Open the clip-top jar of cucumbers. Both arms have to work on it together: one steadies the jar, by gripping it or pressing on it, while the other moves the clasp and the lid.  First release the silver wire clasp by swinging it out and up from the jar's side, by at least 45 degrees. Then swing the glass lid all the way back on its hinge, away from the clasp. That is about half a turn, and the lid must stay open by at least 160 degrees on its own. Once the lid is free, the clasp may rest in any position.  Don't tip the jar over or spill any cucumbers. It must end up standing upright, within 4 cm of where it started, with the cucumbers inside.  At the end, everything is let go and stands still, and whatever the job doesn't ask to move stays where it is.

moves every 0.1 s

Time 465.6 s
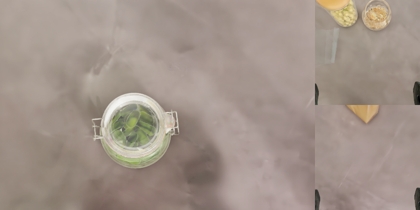C578 R589631310501589546600500497098 L412630310499588548600502498098

R488506496502494502500 L511506492503501500500
R476512493505487505500 L523511485505501499500
R474511492505487505500 L523510483505501499500
R468508492508483506500 L524507484508500499500
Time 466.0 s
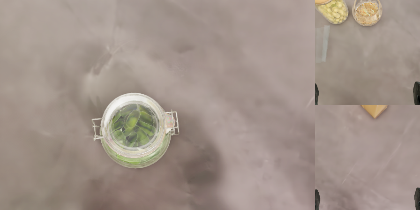C578 R585636307495589546600503505098 L418633306502586551600501494098

R464507495510481507500 L524509486510499499500
R469508496508483507500 L522512488507499499500
R466508495509482507500 L522510488508498498500
R464509496510480508500 L522510489509497498500
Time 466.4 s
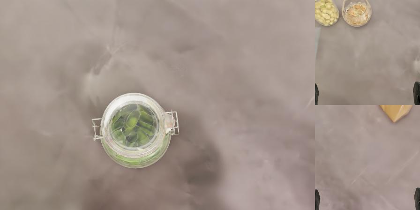C578 R576640305483585550598508520098 L427638300504582557600501491098

R467509495508482507500 L519511490507497498500
R466508495509481508500 L519511488508496498500
R464509495510480508500 L521511488509495498500
R468508495509482507500 L518511490507496499500
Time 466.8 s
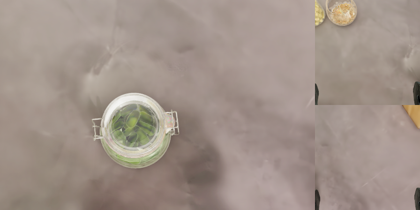C578 R567646302469581550592513536098 L437643294509579561599500485098

R466508494509481508500 L516511490508494498500
R465509494511480509500 L516512490510492498500
R469509494509483508500 L515513491508494499500
R467509493509482508500 L514513491509492498500
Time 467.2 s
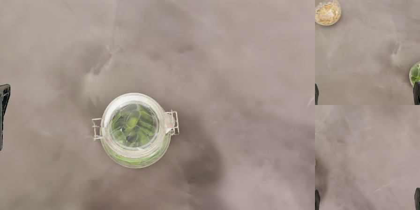C578 R559651299457576549585516551098 L445647288512574566598500482098

R465508494511480509500 L514512492510490498500
R469508494509482508500 L513511491509493498500
R468510493509481509500 L512512492510492497500
R466510493511480509500 L513514492511490497500
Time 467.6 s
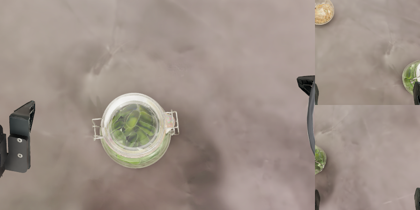C578 R551656297445570545574517565098 L452652283514570570598499481098

R470509493509482508500 L512513493510492498500
R469509492509482509500 L514515493510492498500
R467509493511480510500 L514516493511491498500
R471509492509482509500 L512513493510494498500
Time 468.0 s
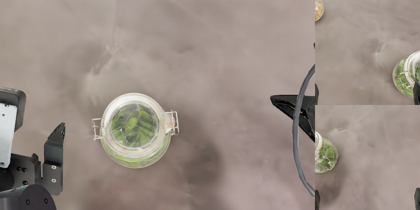C578 R543663294433564538561518577098 L460659278515565574598500480098

R470510492510482509500 L514515492511494498500
R468510493511480510500 L515516492512494496500
R472509492510482509500 L512512493511496497500
R472512492509482509500 L514514493511496496500
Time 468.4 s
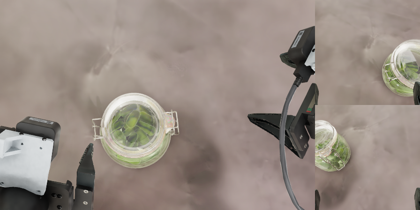C578 R536669292424558530547516587098 L467666274515560578598500481098

R471513493511480510500 L516517492512497497500
R474511492509482509500 L513513492511498497500
R474513492510482510500 L514516492511498497500
R472513492511480511500 L516517492512498496500
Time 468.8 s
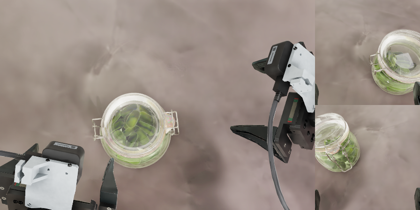C578 R529676290417552521532514594098 L474672270516555582598500481098

R475510492510482510500 L513515494511499498500
R476511492510482510500 L513517494511500498500
R478508493512482511500 L512514494511500497500
R478511491510482510500 L513516493512500498500
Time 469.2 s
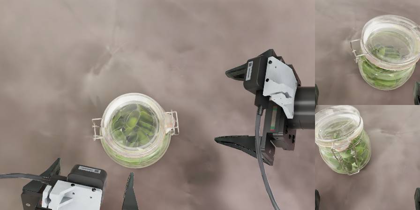C578 R523683288412546510517511598098 L480680266517549585598500481098

R484505492508486508500 L507510497510500499500
R486501493508488508500 L505505499509500498500
R488501493508489508500 L505502500508501497500
R489506491505489507500 L505504499508501500500
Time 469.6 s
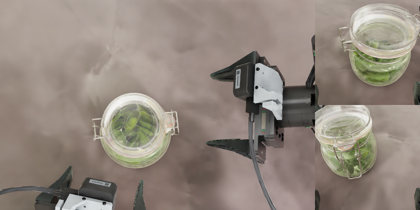C578 R519686288409541504507506600098 L483685264518545587598498481098

R490506490504490506500 L504504499508501501500
R491503491504491506500 L503503500508501501500
R492502491503491506500 L503501500508501501500
R493503491502491505500 L504499500507501501500
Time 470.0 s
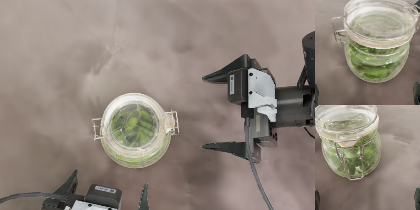C578 R517689287408539500502503600098 L484688263518543588598498481098

R493504490502491505500 L504499499507502501500
R493502490502492504500 L503498499507502501500
R494499492502494504500 L501497500507502502500
R496497493501495504500 L500495502507501503500
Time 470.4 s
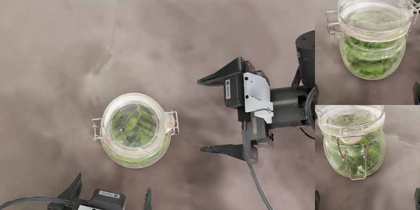C578 R516691287407538498498500600098 L485690262519542589598497480098

R497497493500496503500 L499493503506501503500
R498498492498496503500 L499493503506501503500
R498499491498496503500 L498493503506501503500
R499499492498496502500 L498493503506501503500
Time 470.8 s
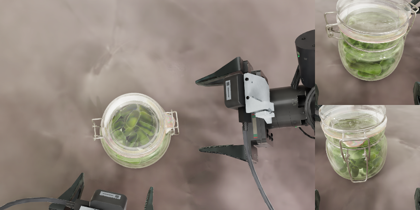C578 R516690286407536496496500600098 L486689262520541589598496480098

R499500494499497501500 L497494503505501504500
R500500496 L496496502504501504500
R500501497 L497498501503501503500
R501502498 L498499500
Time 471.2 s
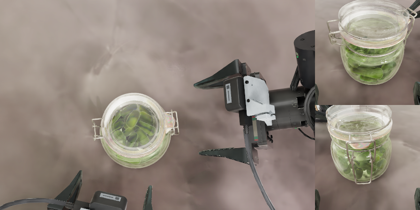C578 R515690285406535494493500600098 L485688263519537591598500479098

R501501499
R501501500
hold
hold
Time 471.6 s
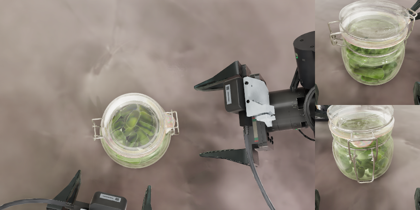C578 R516690285407535493493501600098 L485688263519537591598501479098

hold
hold
R498501501500500501495 L507506508504498499500
R497502501500499502495 L513511515509496498500
R497502501500499502495 L513511515509496498500
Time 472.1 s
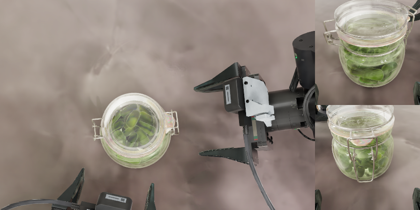C578 R515691285407535493493502600094 L486690265517533593598504480098

R496502500500498503495 L513508518510495495500
R495501500501497504495 L513503517510496493500
R495501500501497503495 L512503516509496493500
R495500500501497503495 L509503515508497494500
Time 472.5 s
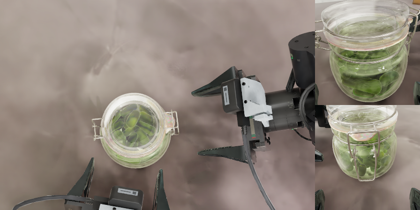C578 R515693284406533490491503600087 L489693269514523596599504484098

R495498501502498504495 L507501514507497494500
R495498502502498504495 L506501513507497495500
R495498502502498503495 L505501511506497496500
R496499501501498503495 L504501511506497497500
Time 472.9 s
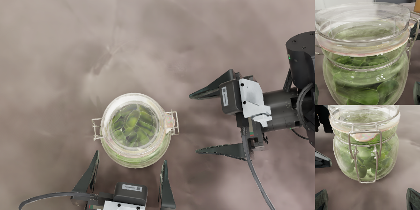C578 R514693284406531489489502599081 L491694272513517598599503487098

R495500501501498503495 L503500512505497496500
R495500501501497504495 L501500513506497497500
R495499502501498503495 L501500510504498497500
R496497502501499503495 L501501507503498498500
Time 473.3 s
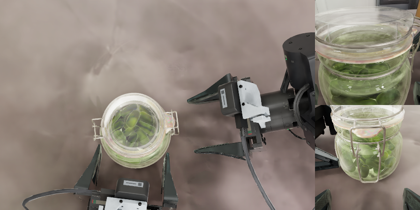C578 R513694283405530487487502599074 L491693274511512599599501488098

R497495503502499502495 L500500505
R497496503501499502495 L499501504
R498497502501500501495 L497501505
R498497503501500501495 L497501505
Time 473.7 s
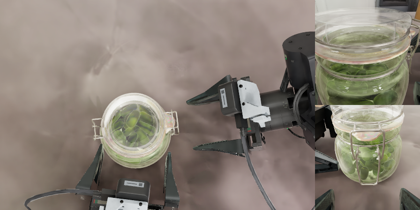C578 R513694284405529487486501599067 L492693275511511599599499489098

R498498502500500501495 L498501504
R498498502500500501495 L499501502
R499499501500500500495
R500499501500500500495
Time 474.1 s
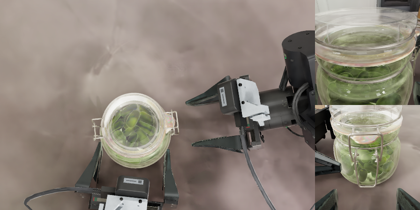C578 R513693284405528487486501599060 L491694276510511599599500490098

R500500501500500500495
R500500500500500500495
R500501499499500500495
R500501499499500500495
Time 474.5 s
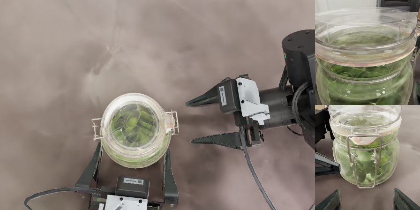C578 R512693284405528487486500599053 L491694276510511599599500490098

R500501499500500500495
R500501499500500500495
R501501499500500500495
R501501499500500500495
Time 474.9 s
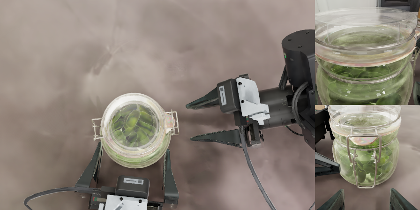C578 R512693284405528487486500599046 L491694276510511599599500490098

R501501499500500500495
R501501499500500500495
R501501499500500500495
hold
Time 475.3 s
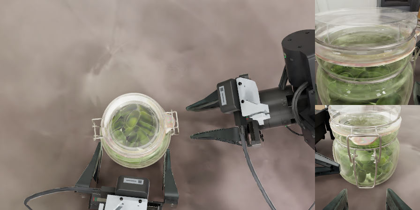C578 R512693284405528487486500599040 L491694276510511599599500490098

hold
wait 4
L500500500500500500495
L500500500500500500495
L500500500500500500495
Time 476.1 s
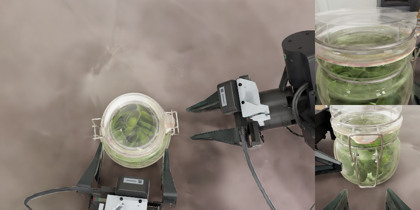C578 R513693284405528486486501599039 L491694276510511599599500490094

L500500500500500500495
hold
hold
L500500500500500500508
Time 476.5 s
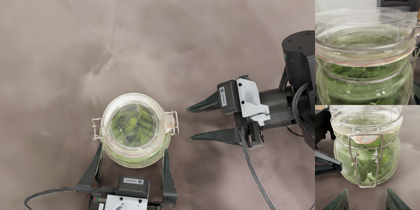C578 R513693284405528486486501599039 L491694276510511599599500490094

hold
hold
hold
R495502499
R491504498500501501500
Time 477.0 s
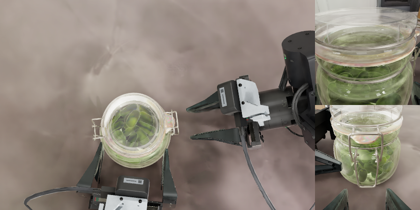C578 R512694284405528486486500599039 L491694276510511599599500490094

R488505498499502501500
R490503501
R490500507501504501500
R491500508502505501500
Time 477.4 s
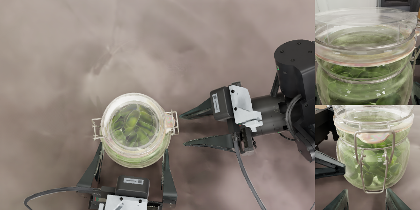C578 R510695282404526485485502599039 L491694276510511599599500490094

R490502505501505501500
R490502505501505501500
R489501507502505501500
R491500507502504500500
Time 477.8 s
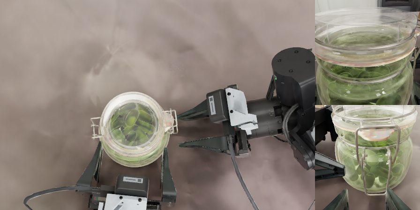C578 R508696282404524487487501599039 L491694276509511599600501491094

R492500506501503499500
R494500504 L502500498
R494500504 L502500498
R494500504 L502500498
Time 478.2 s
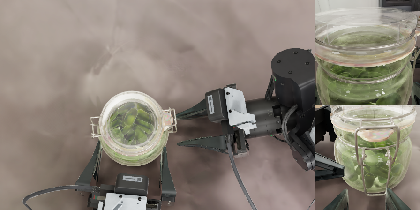C578 R508696282404524488488501599039 L491694276509511599600501491094

R494500504
R495500503 L502500499
R496500503 L502500499
R496500503 L503500498
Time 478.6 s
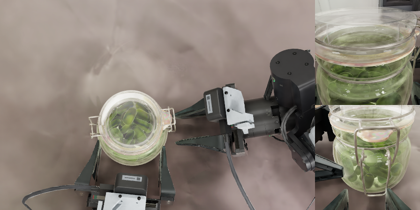C578 R507696283404524489489501599039 L490694276509511599600501491094

R497500502 L503500498
R497500502 L503500498
R497500501 L503500498
R497500501 L503500498
R497500501 L503500498
R497500501 L503500498
R497500501 L503500498
R497500501 L503500498
R497500500 L503500499
R497500500 L503500499
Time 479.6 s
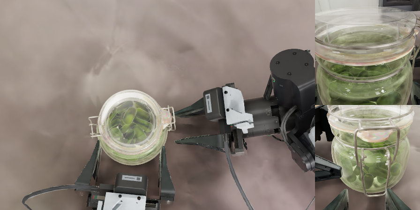C578 R507696283404525490490500599039 L490694276509511599600502491093

R497500500 L503500498
R497500500 L502500499
R498500499 L502500499
R498500498 L502500499
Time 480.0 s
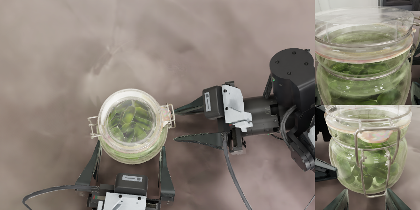C578 R507696284404525492491499600039 L490694276509511599600501491093

R498500497498498500495 L502499499
R498500496498498500495 L502499499
R499500495498498500494 L502499499
R499500494498498500494 L502499499
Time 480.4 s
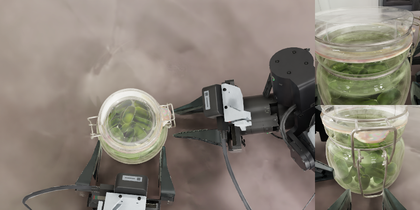C578 R507696285404525493492498600032 L491694276509511599600501491093

R499500494498497500494 L502499499
R499500493497497501494 L502499499
R499500492497497501494 L502499499
R499500491497496501494 L502499499
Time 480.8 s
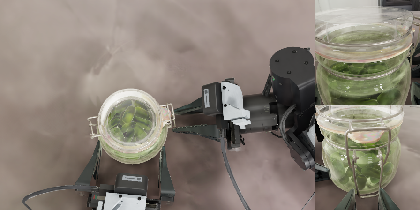C578 R507696286404526495494498600024 L491694276509511599600501491093

R499500490497496501494 L502499499
R500500489497495501494 L502499499
R500500489497495501494 L502499499
R500500489497495501494 L502499499
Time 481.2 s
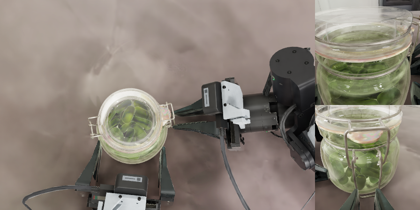C578 R506696286404526495494498600017 L490694276509511599600502491093

R500500489497495501494 L502499499
R500500489497495501494 L502499499
R500500489497495501495 L502499499
R500500489497495501495 L502499499
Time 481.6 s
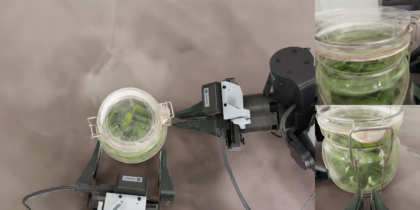C578 R507696286404526495494498600010 L490694276509511599600502491092

R499500489497495501495 L502499499
R499500489497495501495 L502499499
R499500490498495501500 L503499500
R500500490498496501500 L503499500
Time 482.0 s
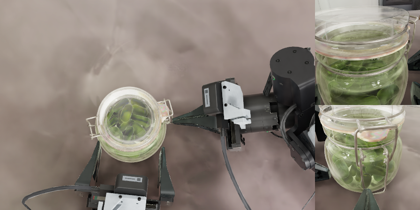C578 R507696286404526494494499600000 L490694276509511599600502491093

R500500490498496501500 L503499500
R500500490498496501500 L503499500
R503499490498496493500 L502499500
R505499490499496485500 L502499500
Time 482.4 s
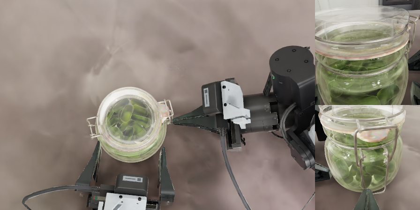C578 R507696285404528493493500600000 L491694276509511599600502491092

R508498490500496478500 L502499500
R511503493501498474500 L501499500500500499508
R514507495500499471500
R520514497499502468500 L497500501
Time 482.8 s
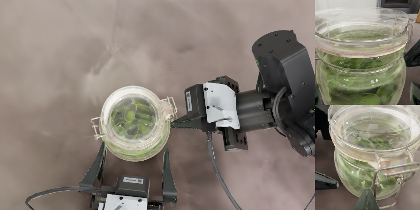C578 R506692283412547490488499599000 L492694276510510599599497490091

R521511498500502468500 L496500501500500503500
R523509499501503468500 L496500501500500503500
R523506500502503468500 L496500501500500503500
R523504501503503468500 L496500501
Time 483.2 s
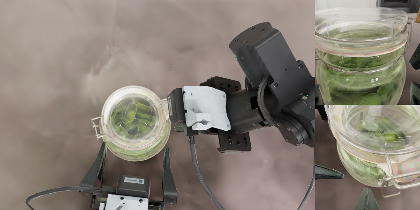C578 R508693282429570490487501599000 L492694276510510599599498490091

R522501503504502468500 L496500501
R522499504504503469500 L497499501
R522498505505503469500 L498499500
R523499504504503469500
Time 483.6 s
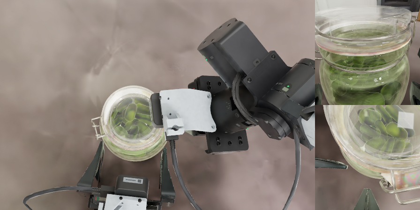C578 R509690282449586493486499599000 L491694276510510599599500490091

R524501504503504468500
R524500504503505467500
R523501505502505475540
R521501505502505484540
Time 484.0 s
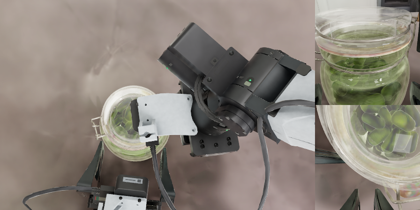C578 R510689281471596496485500599029 L491694276510510599599501490091

R521502506501505490522
R516501506501504493500
R512500507501503496500
R509499507501503497500
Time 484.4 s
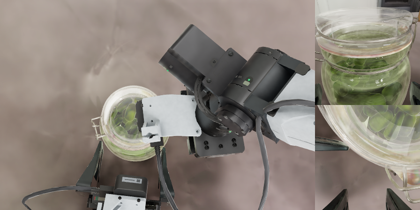C578 R513690281477597496487500599040 L491694276510510599600500490091

R508496507500502506540
R507493507499502515540
R505491504498501524539
R500487499499498529520
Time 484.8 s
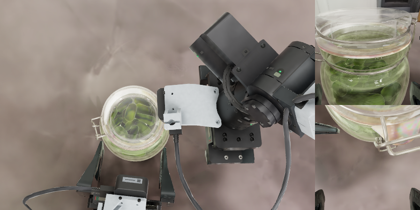C578 R519690283468595496494502600093 L491694276510510599600500490091

R494485499499495532510
R491483500500494533500
R490483500500494534500
R490482499501494535500
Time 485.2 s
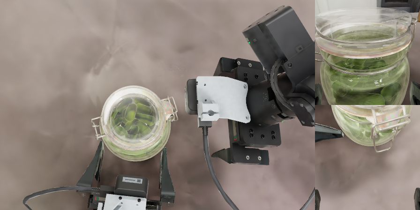C578 R520688284445583494495504600098 L491694276510510599600500490091

R489479499501494535500
R488477499502494536500
R487475499502494536500
R487475498503494536500
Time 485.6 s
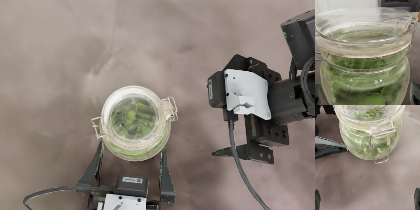C578 R520685284424564492494506600098 L491694276510510599600500490091

R485474498503495536500
R484475498504495536500
R484477498503496535500
R484478500502496534500
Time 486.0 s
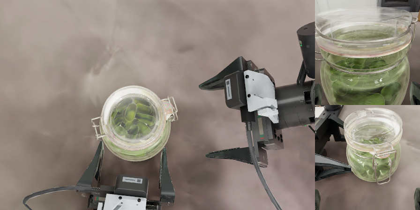C578 R516683283408539491492506600098 L491694276510510599600500490091

R487479501503497527500
R491478503505497520500
R495476503507497514500
R497482501506496510500
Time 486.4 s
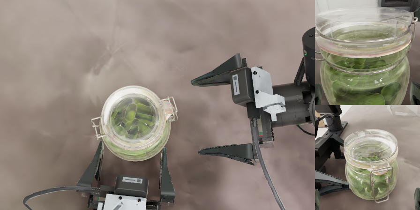C578 R514680284403524491492504600098 L491694276510510599600500490091

R499489497504497506500
R501493496502497504500
R501496497502498503500
R501498498
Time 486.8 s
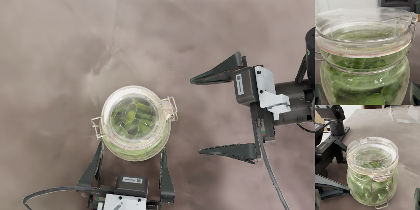C578 R514678284403520489489502599098 L491694276510510599600500490091

hold
hold
hold
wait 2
R501504502500499498495 L500500501500500500514
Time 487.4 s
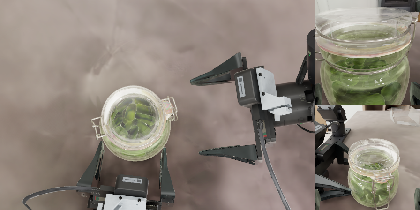C578 R514678284403519489488501599097 L491694276510510599600500490092

R501507504500498497495 L500500500500500500508
R501509506500497496495 L500500502500499500505
R501509508501497496495 L500500503
R501509506501496495495 L500500505500498501500
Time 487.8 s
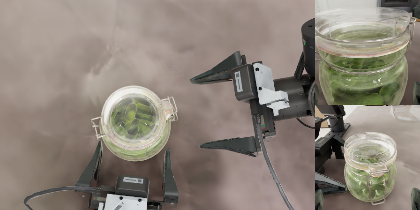C578 R514680286403523487487501599090 L492694276510510599599500490098

R501510504501495495495 L500500505
R501510503501495495495 L501500506500497500500
R501512503500495495495 L501500507500496500500
R501515503500495494495 L500500508500496501500
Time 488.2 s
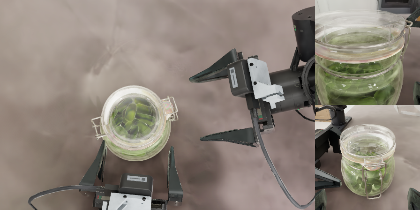C578 R514683288405527483483500598083 L493693276509511599600497491098

R500519506501494492495 L496503508500496503500
R501515504501495493495 L494504507501497504500
R500516503501495492495 L495505506501498504500
R500515500501495492495 L495505505501498504500
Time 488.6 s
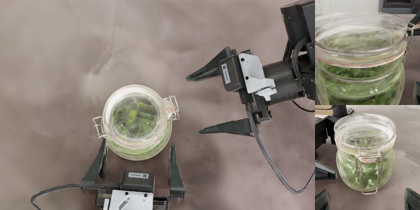C578 R514686290407531479478499598076 L493692277508511599600497493098

R499516501500495492495 L495505505501498503500
R500513500500497494495 L495505505501498503500
R499512499500497494495 L495505505501498503500
R498511498500496494495 L496503504501499503500
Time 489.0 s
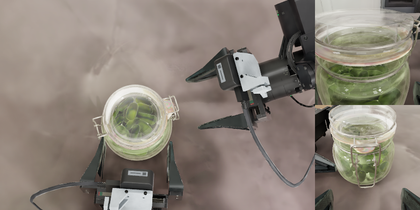C578 R514690291409535478476498597070 L492694278506511599600499494098

R496512499500496493495 L498501502
R496512499500496493495
R496512497500496494495
R498509497499497495495
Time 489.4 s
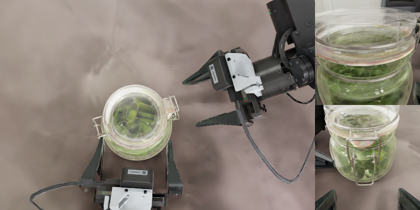C578 R513692291411539476473498596063 L492694278506511599600500494098

R498507497499498496495
R499504498499498496495
R499504498499498497495
R499503498499498497495
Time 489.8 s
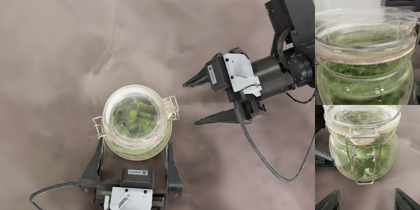C578 R513693291412540475472498596056 L492694278506511599600500494098

R499504497498498497495
R499503497498499497495
R500502498499499498495
R500501499499500499495
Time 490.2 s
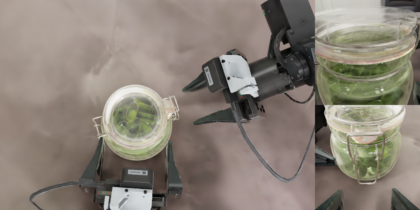C578 R512693291413541474471500596049 L492694278506510599600500494098

R500500500500500500495
R500500500500500500495
hold
hold
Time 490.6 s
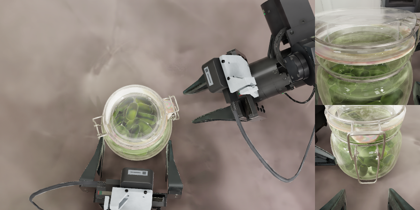C578 R513693291413542473471501596044 L492694278506510599600500494098

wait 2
L499500500499500500495
L499500500499500500495
L500499500500500500495
hold
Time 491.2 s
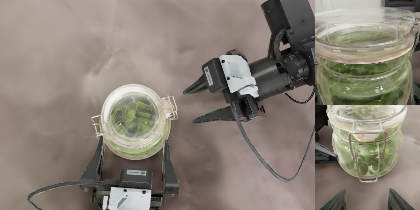C578 R513693291413542473471501596044 L492694278506510599600501494093

hold
hold
hold
hold
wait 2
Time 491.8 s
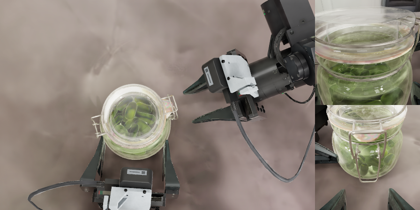C578 R513693291413542473471501596044 L492694278506510599600501494093

hold
hold
hold
R495502499
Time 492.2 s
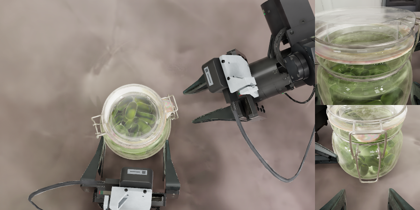C578 R512693291413542473471500596044 L492694278506511599600501494092

R491504498500500502500
R489506497
R491507497498500502500
R492506496497501501500
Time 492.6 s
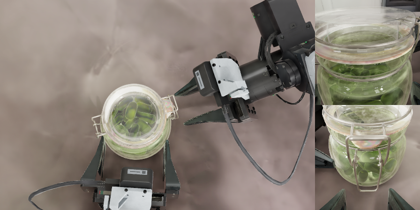C578 R509695290413541472469499595044 L492694278506511599600501494092

R493505496497501502500
R493504496497501502500
R493505496497501502500
R495504496497501502500
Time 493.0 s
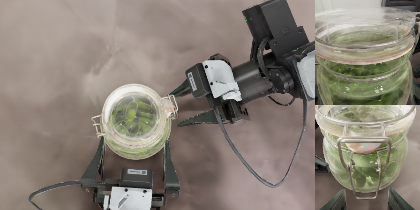C578 R507696290413540472469499595044 L492694278506511599600501494092

R497502496497501501500
R499500497
R500500496
R501500496
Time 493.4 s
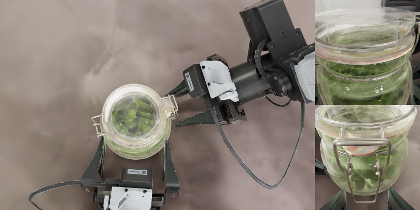C578 R506697290412539473470499595044 L492694278506511599600501494092

R501500496
R501500496
R501499497
R500498498
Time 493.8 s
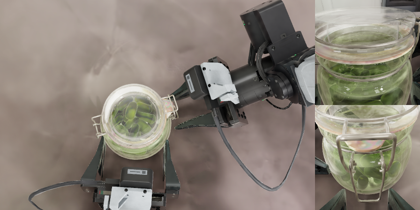C578 R506697289412539472470501596044 L492694278506511599600501494092

R500498499
hold
hold
hold
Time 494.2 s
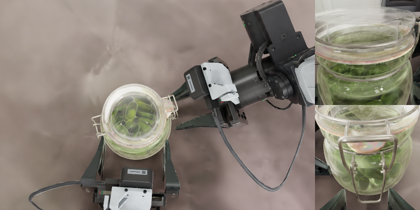C578 R506697289412539472470502595044 L492694278506511599600501494092

hold
R500499500501500501495
R500499501501500500495
R500499501501500500494
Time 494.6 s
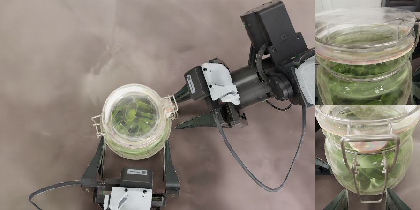C578 R506697288412538472470502595039 L492694278506511599600501494092

R500499501501500500494
R500499501501500500494
R500499501501500500494 L500502499
R500499501501500500494 L499503499
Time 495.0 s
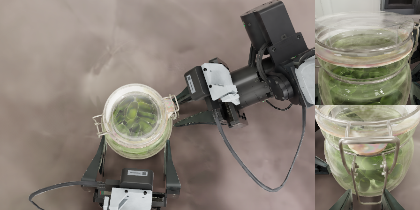C578 R506697288412538472470501595030 L492693278506509599600500494092

R500499501501500500494 L499503499
R500499501500500500494 L498504500
R500499501500500500494 L498504500
R500499501500500500494 L498504500
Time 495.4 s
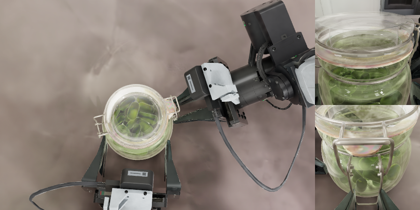C578 R506697289412538472470500596024 L492693278507509599600499494092

R500499500500500500494 L498504500
R500499500500500500495 L498504500
R500499500500500500495 L498504500
R501499501501500497507 L498504500
R502498501502500493500 L498503500
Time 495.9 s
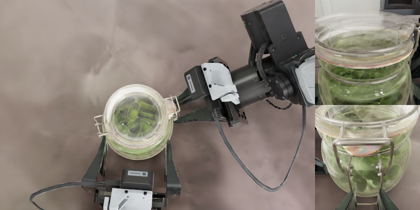C578 R506697289412540473470501596024 L493693278506509599600499494092

R504498501503500490500 L498503500
R504498501504500488500 L498503500
R504498501504499487500 L498503500
R504498501504499487500 L498503500
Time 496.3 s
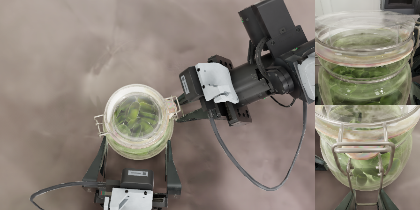C578 R508697289418551474471501596024 L493693278506509599600499494092

R504498501504499488500 L497502500
R504498501504499488500 L498501500
R506497501506499484500 L498501500
R507496502507499480500 L498501500
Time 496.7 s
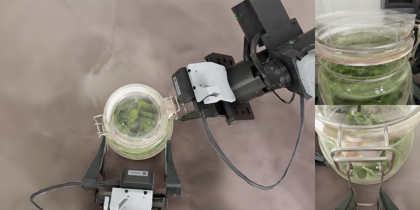C578 R509696290426563477470501595024 L492693278506510599600499494092

R508495501508500477500 L498501500
R509495501508500476500
R510495501507500476500
R510495501506501476500
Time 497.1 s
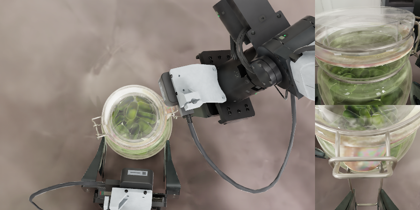C578 R510694291443580482469499595024 L492693278506510599600500494092

R510494500506501476500
R511493500506502476500
R510492500506502477500
R510492500506501477500
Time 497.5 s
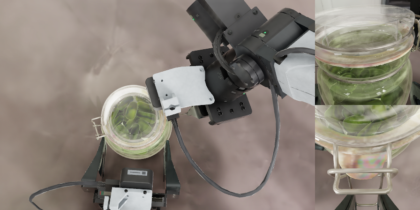C578 R512692291462592489469498595024 L492694278506510599600500494092

R509491499505501477500
R510493499505502476500
R511499499503503481500
R511504499501503487500
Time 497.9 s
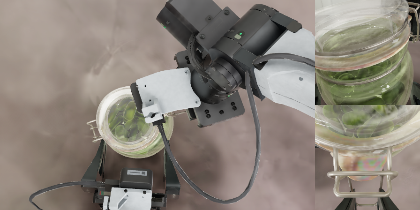C578 R512688291477597496468497595024 L492694278506510599600499494092

R510506499499503491500
R509506499499502493500
R508506499499501493500
R508505499499501493500
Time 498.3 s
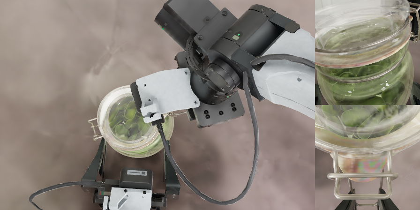C578 R512688291480598496470498595024 L492694278506511599600500494092

R508505499499501494500
R507505499499500496500
R505504499499500497500
R504503499
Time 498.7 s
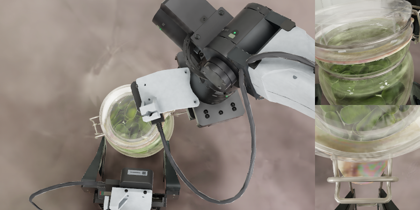C578 R513689291482598496471499596024 L492694278506511599600500494092

R504502498
R503501498
R502501498
R502501498
R502501498
R502501498
R502501498
R502501498
R502501498
R502501498
R502501498
R503503498
R503505498
R503507498
R504509497
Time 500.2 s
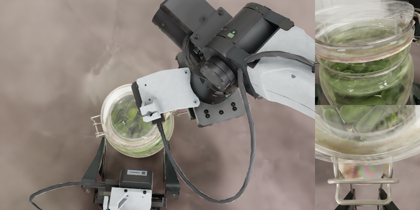C578 R514690292483599496470499596024 L492694278506511599600499494092

R503509497499499499517
R502507497499499500517
R497504502501501502510
R489501509504502505500 L499502501
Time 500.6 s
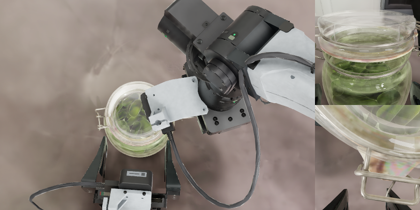C578 R518691288489599491468505594040 L492693278507509599600498494092

R488501510504503506500 L499502500
R488501511504503506500 L499502500
R489497511502503513540 L499502500
R490493512500503521540 L499502500
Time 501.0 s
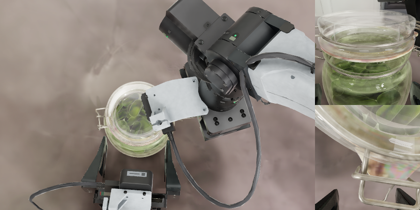C578 R518693288487599490469506595069 L492693278507509599600498494092

R491488511498503527539 L499502500
R489480511498501531520 L499502500
R484475511499499534510 L499502500
R483475510499498535500 L499502500
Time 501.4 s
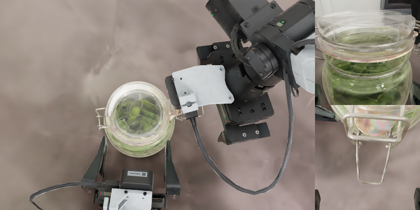C578 R521691290465592484473507596098 L492693278506509599600499494092

R484476508499498535500 L499502500
R484475507499498535500 L499502500
R484472508499498535500 L499502500
R484471508500498535500 L499502500
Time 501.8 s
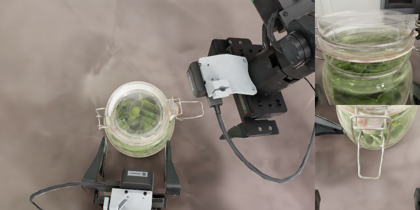C578 R521689290442579478474508596098 L492693278506509599600500494092

R484470508500498535500 L499502500
R485471506499498535500 L499502500
R483473505499499534500
R482476504498499534500
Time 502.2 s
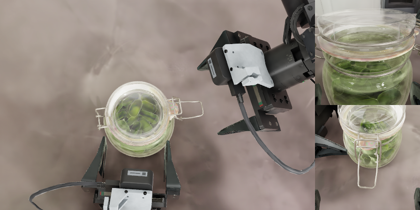C578 R519683291423559475473506596098 L492693278506510599600500494092

R481479502498499532500
R482480504498500531500
R484481505500500526500
R488483507502500520500
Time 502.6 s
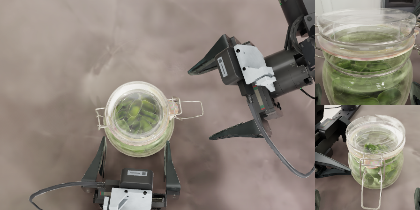C578 R515682289412539472471505596098 L492693278506510599600500494092

R492485509503500514500
R494488508502501510500
R496490507502501507500
R496491506502501506500
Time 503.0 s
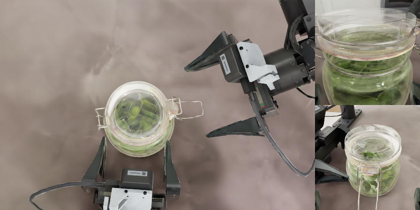C578 R514680290410534472471503596098 L492693278506510599600500494092

R497492506502500505500
R497493505501500504500
R498495504501500503500
R499497503
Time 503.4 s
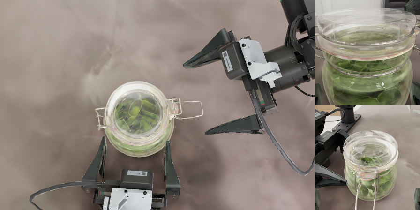C578 R514678290409530472471501596098 L492693278506510599600500494092

R499498503
R499499502
hold
hold
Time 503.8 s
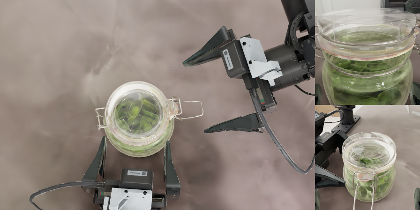C578 R514678291409530473471500596098 L492693278506510599600500494092

hold
hold
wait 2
R498501498500502501500 L500500500500500500507
R495501497500504502500 L500500500500500500507
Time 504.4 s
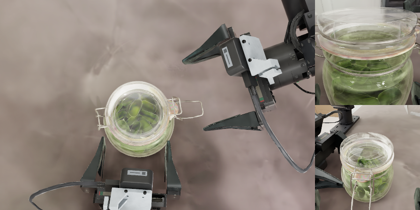C578 R513679292408530474473501596098 L492694278506511599600500494096

R494501495499506502500 L501500502500499500500
R491497494500506503500 L503499503
R489494497502506504500 L503498505
R489494499503507505500 L504498506501498500500
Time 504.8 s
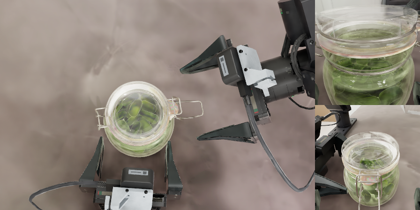C578 R511680288406527477478505597098 L492694278505511599600502494098

R489495500503507505500 L505498507501497498500
R489493502504508504500 L507497507501497497500
R487492504505506504500 L506498506501498496500
R486492505506505504500 L505499504501499496500
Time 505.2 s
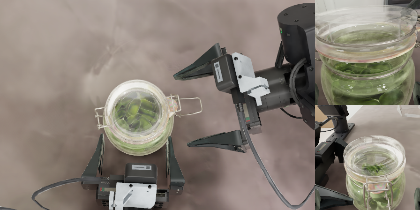C578 R508680287405523481482506598098 L492694280503512599600504497098

R486493505506504504500 L505499503501500496500
R487497504505504504500 L505499503501500495500
R487500503503504503500 L506498503501500495500
R487501503503504503500 L506497503501499495500
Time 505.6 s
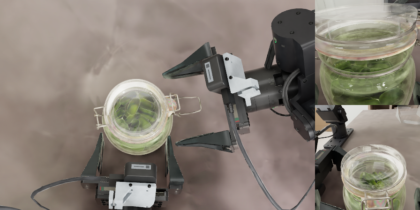C578 R504679287404519481482505598098 L492694280503512599600504497098

R486499503504504503500 L506497502501499495500
R486498503504504503500 L507496500501500495500
R486498502504504502500 L506496498501501496500
R486498502504504502500 L505496498501501497500
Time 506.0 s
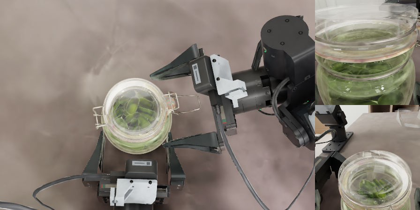C578 R500679286403517481481504598098 L492695281501512599600503498098

R485499502504504502500 L505496498501501497500
R484499502504504501500 L505496498501501497500
R485498503504505501500 L504496498501501497500
R487497502503504501500 L503496498
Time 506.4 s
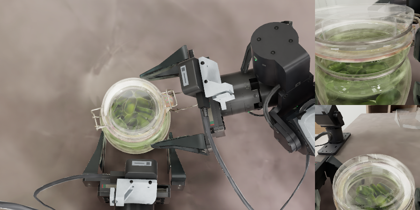C578 R496680286403517484484503599098 L492695281501512599600501498098

R487497500503502501500 L503496498
R487497499 L503497499
R487497497 L502497500
R487498496 L502497500
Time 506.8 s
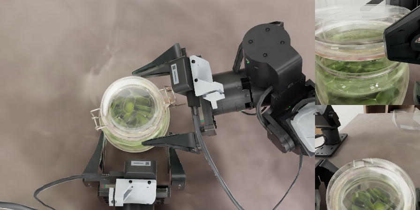C578 R493679287403517485486503599098 L492694281501511599600500499098

R490498496 L502498500
R492498495 L502498500
R495498494 L502498500
R496498494 L502498500
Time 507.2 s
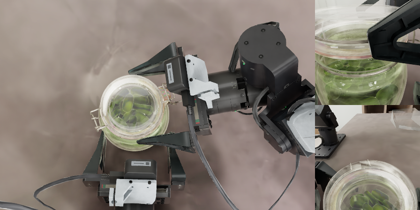C578 R492679288402517486486502599098 L492694281502511599600501498098

R496498494 L502498500
R496498493 L502498500
R496498493 L502498500
R498498493 L501498500
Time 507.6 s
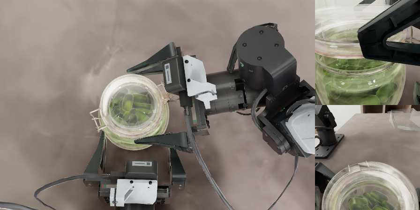C578 R491679288402517488488501599098 L493694281502511599600501498098

R499498493 L501498500
R500499494 L501498500
R500500494 L501498500
R500500494
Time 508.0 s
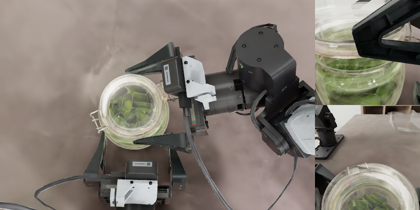C578 R491679287402517488487500599098 L493694281502511599600501498098

R501500494
R501501495
R501501495
R501501496
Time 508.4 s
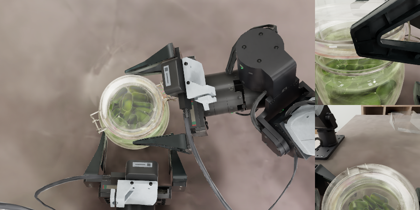C578 R491679287402516487487500599098 L493694281502511599600500498098

R501501496
R501501496
R501501496
R501501497
R501501497
R501501497
R501501497
R501501497
R501501497
R501501497
R501501497
R500501498498497500500
R500501498498495501500
R499501498498492501500
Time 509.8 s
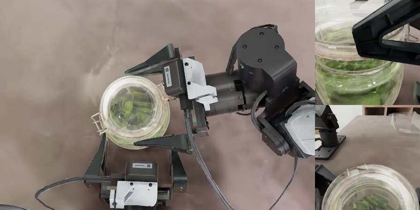C578 R491678287402516486485499599098 L493694280503511599600499497098

R499501498498491502500
R498502499498490502500
R499502499498490501500
R499503499498491501500
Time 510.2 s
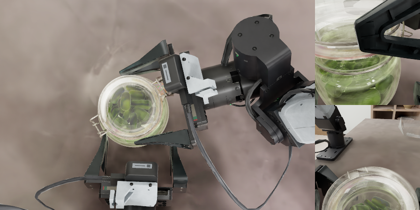C578 R490677287404513477476498597098 L493694280503511599600499497098

R500504499497491501500
R500505500496492500500
R501507501496492500500
R501507502496493499500
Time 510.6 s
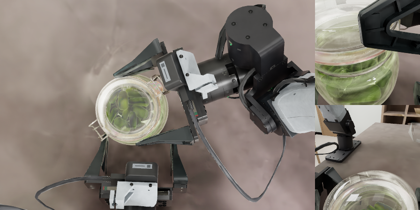C578 R490676286406510467466496594098 L494694280503511599600499497098

R501508503496494499500
R501508504495494498500
R501509505495495498500
R501510506495495498500
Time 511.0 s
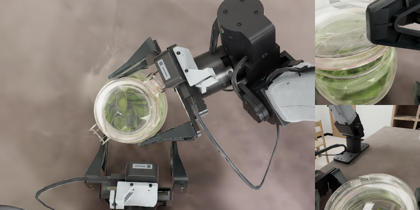C578 R489676285410507458457495590098 L494694280503511599600499497098

R501511507495496498500
R501511507495499497500
R501511507495501496500
R501512507495503495500
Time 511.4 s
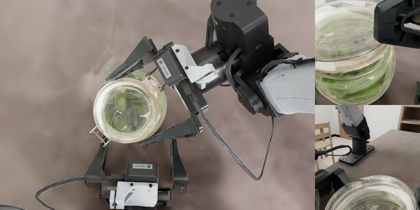C578 R489675285413505452452494587098 L494694280503511599600499497098

R501512508495504494500
R500512509495505494500
R500512508495505494500
R500512508495506494500
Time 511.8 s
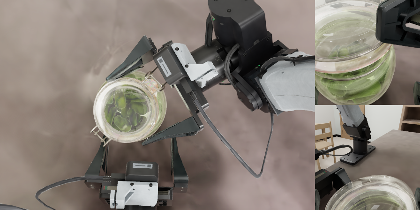C578 R489675285413505451451494587098 L494694280503511599600499497098

R500512507495505495500
R500511505496505495500
R499510504496505495500 L499502499
R499508502496504496500 L499503499
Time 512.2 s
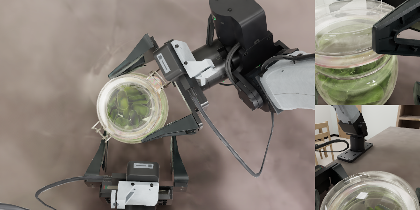C578 R490678287411507454454499589098 L494693281503509600600501497098

R500504501498502498500 L499504499
R499498501 L499504499
R497489505507500504500 L500505499
R496486509509501506500 L500504498
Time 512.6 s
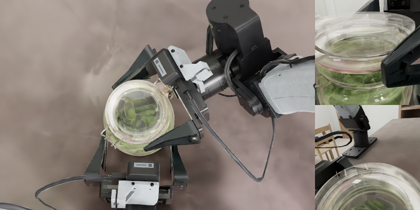C578 R490682284412508453454511588099 L493693281503509600600501497098

R496486509509502506500 L500504498
R496486509510501506500 L500504499
R497488509509501505500 L500504499
R498490507507501504500 L500504499
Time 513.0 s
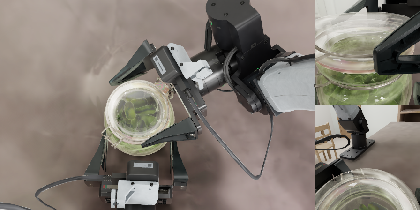C578 R489680285412507453453505588099 L493693281503509600600500497098

R500493504504501502500 L499504499
R500496503 L499504499
R500498502 L499503499
L498502499
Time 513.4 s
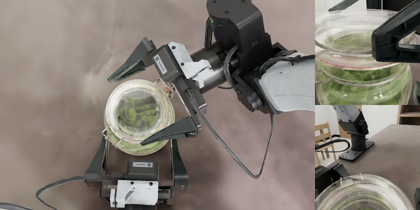C578 R489678286412507453453501588099 L494693281502510599600498498098

L498502499
hold
hold
hold
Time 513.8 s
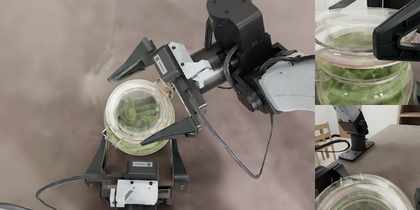C578 R489678286412507453453501588099 L493694281502511599600499498098

R500501501500501500495
R500501501500501500495
R500501501500501500490
R500501501500501500490
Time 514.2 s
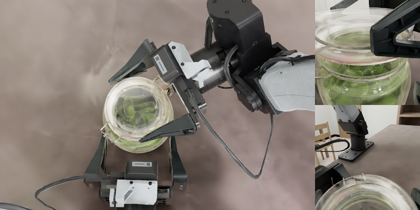C578 R489678286412507454454501589091 L493693281502511599600499498098

R500501500500501500490
R500502500500500500490
R501501499499500500495
R501501499499499500495
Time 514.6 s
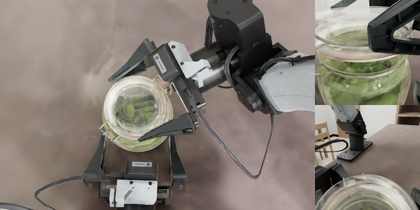C578 R489678286411507455455501589091 L493694281502511599600500498098

R501501499500499500495
R501501499500499500505
R501501499
hold
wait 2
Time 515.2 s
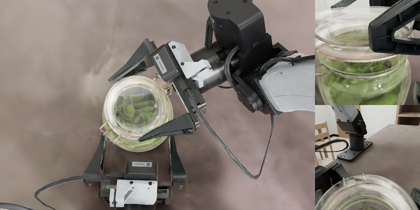C578 R489678286411507454454500589091 L493694281502511599600500498098

hold
hold
hold
hold
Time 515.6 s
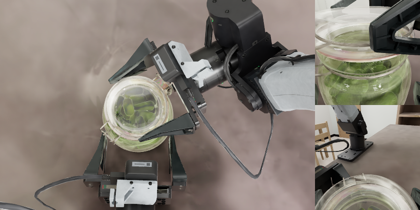C578 R489678286412507454454500589091 L493694281502511599600500498098

hold
R500501499499502499500
hold
R500501499499504499500
R500501499499505499500
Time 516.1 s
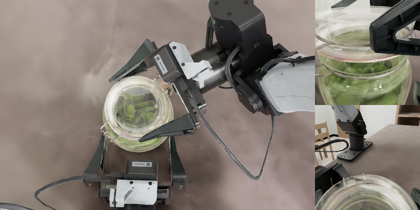C578 R489678286411507455455500589091 L493694281502511599600500498098

R500501499499506500500
R499501500499506499500
R499501501499507499500
R499501501499507499500
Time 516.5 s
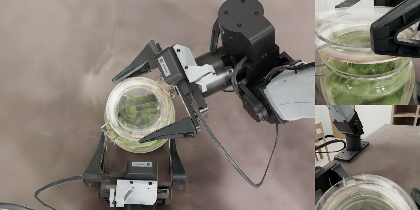C578 R490678286409507460459500591091 L493694281502511599600500498098

R499501501499509500500
R498501501499509500500
R498501500499510500500
R497501499499510499500
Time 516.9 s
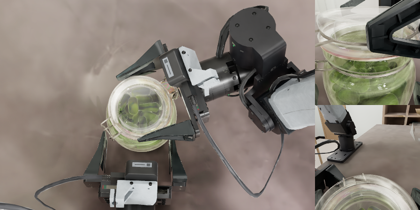C578 R490678287406507468468500595091 L493694281502511599600500498098

R497501498499512499500
R497501498499513499500
R497501498499514500500
R496501498498515500500
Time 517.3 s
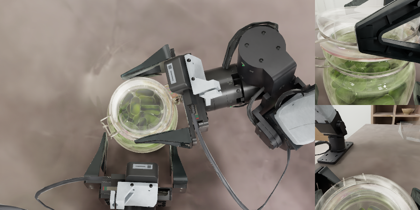C578 R490678287402507480480500598091 L493694280503511599600500497098

R496501499498516500500
R497501500498516500500
R497501502498517500500
R498501503499518500500
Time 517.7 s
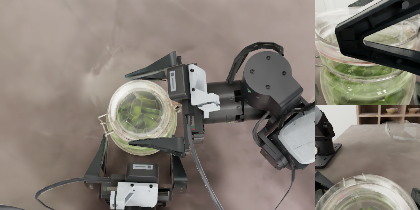C578 R490678286400507495495500600091 L493694280503511599600500497098

R498501503499518500500
R499501504499518500500
R499501503499513500500
R499501502499508500500
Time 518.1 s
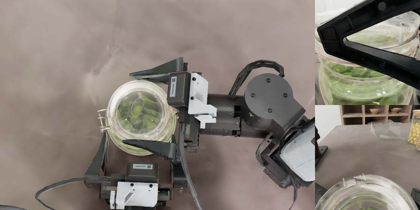C578 R490678287401507509509500600091 L493694280503510599600500497098

R499501501499505500500
R500501500499503500500
hold
hold
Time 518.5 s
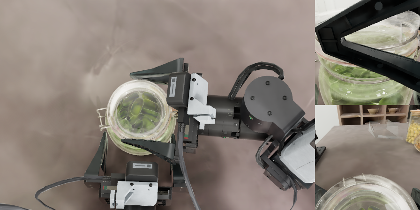C578 R490678287401507511511500599091 L493694280503510599600500497098

hold
hold
hold
hold
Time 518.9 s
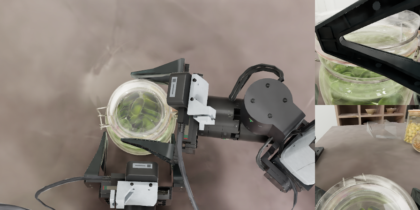C578 R490678287401507512512501599091 L493694280503510599600500497098

hold
R500501499500499499508 L500500500500500501495
L500500500500500501495
L500500500500500501495
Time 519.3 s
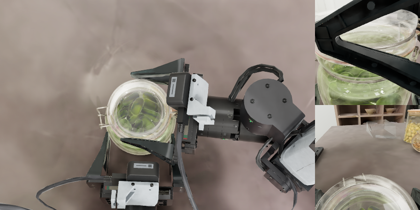C578 R490678287401507513513501599091 L494694280503510599600500497094

L499500500500500501495
hold
hold
R500501499500499500514 L498500500500500501508
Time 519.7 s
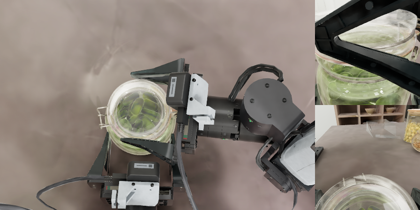C578 R490678287401508513513501599092 L494694280503510599600500497093

R500501499500499500508
R500500500500500500506
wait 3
R502498498
R504496498
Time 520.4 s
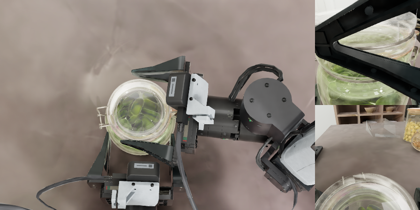C578 R490679287401508513513501599097 L494694280503510599600500497093

R507492498
R510488496499499499500
R513486496499497499500 L498500500
R515486497499496499500 L497501501
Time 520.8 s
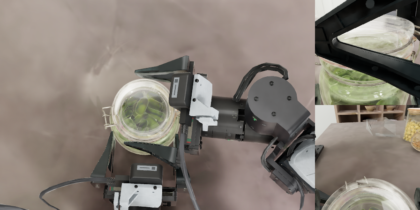C578 R492676287401511512512500599098 L494693280504508600600499496092

R515489498499496498500 L493506501497499502500
R512491500500497497500 L499503500
R516491502501496496500
R522493505501495495500 L503499500
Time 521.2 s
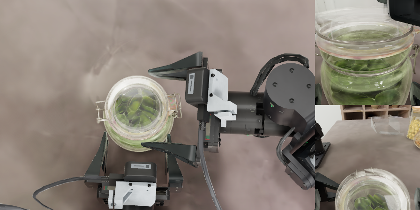C578 R498674286401514508508501600098 L493694280503510599600501497091

R525496506501494494500 L503499500
R524498504500493494500 L503499500
R523500504501492494500 L503499500
R523502505501492494500 L503498500
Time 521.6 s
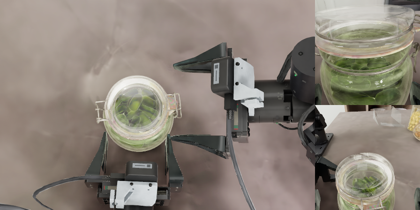C578 R507675289402521503503501600098 L492694280503511599600503497091

R518503504502492495500 L503498500500500497500
R514503502502493496500 L503498500
R511503500502494497500 L503498500
R510502502503495497500 L503497500
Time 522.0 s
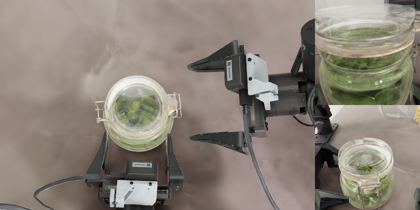C578 R512678289404527497497503600098 L493694281502511599600501498091

R509501505503495497495 L503497499
R508502506504496498495 L502497499
R508505506503496498495 L502498499
R509509504501496497495 L502498499
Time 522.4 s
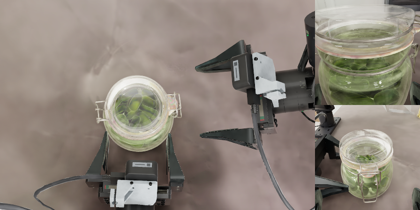C578 R515680289405530494494501600092 L493694281502511599600501498091

R509513505501495496495 L502498499
R509517506502494495495 L501498499
R505513504502495496495
R502514501502495496495
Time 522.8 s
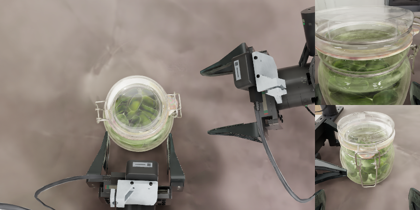C578 R518685290407535489489502599085 L493694281502511599600500498091

R499513501503495497495
R498515504502496496495
R499510506502497497495
R497508506503498497495
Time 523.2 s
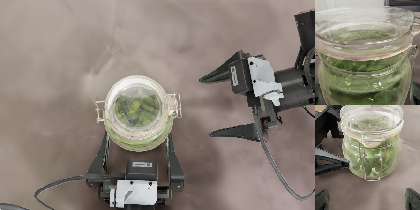C578 R518689289408536485485502599078 L493694281502511599600500498091

R495507506503498497495
R494509506502498496495
R493510506502498496495
R493509507503499496495
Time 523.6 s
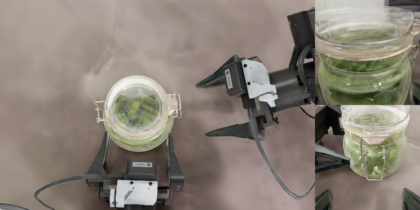C578 R517691289409538483482502598071 L493694281502511599600500498091

R493509507503499496495
R495507508503500496495
R496505509502500497495
R497503510503501498495
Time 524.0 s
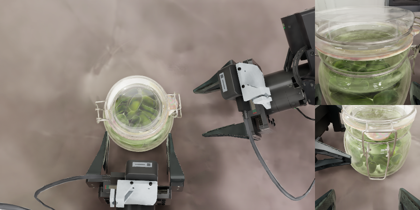C578 R516693288410539481481503598065 L493694281502511599600500498091

R497502509502501498495
R497502508502501498495
R497502508502501498495
R498501507502501498495
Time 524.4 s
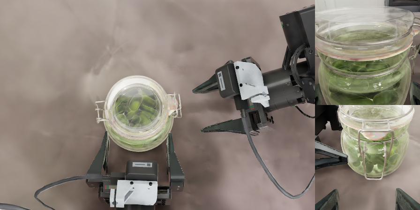C578 R516693289410541482481501598058 L493694281502511599600500498091

R499500505501501499495
R499500503500500499495
R499500501499500500495
R500500500499500500495
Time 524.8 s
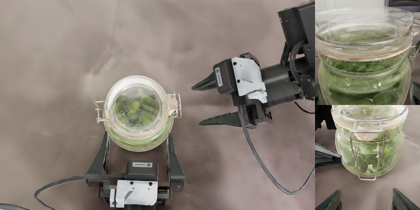C578 R515693291411541483481500598051 L493694281502511599600500498091

R501501498499500500495
R501500498499500500495
R501500498499500500495
R501501498
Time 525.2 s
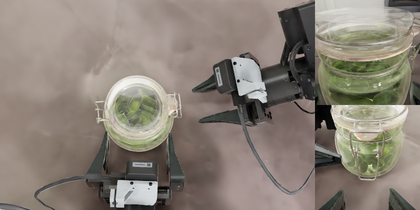C578 R515693291411541483481500598044 L493694281502511599600500498091

hold
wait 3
R498501498 L500500500500500500514
R496502498 L500500500500500500507
R495503498499501501500 L500500499
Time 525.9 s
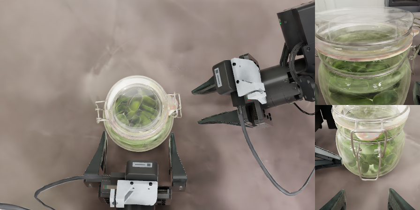C578 R515693290411541483482501598044 L493694281502511599600500498098

R493503499 L500500497500501500500
R493503500 L499500496500502500500
R492503501501502501500 L498501495
R492503502 L498501494500503501500
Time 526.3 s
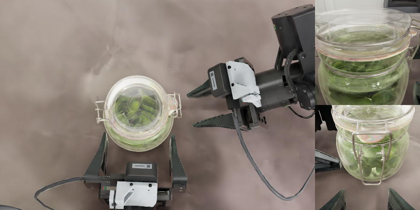C578 R513694289410540483482502598044 L493693280503511599600499497098

R493503502502502501500 L498502494
R492502504502502501500 L497502496
R492502504502503501500 L498502498
R492503504502503501500 L497502499
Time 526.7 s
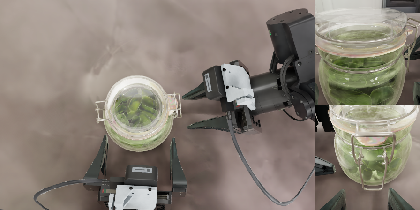C578 R511695289410540484483503599044 L494693279505511599600499495098

R492503504502503501500 L497502499
R492502504502502501500 L497502499
R492502504502502501500 L498501499
R492502504503502501500
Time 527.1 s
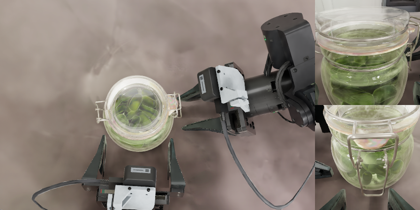C578 R509696288409539485485503599044 L493694279505511599600501495098

R492502503502502501500
R494501504503502501500
R496500505503502501500
R498499505503502501500
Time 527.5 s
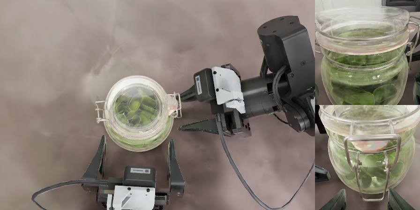C578 R508697289409538486486503599044 L493694279505511599600500495098

R498500504
R498500503
R499500503
R499500502
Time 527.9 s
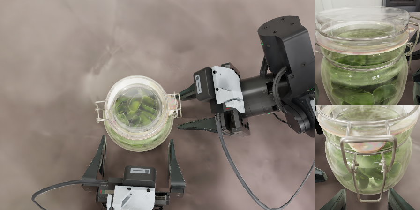C578 R508697289408538487487501599044 L493694279505511599600500495098

hold
hold
hold
hold
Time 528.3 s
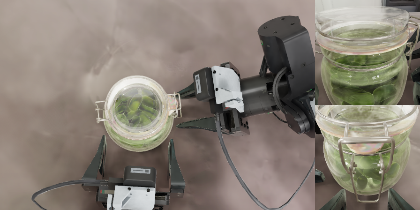C578 R508697290408538488487500599044 L493694279505511599600500495098

R500500499500500500495
R500500499499500500495
R500500500499500500494
R500500500500500500494
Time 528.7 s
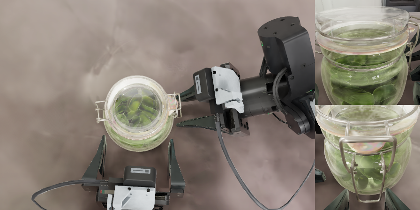C578 R508697289408538488487501599037 L493694279505511599600500495098

R500500500500500500494
R500499500500500500494
R500499500500500500494
R500500500500500500494
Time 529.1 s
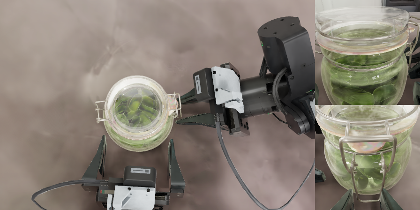C578 R508697289408538488487501599028 L493694279505511599600500495098

R500500500500500500494
R500499500500500500494
R500499500500499500494
R500500500500499500494
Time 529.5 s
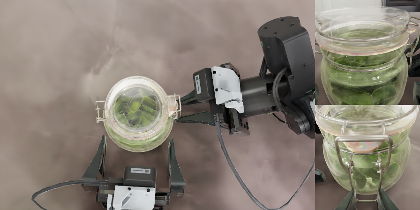C578 R508697289408538488487501599024 L493694279505511599600500495098

R500499500500499500495
R500499500500500500495
R500499498500500500507
R500500496
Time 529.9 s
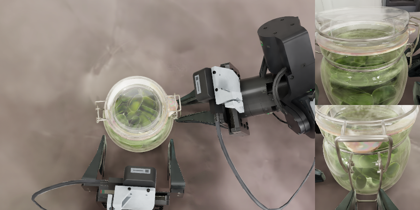C578 R508697289408538488487501599024 L493694279505511599600500495098

R500500494
R500500492
R500500490
R500499489
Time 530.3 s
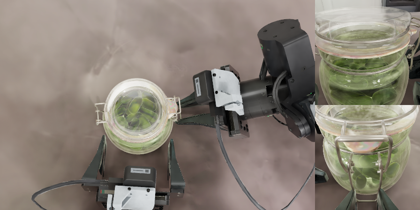C578 R507697288408538488487500599024 L493694279505511599600500495098

R500499489
R500499490
R500500492
R500500495
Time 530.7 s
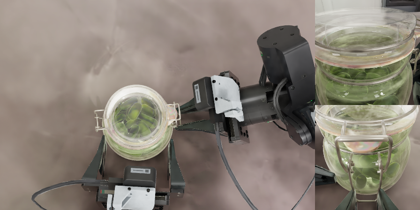C578 R507697286408538488487501599024 L493694279505511599600500495098

R500499496
R500499497
R500499497
R500499497
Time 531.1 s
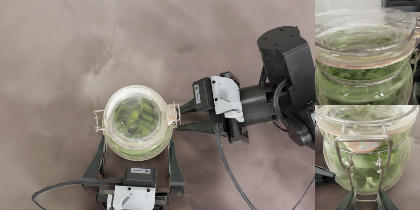C578 R507697286408538488487501599024 L493694279505511599600500495098

R500500497
R500500498
hold
hold
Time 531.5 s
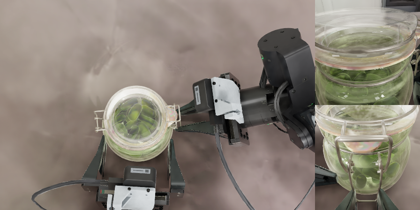C578 R507697286408538488488501599024 L493694279505511599600500495098

hold
L500500500500500500495
L500500500500500500495
L501500500500500499495
L501500500500500499495
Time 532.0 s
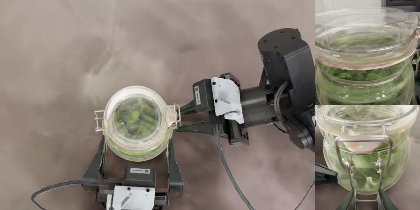C578 R507697286408538488488501599024 L493694279505511599600501495096

L501500500500500499495
R501499499500499498500 L501500500500500499508
R502499499500500495500
R502499499500500493500
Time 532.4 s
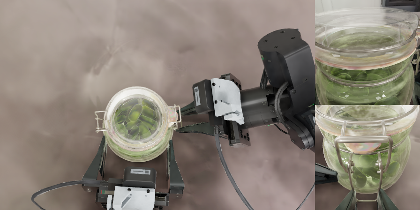C578 R508697285409541489488501599024 L493694278506511599600501494096

R502499500500500492500
R502499501501500492500
R502500501501500492500
R502499502501500491500
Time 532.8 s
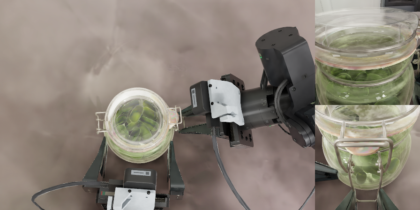C578 R509697285413548490489501599024 L493694278506511599600501494096

R502499502501500489500
R503499502501500488500
R503499502501500487500
R503499502501500487500
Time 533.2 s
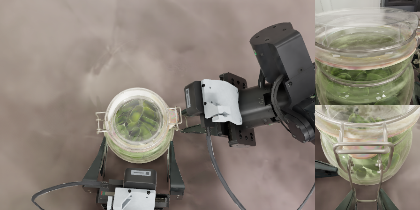C578 R510696285418557491489501599024 L493694278506511599600501494096

R504499502501500487500
R504498502502499487500
R504498502502499486500
R504498502502499486500
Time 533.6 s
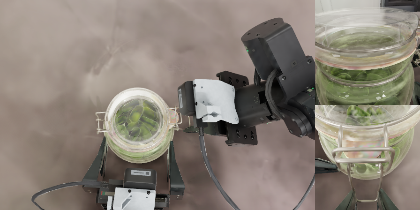C578 R511696285426567491489501599024 L493694278506511599600501494096

R504498502502499486500
R504498502502499487500
R504498502502499487500
R505497502502499485500
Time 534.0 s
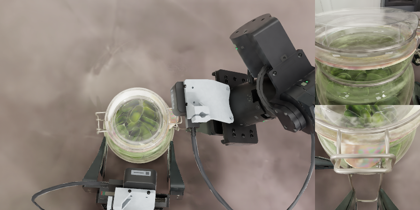C578 R512695285435576492489501599024 L493694278506511599600501494096

R506496502502499482500
R507494502503499481500
R507493502503499481500
R507493502502499481500
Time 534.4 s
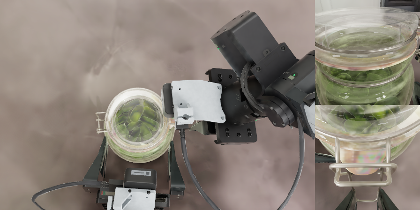C578 R514694285451587495489500599024 L493694278506511599600500494096

R506492501502499481500
R505492501501499481500
R505492501501500482500
R504494501500499487500
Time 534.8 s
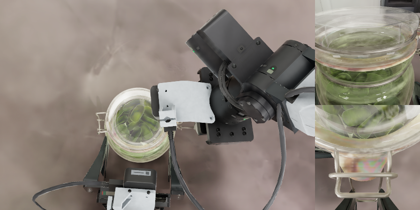C578 R515692286468595497489500599024 L493694278506510599600499494096

R502495501500499493500
R500496502
R500496502
R499496502
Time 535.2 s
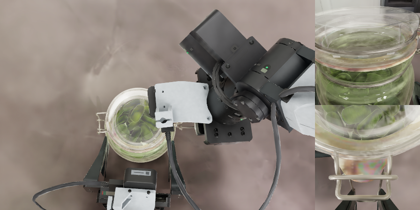C578 R515692286471596497489499599024 L494694278506510599600499494096

R499496502
R499497502 L498501500
R499497502 L498501500
R498497501 L498501500
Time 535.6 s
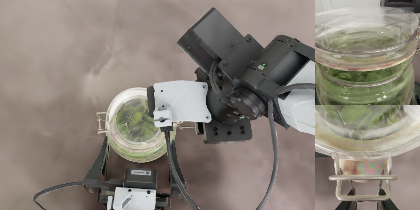C578 R515692286472596497489500599024 L494694278506511599600498494096

R498498501 L498501500
R498498501 L498501500
R498498501 L498501500
R498498501 L498501500
R498498501 L498501500
R498499501 L498501500
R498499501 L498501500
R498499501 L498501500
R498499501 L498501500
R498499501 L498501500
R498499501
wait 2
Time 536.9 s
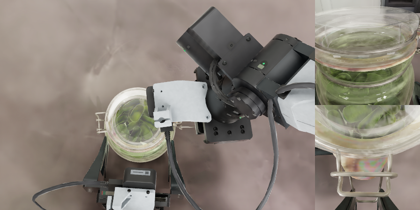C578 R515691286472596497488500599024 L493694278506510599600499494096

hold
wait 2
R500500500499501500519
R500500500499501500519
R502501500500501499512
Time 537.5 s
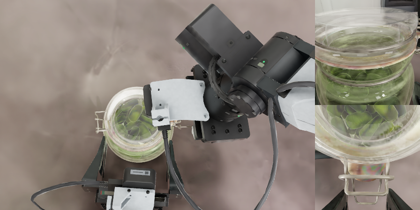C578 R514690286469595496487500599041 L493694278506511599600501494096

R506505500501502497500
R507505500501502497500
R507505500501501497500
R509497500500501503540
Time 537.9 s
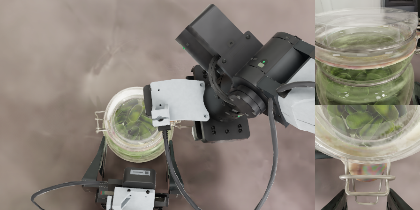C578 R514690285470595495487501599052 L493694278506511599600501494096

R510488501499502510540
R507479501499501517537
R501472501499499522518
R493471498499497524509
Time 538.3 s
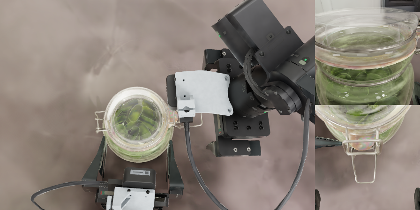C578 R518685287457590496492500600098 L493694278506511599600501494096

R490472497498497525500
R485473496498497526500
R482472497498497526500
R477474497498496526500
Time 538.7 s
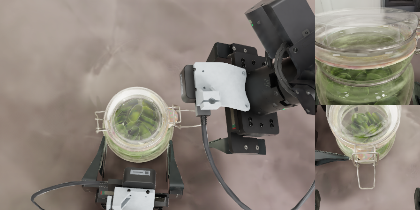C578 R516678286439579494491501600098 L493694278506511599600501494096

R473475498499497527500
R470479497499498527500
R469480498498499527500
R471482500499499524500
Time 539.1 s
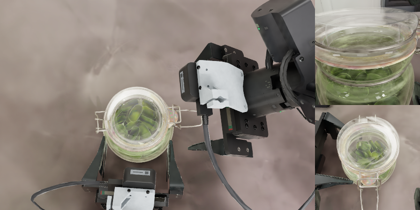C578 R510675285423564491491502600098 L493694278506511599600501494096

R473483502500499522500
R476485501500499519500
R477486500500499518500
R480488501500499516500
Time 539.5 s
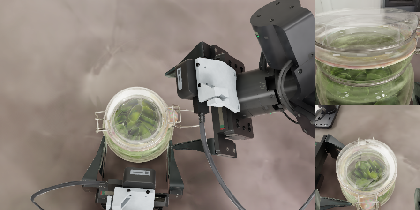C578 R504673285414551492491502600098 L493694278506511599600501494096

R482491500500499514500
R484492501500499513500
R484494500500499512500
R485494500500498511500
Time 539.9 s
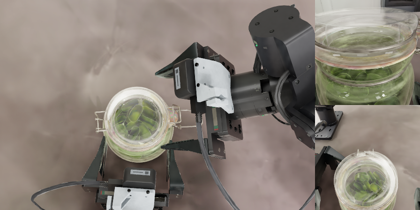C578 R501673285410543492492502600098 L493694278506511599600501494096

R485494500500498511500
R486494500500498511500
R488495499501499510500
R488495499501499510500
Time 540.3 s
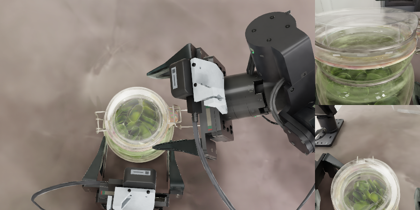C578 R498673285407536491491502600098 L493694278506511599600501494096

R488494499501499510500
R489494499501499509500
R489494499501499509500
R489494499501498509500
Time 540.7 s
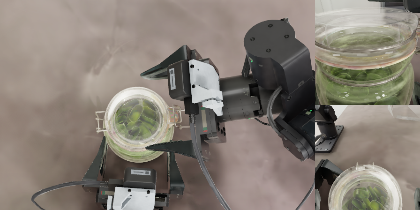C578 R496674285405530492492502600098 L493694278506511599600501494096

R489495499501498509500
R492495499501499508500
R494493498501499506500
R496493498502499505500
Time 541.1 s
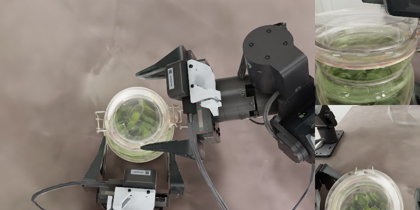C578 R494674285404526492492502600098 L493694278506511599600501494096

R496494498501498504500
R497496498501498503500
R498497498
R498499498
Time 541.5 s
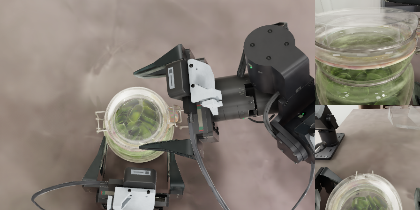C578 R494672285403524491491501600098 L493694278506511599600501494096

R499499498
R499501499
hold
hold
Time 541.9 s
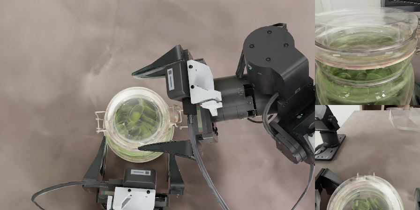C578 R493672284403523490490501599098 L493694278506511599600501494096

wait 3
R499503500
R498506499
R497508499
R497508500
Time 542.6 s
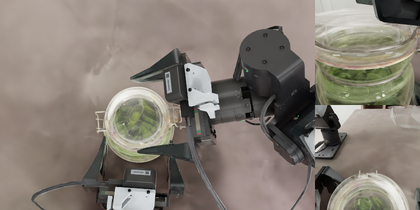C578 R493674283403523489489502599098 L493694278506511599600501494096

R497507501
R497506502501501502500
R496506502
R496506503
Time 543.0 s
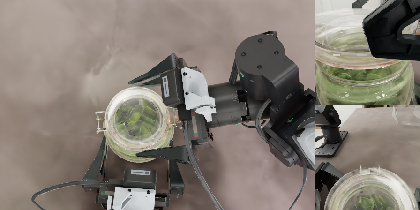C578 R492678283403523488488503599098 L493694278506511599600501494096

R495504503502502502500
R496504503502502502500
R497503503
R498502503
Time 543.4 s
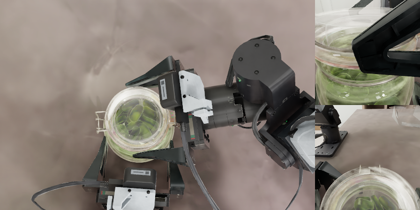C578 R491679283403521488488502599098 L493694278506511599600500494096

R499500503
R499500503
R500500503
R500501503
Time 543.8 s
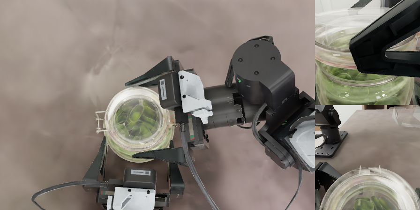C578 R491679283403521488488501599098 L493694278506511599600500494096

R500501503
R500500502
hold
hold
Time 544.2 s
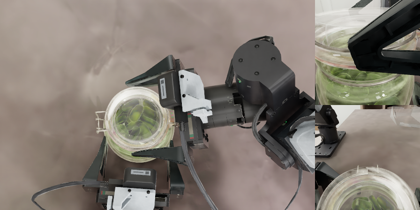C578 R491679283403521490490501599098 L493694278506511599600500494096

hold
hold
R500500500500500500495
R500500500500500500495
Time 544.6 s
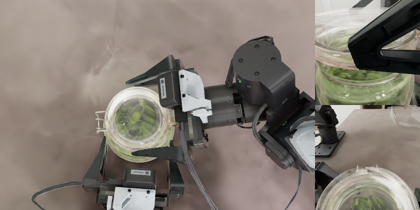C578 R491679283403521490490501599095 L493694278506511599600500494096

R500500500500500500490
R500500500500500500490
R500500500500499500490
R500500499500499500490
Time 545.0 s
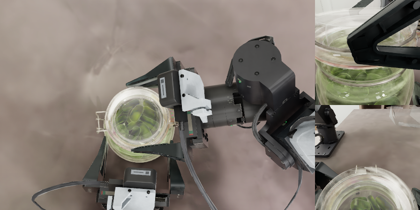C578 R491679284403521490490501600090 L493694278506511599600500494096

R500500499500499500495
R500500499500499500495
R500500499500499500495
R500500499500499500505
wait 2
R500499499500499498500
R499498499500499497500
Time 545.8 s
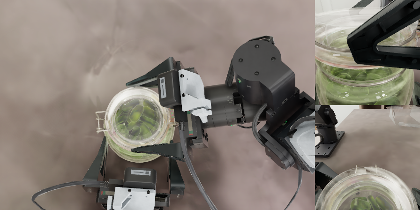C578 R491679284403522490490501600090 L493694278506511599600500494096

R499498499500499495500
R499498499501499495500
R499497498501500493500
R499497498501500492500
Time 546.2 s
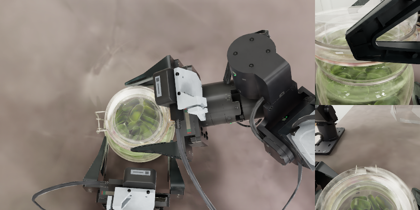C578 R491679284404527490489501599090 L493694278506510599600499494095

R498496498501500491500
R498497498501500491500
R498496498501500490500
R498496498501500489500
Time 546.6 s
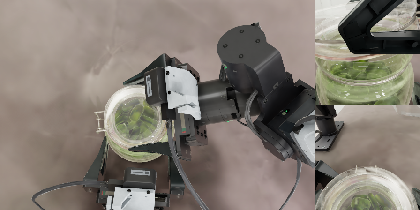C578 R490678284407535490489501599090 L493694278506511599600499494095

R498496497501500489500
R498496497502500488500
R497495497502500487500
R497495497502500486500
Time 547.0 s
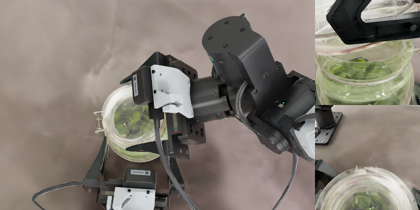C578 R489676284411545490489501599090 L493694278506511599600499494095

R497495497502500485500
R497495497502500485500
R498496497502500489500
R500498497501500493500
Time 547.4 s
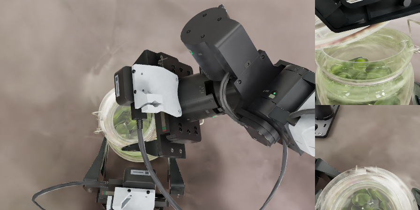C578 R488675283418556491489501599090 L493694278506511599600500494095

R501499497501500497500
R501499497
R501499497
R501499497
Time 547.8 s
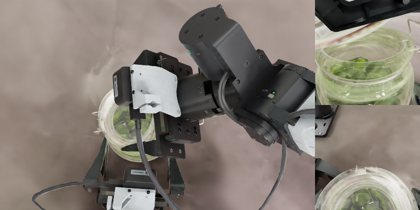C578 R488675283418557491489501599090 L493694278506511599600500494095

R501499497
R501499498
R501499498
hold
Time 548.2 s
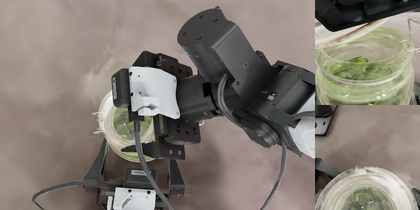C578 R488675283419558492489500599090 L493694278506511599600500494095

hold
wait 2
R499498499500500496500
R497496499500500492500
R496495499501500489500
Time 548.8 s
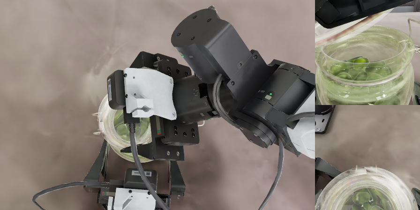C578 R488674283422563493490499599090 L493694278506511599600500494095

R496496499500500487500
R495496499499500487500 L498500501
R495497499499500487500 L498500501
R495497499499500488500 L498500501
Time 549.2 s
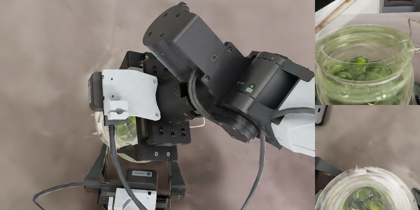C578 R486673283432573494490499599090 L494694278506511599600500494095

R495497499499500488500 L498500501
R495497499500500487500
R495497498500500487500
R496497498500500487500
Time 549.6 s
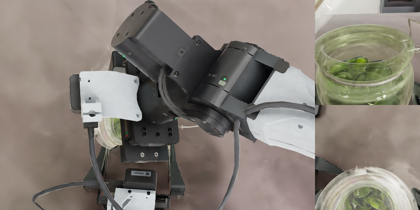C578 R485672282443582495490498599090 L493694278506511599600500494095

R496497498499500487500
R495497499499500487500
R495496499500500487500
R495496499500500487500
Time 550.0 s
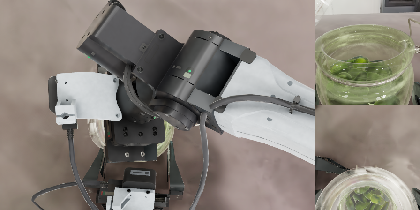C578 R483672282455589497489498599090 L493694278506511599600500494095

R496497498500501487500
R496497498500501487500
R496497498500501487500
R496497498500501486500
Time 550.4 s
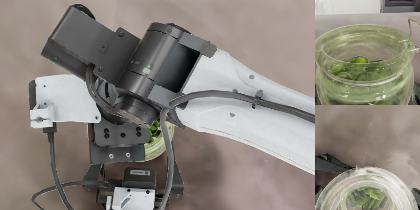C578 R481671282468595498489498599090 L493694278506511599600500494095

R495497498500501486500
R495497497500501487500
R495497497500501488500
R497498497499501492500
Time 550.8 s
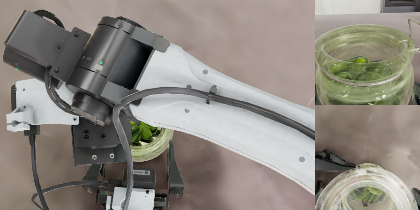C578 R479671282482598500489498599090 L493694278506511599600500494095

R498498497499501496500
R499498497
R500498498
R500498498
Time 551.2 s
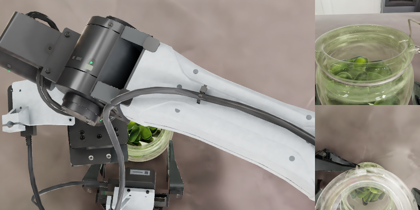C578 R479671282483599500489498599090 L493694278506511599600500494095

R500498497
R499498498
R499498498
R499499498
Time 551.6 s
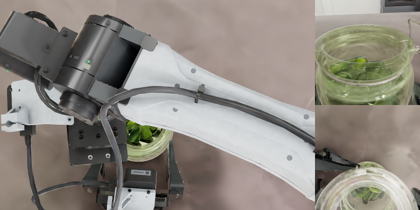C578 R479671282484599500489498599090 L493694278506511599600501494095

R500499498
R500499498
R499499498
R500499498
R494499497499500497508
R489499497500500493500
R484500496500500494500
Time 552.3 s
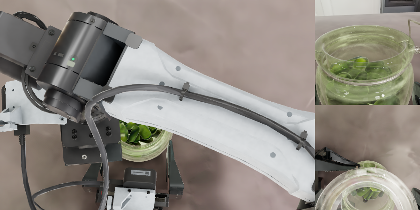C578 R477670282489599499489499599090 L493694278506510599600501494095

R482501495
R484504497
R486512502
R490520506501500496508
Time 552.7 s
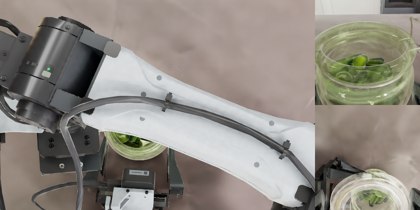C578 R472666278487599498489500599088 L493694278506510599600498494095

R490524508501500496500
R491525507501499496500
R491525507501499496508
R492525507502499496500
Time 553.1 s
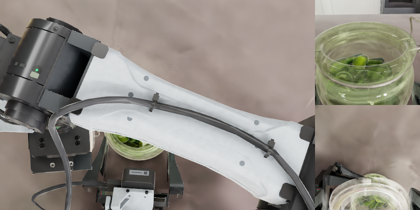C578 R469667278486599498490500599086 L493694278506510599600498494095

R492525506502499496500
R492526506502499496508
R492527506502499495500
R494526506502499495500
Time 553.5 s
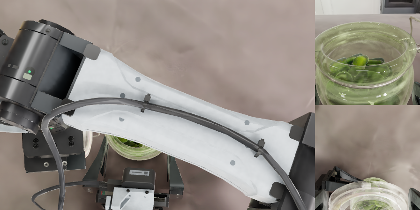C578 R467668279486599498490500600085 L493694278506510599600499494095

R496524506502499495500
R499522506501499495500
R500522506501499495500
R500522506502498495500
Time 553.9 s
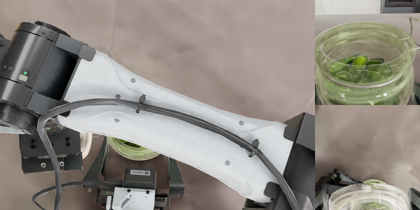C578 R466669278486599498490501600085 L493694278506510599600499494095

R500522506502498495508
R500521506502498495500
R502518505501499495500
R506513503500499495500
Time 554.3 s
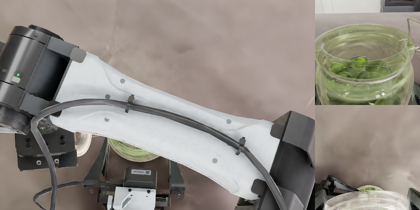C578 R464672280486599500489499599084 L493694278506511599600499494095

R509508501500500495500 L499498500
R511505500499500495500 L499498500
R511503500499501495500 L499498500
R512502500499501495500 L499498500
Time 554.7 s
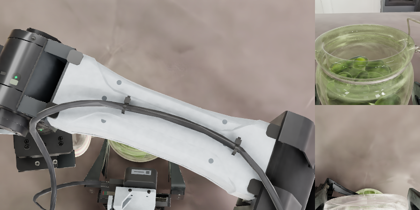C578 R463674280485599500488498599084 L494694278506512599600499494095

R512502500499501495500 L499498500
R512502500499501495500 L498499500
R511502499499500495500 L498499500
R511502498499500495500 L498499501
R511502498499500496500 L498499501
R511502499499500495500 L498499501
R512501499499501495500 L498499501
R512500498499501495500 L498499501
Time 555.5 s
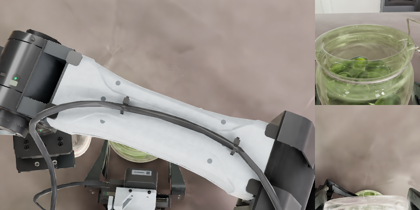C578 R463674280485599500488498599084 L494694278506512599600499494095

R512500498499501495500
R510502498499501495507
R508504498499501495500
R506508498499501495500
R503512499499501495500
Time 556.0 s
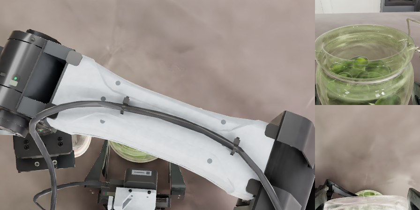C578 R463674280485599500488498599084 L494694278506511599600499494095

R501516499499501495500
R498520498499501495500
R498523498499501495500
R498524498499502495500
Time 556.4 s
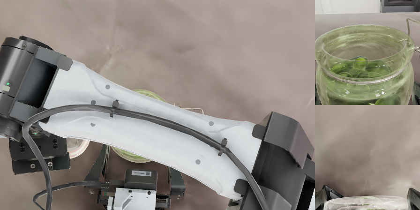C578 R460678279485599500487498599084 L494694278506511599600500494095

R499524499498502496500
R501524499498503496500
R503521499498503495500
R505520499498502495500
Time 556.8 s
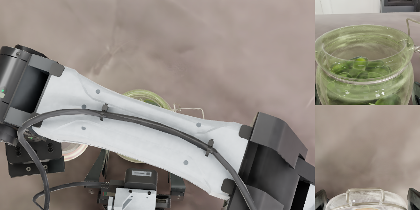C578 R458682279485599500487498599084 L494694278506511599600500494095

R507518500498502495500
R508516499499502495500
R509514499499502495500
R510513499499502495500
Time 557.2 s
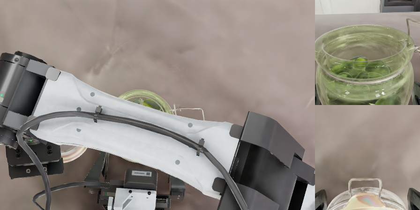C578 R457687279485599500487498599084 L494694278506511599600500494095

R511510499499502495500
R511506499499502495500
R512502499499502495500
R512500499499502495500
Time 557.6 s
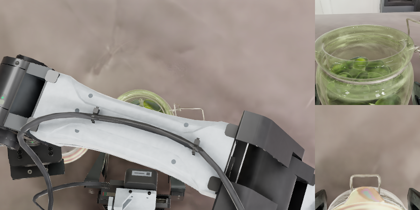C578 R457689279485599500487498599084 L494694278506511599600500494095

R512500499499502495500
R512499499499502495500
R512499499499502495500
R512499499499502495500
R512499499499502495500
R512499499499502495500
R512499499499502495500
R512499499499502495500
R512499499499502495500
R512499499499502495500
R507500499499502495500
R503502500499502495500
R503501500499502495515
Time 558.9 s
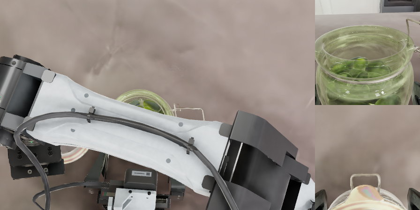C578 R457691279489599499487499599086 L493694278506511599600500494095

R503497501499502497515
R500491503500502500509
R492486504501503505500 L502500501
R489487504501503506500 L502500500
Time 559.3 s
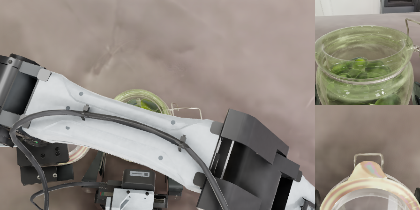C578 R461693279496600498487501599098 L493694278506510599600501493095

R487487503501502507500 L502500500
R487480504501502508500 L502500500
R487474504501501509500 L503500500
R486470504501501510500 L503500500
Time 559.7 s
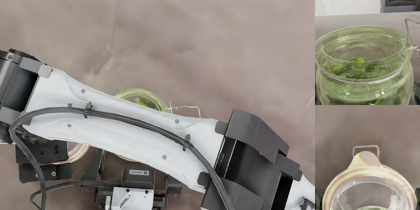C578 R462689279496600498489502599098 L492694278505511599600502494095

R485468504501500511500 L504500499
R490461504501499516500 L504500499
R496454506501499520500 L504500499
R497450507502499523500 L504500499
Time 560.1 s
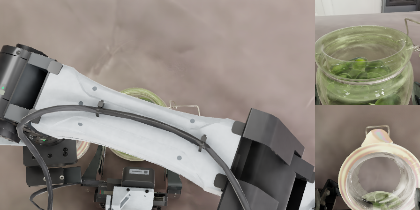C578 R467684276497600493491506599098 L492694278505511599600502495094

R496443514504499530500 L504500499
R498446516505498533500 L504500499
R501455514505497531500 L503500498
R501461516506496532500 L503500498500501498514
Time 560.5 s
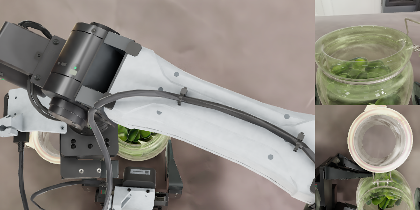C578 R478673277483598491494508599098 L493694279505511599600502494095

R502465516507496533500 L502500499
R503469516507496531500
R504468517508496532500 L500499496
R505469518508495533500 L498498494500502500500
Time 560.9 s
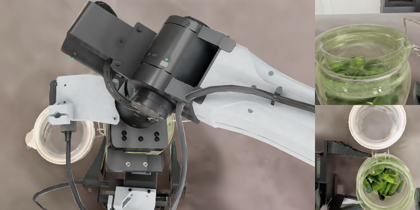C578 R489670279468594489495510599098 L494694278506511599600499494098

R507473517508495531500 L497497493500503501500
R508475516509495531500 L496498490500504502500
R505476516510494530500 L496497489500504502500
R503477515511494528500 L498496490500504501500
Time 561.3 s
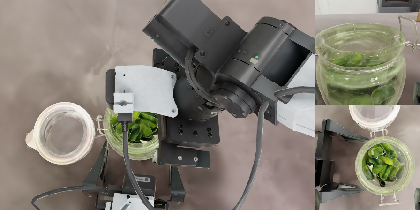C578 R501670280454588487496512599098 L494694276509511599600499491098

R498476516512494526500 L496495492500503502500
R490477515512494523500 L495496495
R484478514512494519500 L495495491500503502500
R481478513512494516500 L495495488500505502500
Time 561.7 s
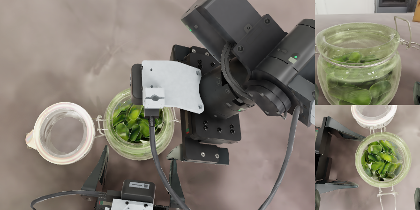C578 R504669281447584486494512599098 L494694274512510599599499488098

R481480513512495515500 L495495487500505502500
R482480513512496514500 L494495489500505502500
R483481514512497514500 L494495491500504502500
R485482514511497512500 L494495491500504502500
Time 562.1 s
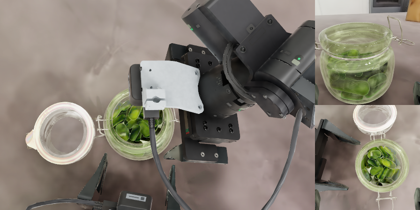C578 R502667281443581488490509599098 L494693270517510598598499483098

R487486512510498510500 L496495490500504502500
R488490511507499507500 L495496491500503502500
R491493509505500505500 L494496494500502502500
R493496507504500504500 L494497497
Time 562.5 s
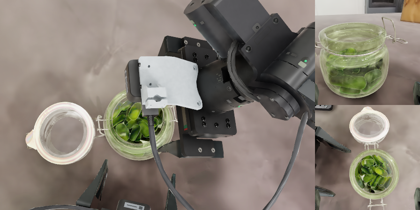C578 R500664283438578491489502599098 L494692268521510597598498480098

R496497504502500502500 L495498499
R498499502 L495498500
L496498499
L496498499
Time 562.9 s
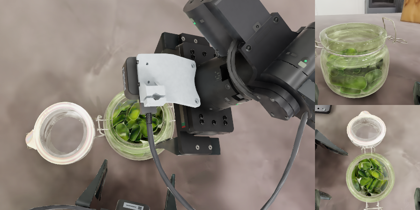C578 R499664284437577492488500599098 L494692268521510597598498479098

L496498499
L497499500
L497499500
hold
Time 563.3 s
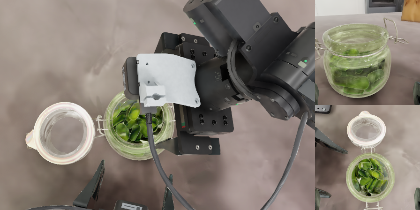C578 R499664284437577492488500599098 L493692267521511597598500479098

hold
hold
hold
hold
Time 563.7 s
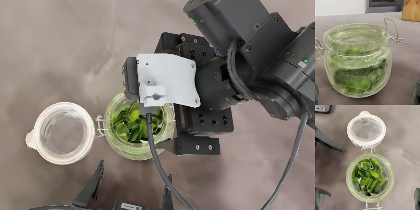C578 R499664284437577492488500599098 L492692267521511597598500479098

hold
hold
hold
hold
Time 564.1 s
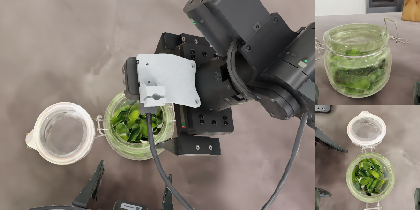C578 R499664284437577492488501599098 L492692267521511597598500479098

hold
hold
hold
hold
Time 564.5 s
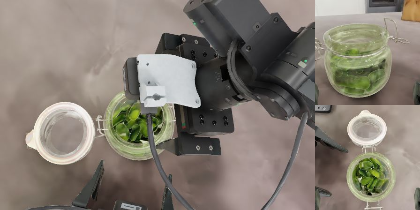C578 R499664284437577492488501599098 L492692267521511597598500479098

hold
hold
hold
hold
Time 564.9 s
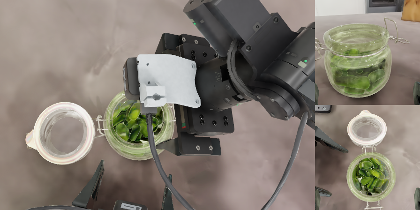C578 R499664284437577492488501599098 L492692267521511597598500479098

done
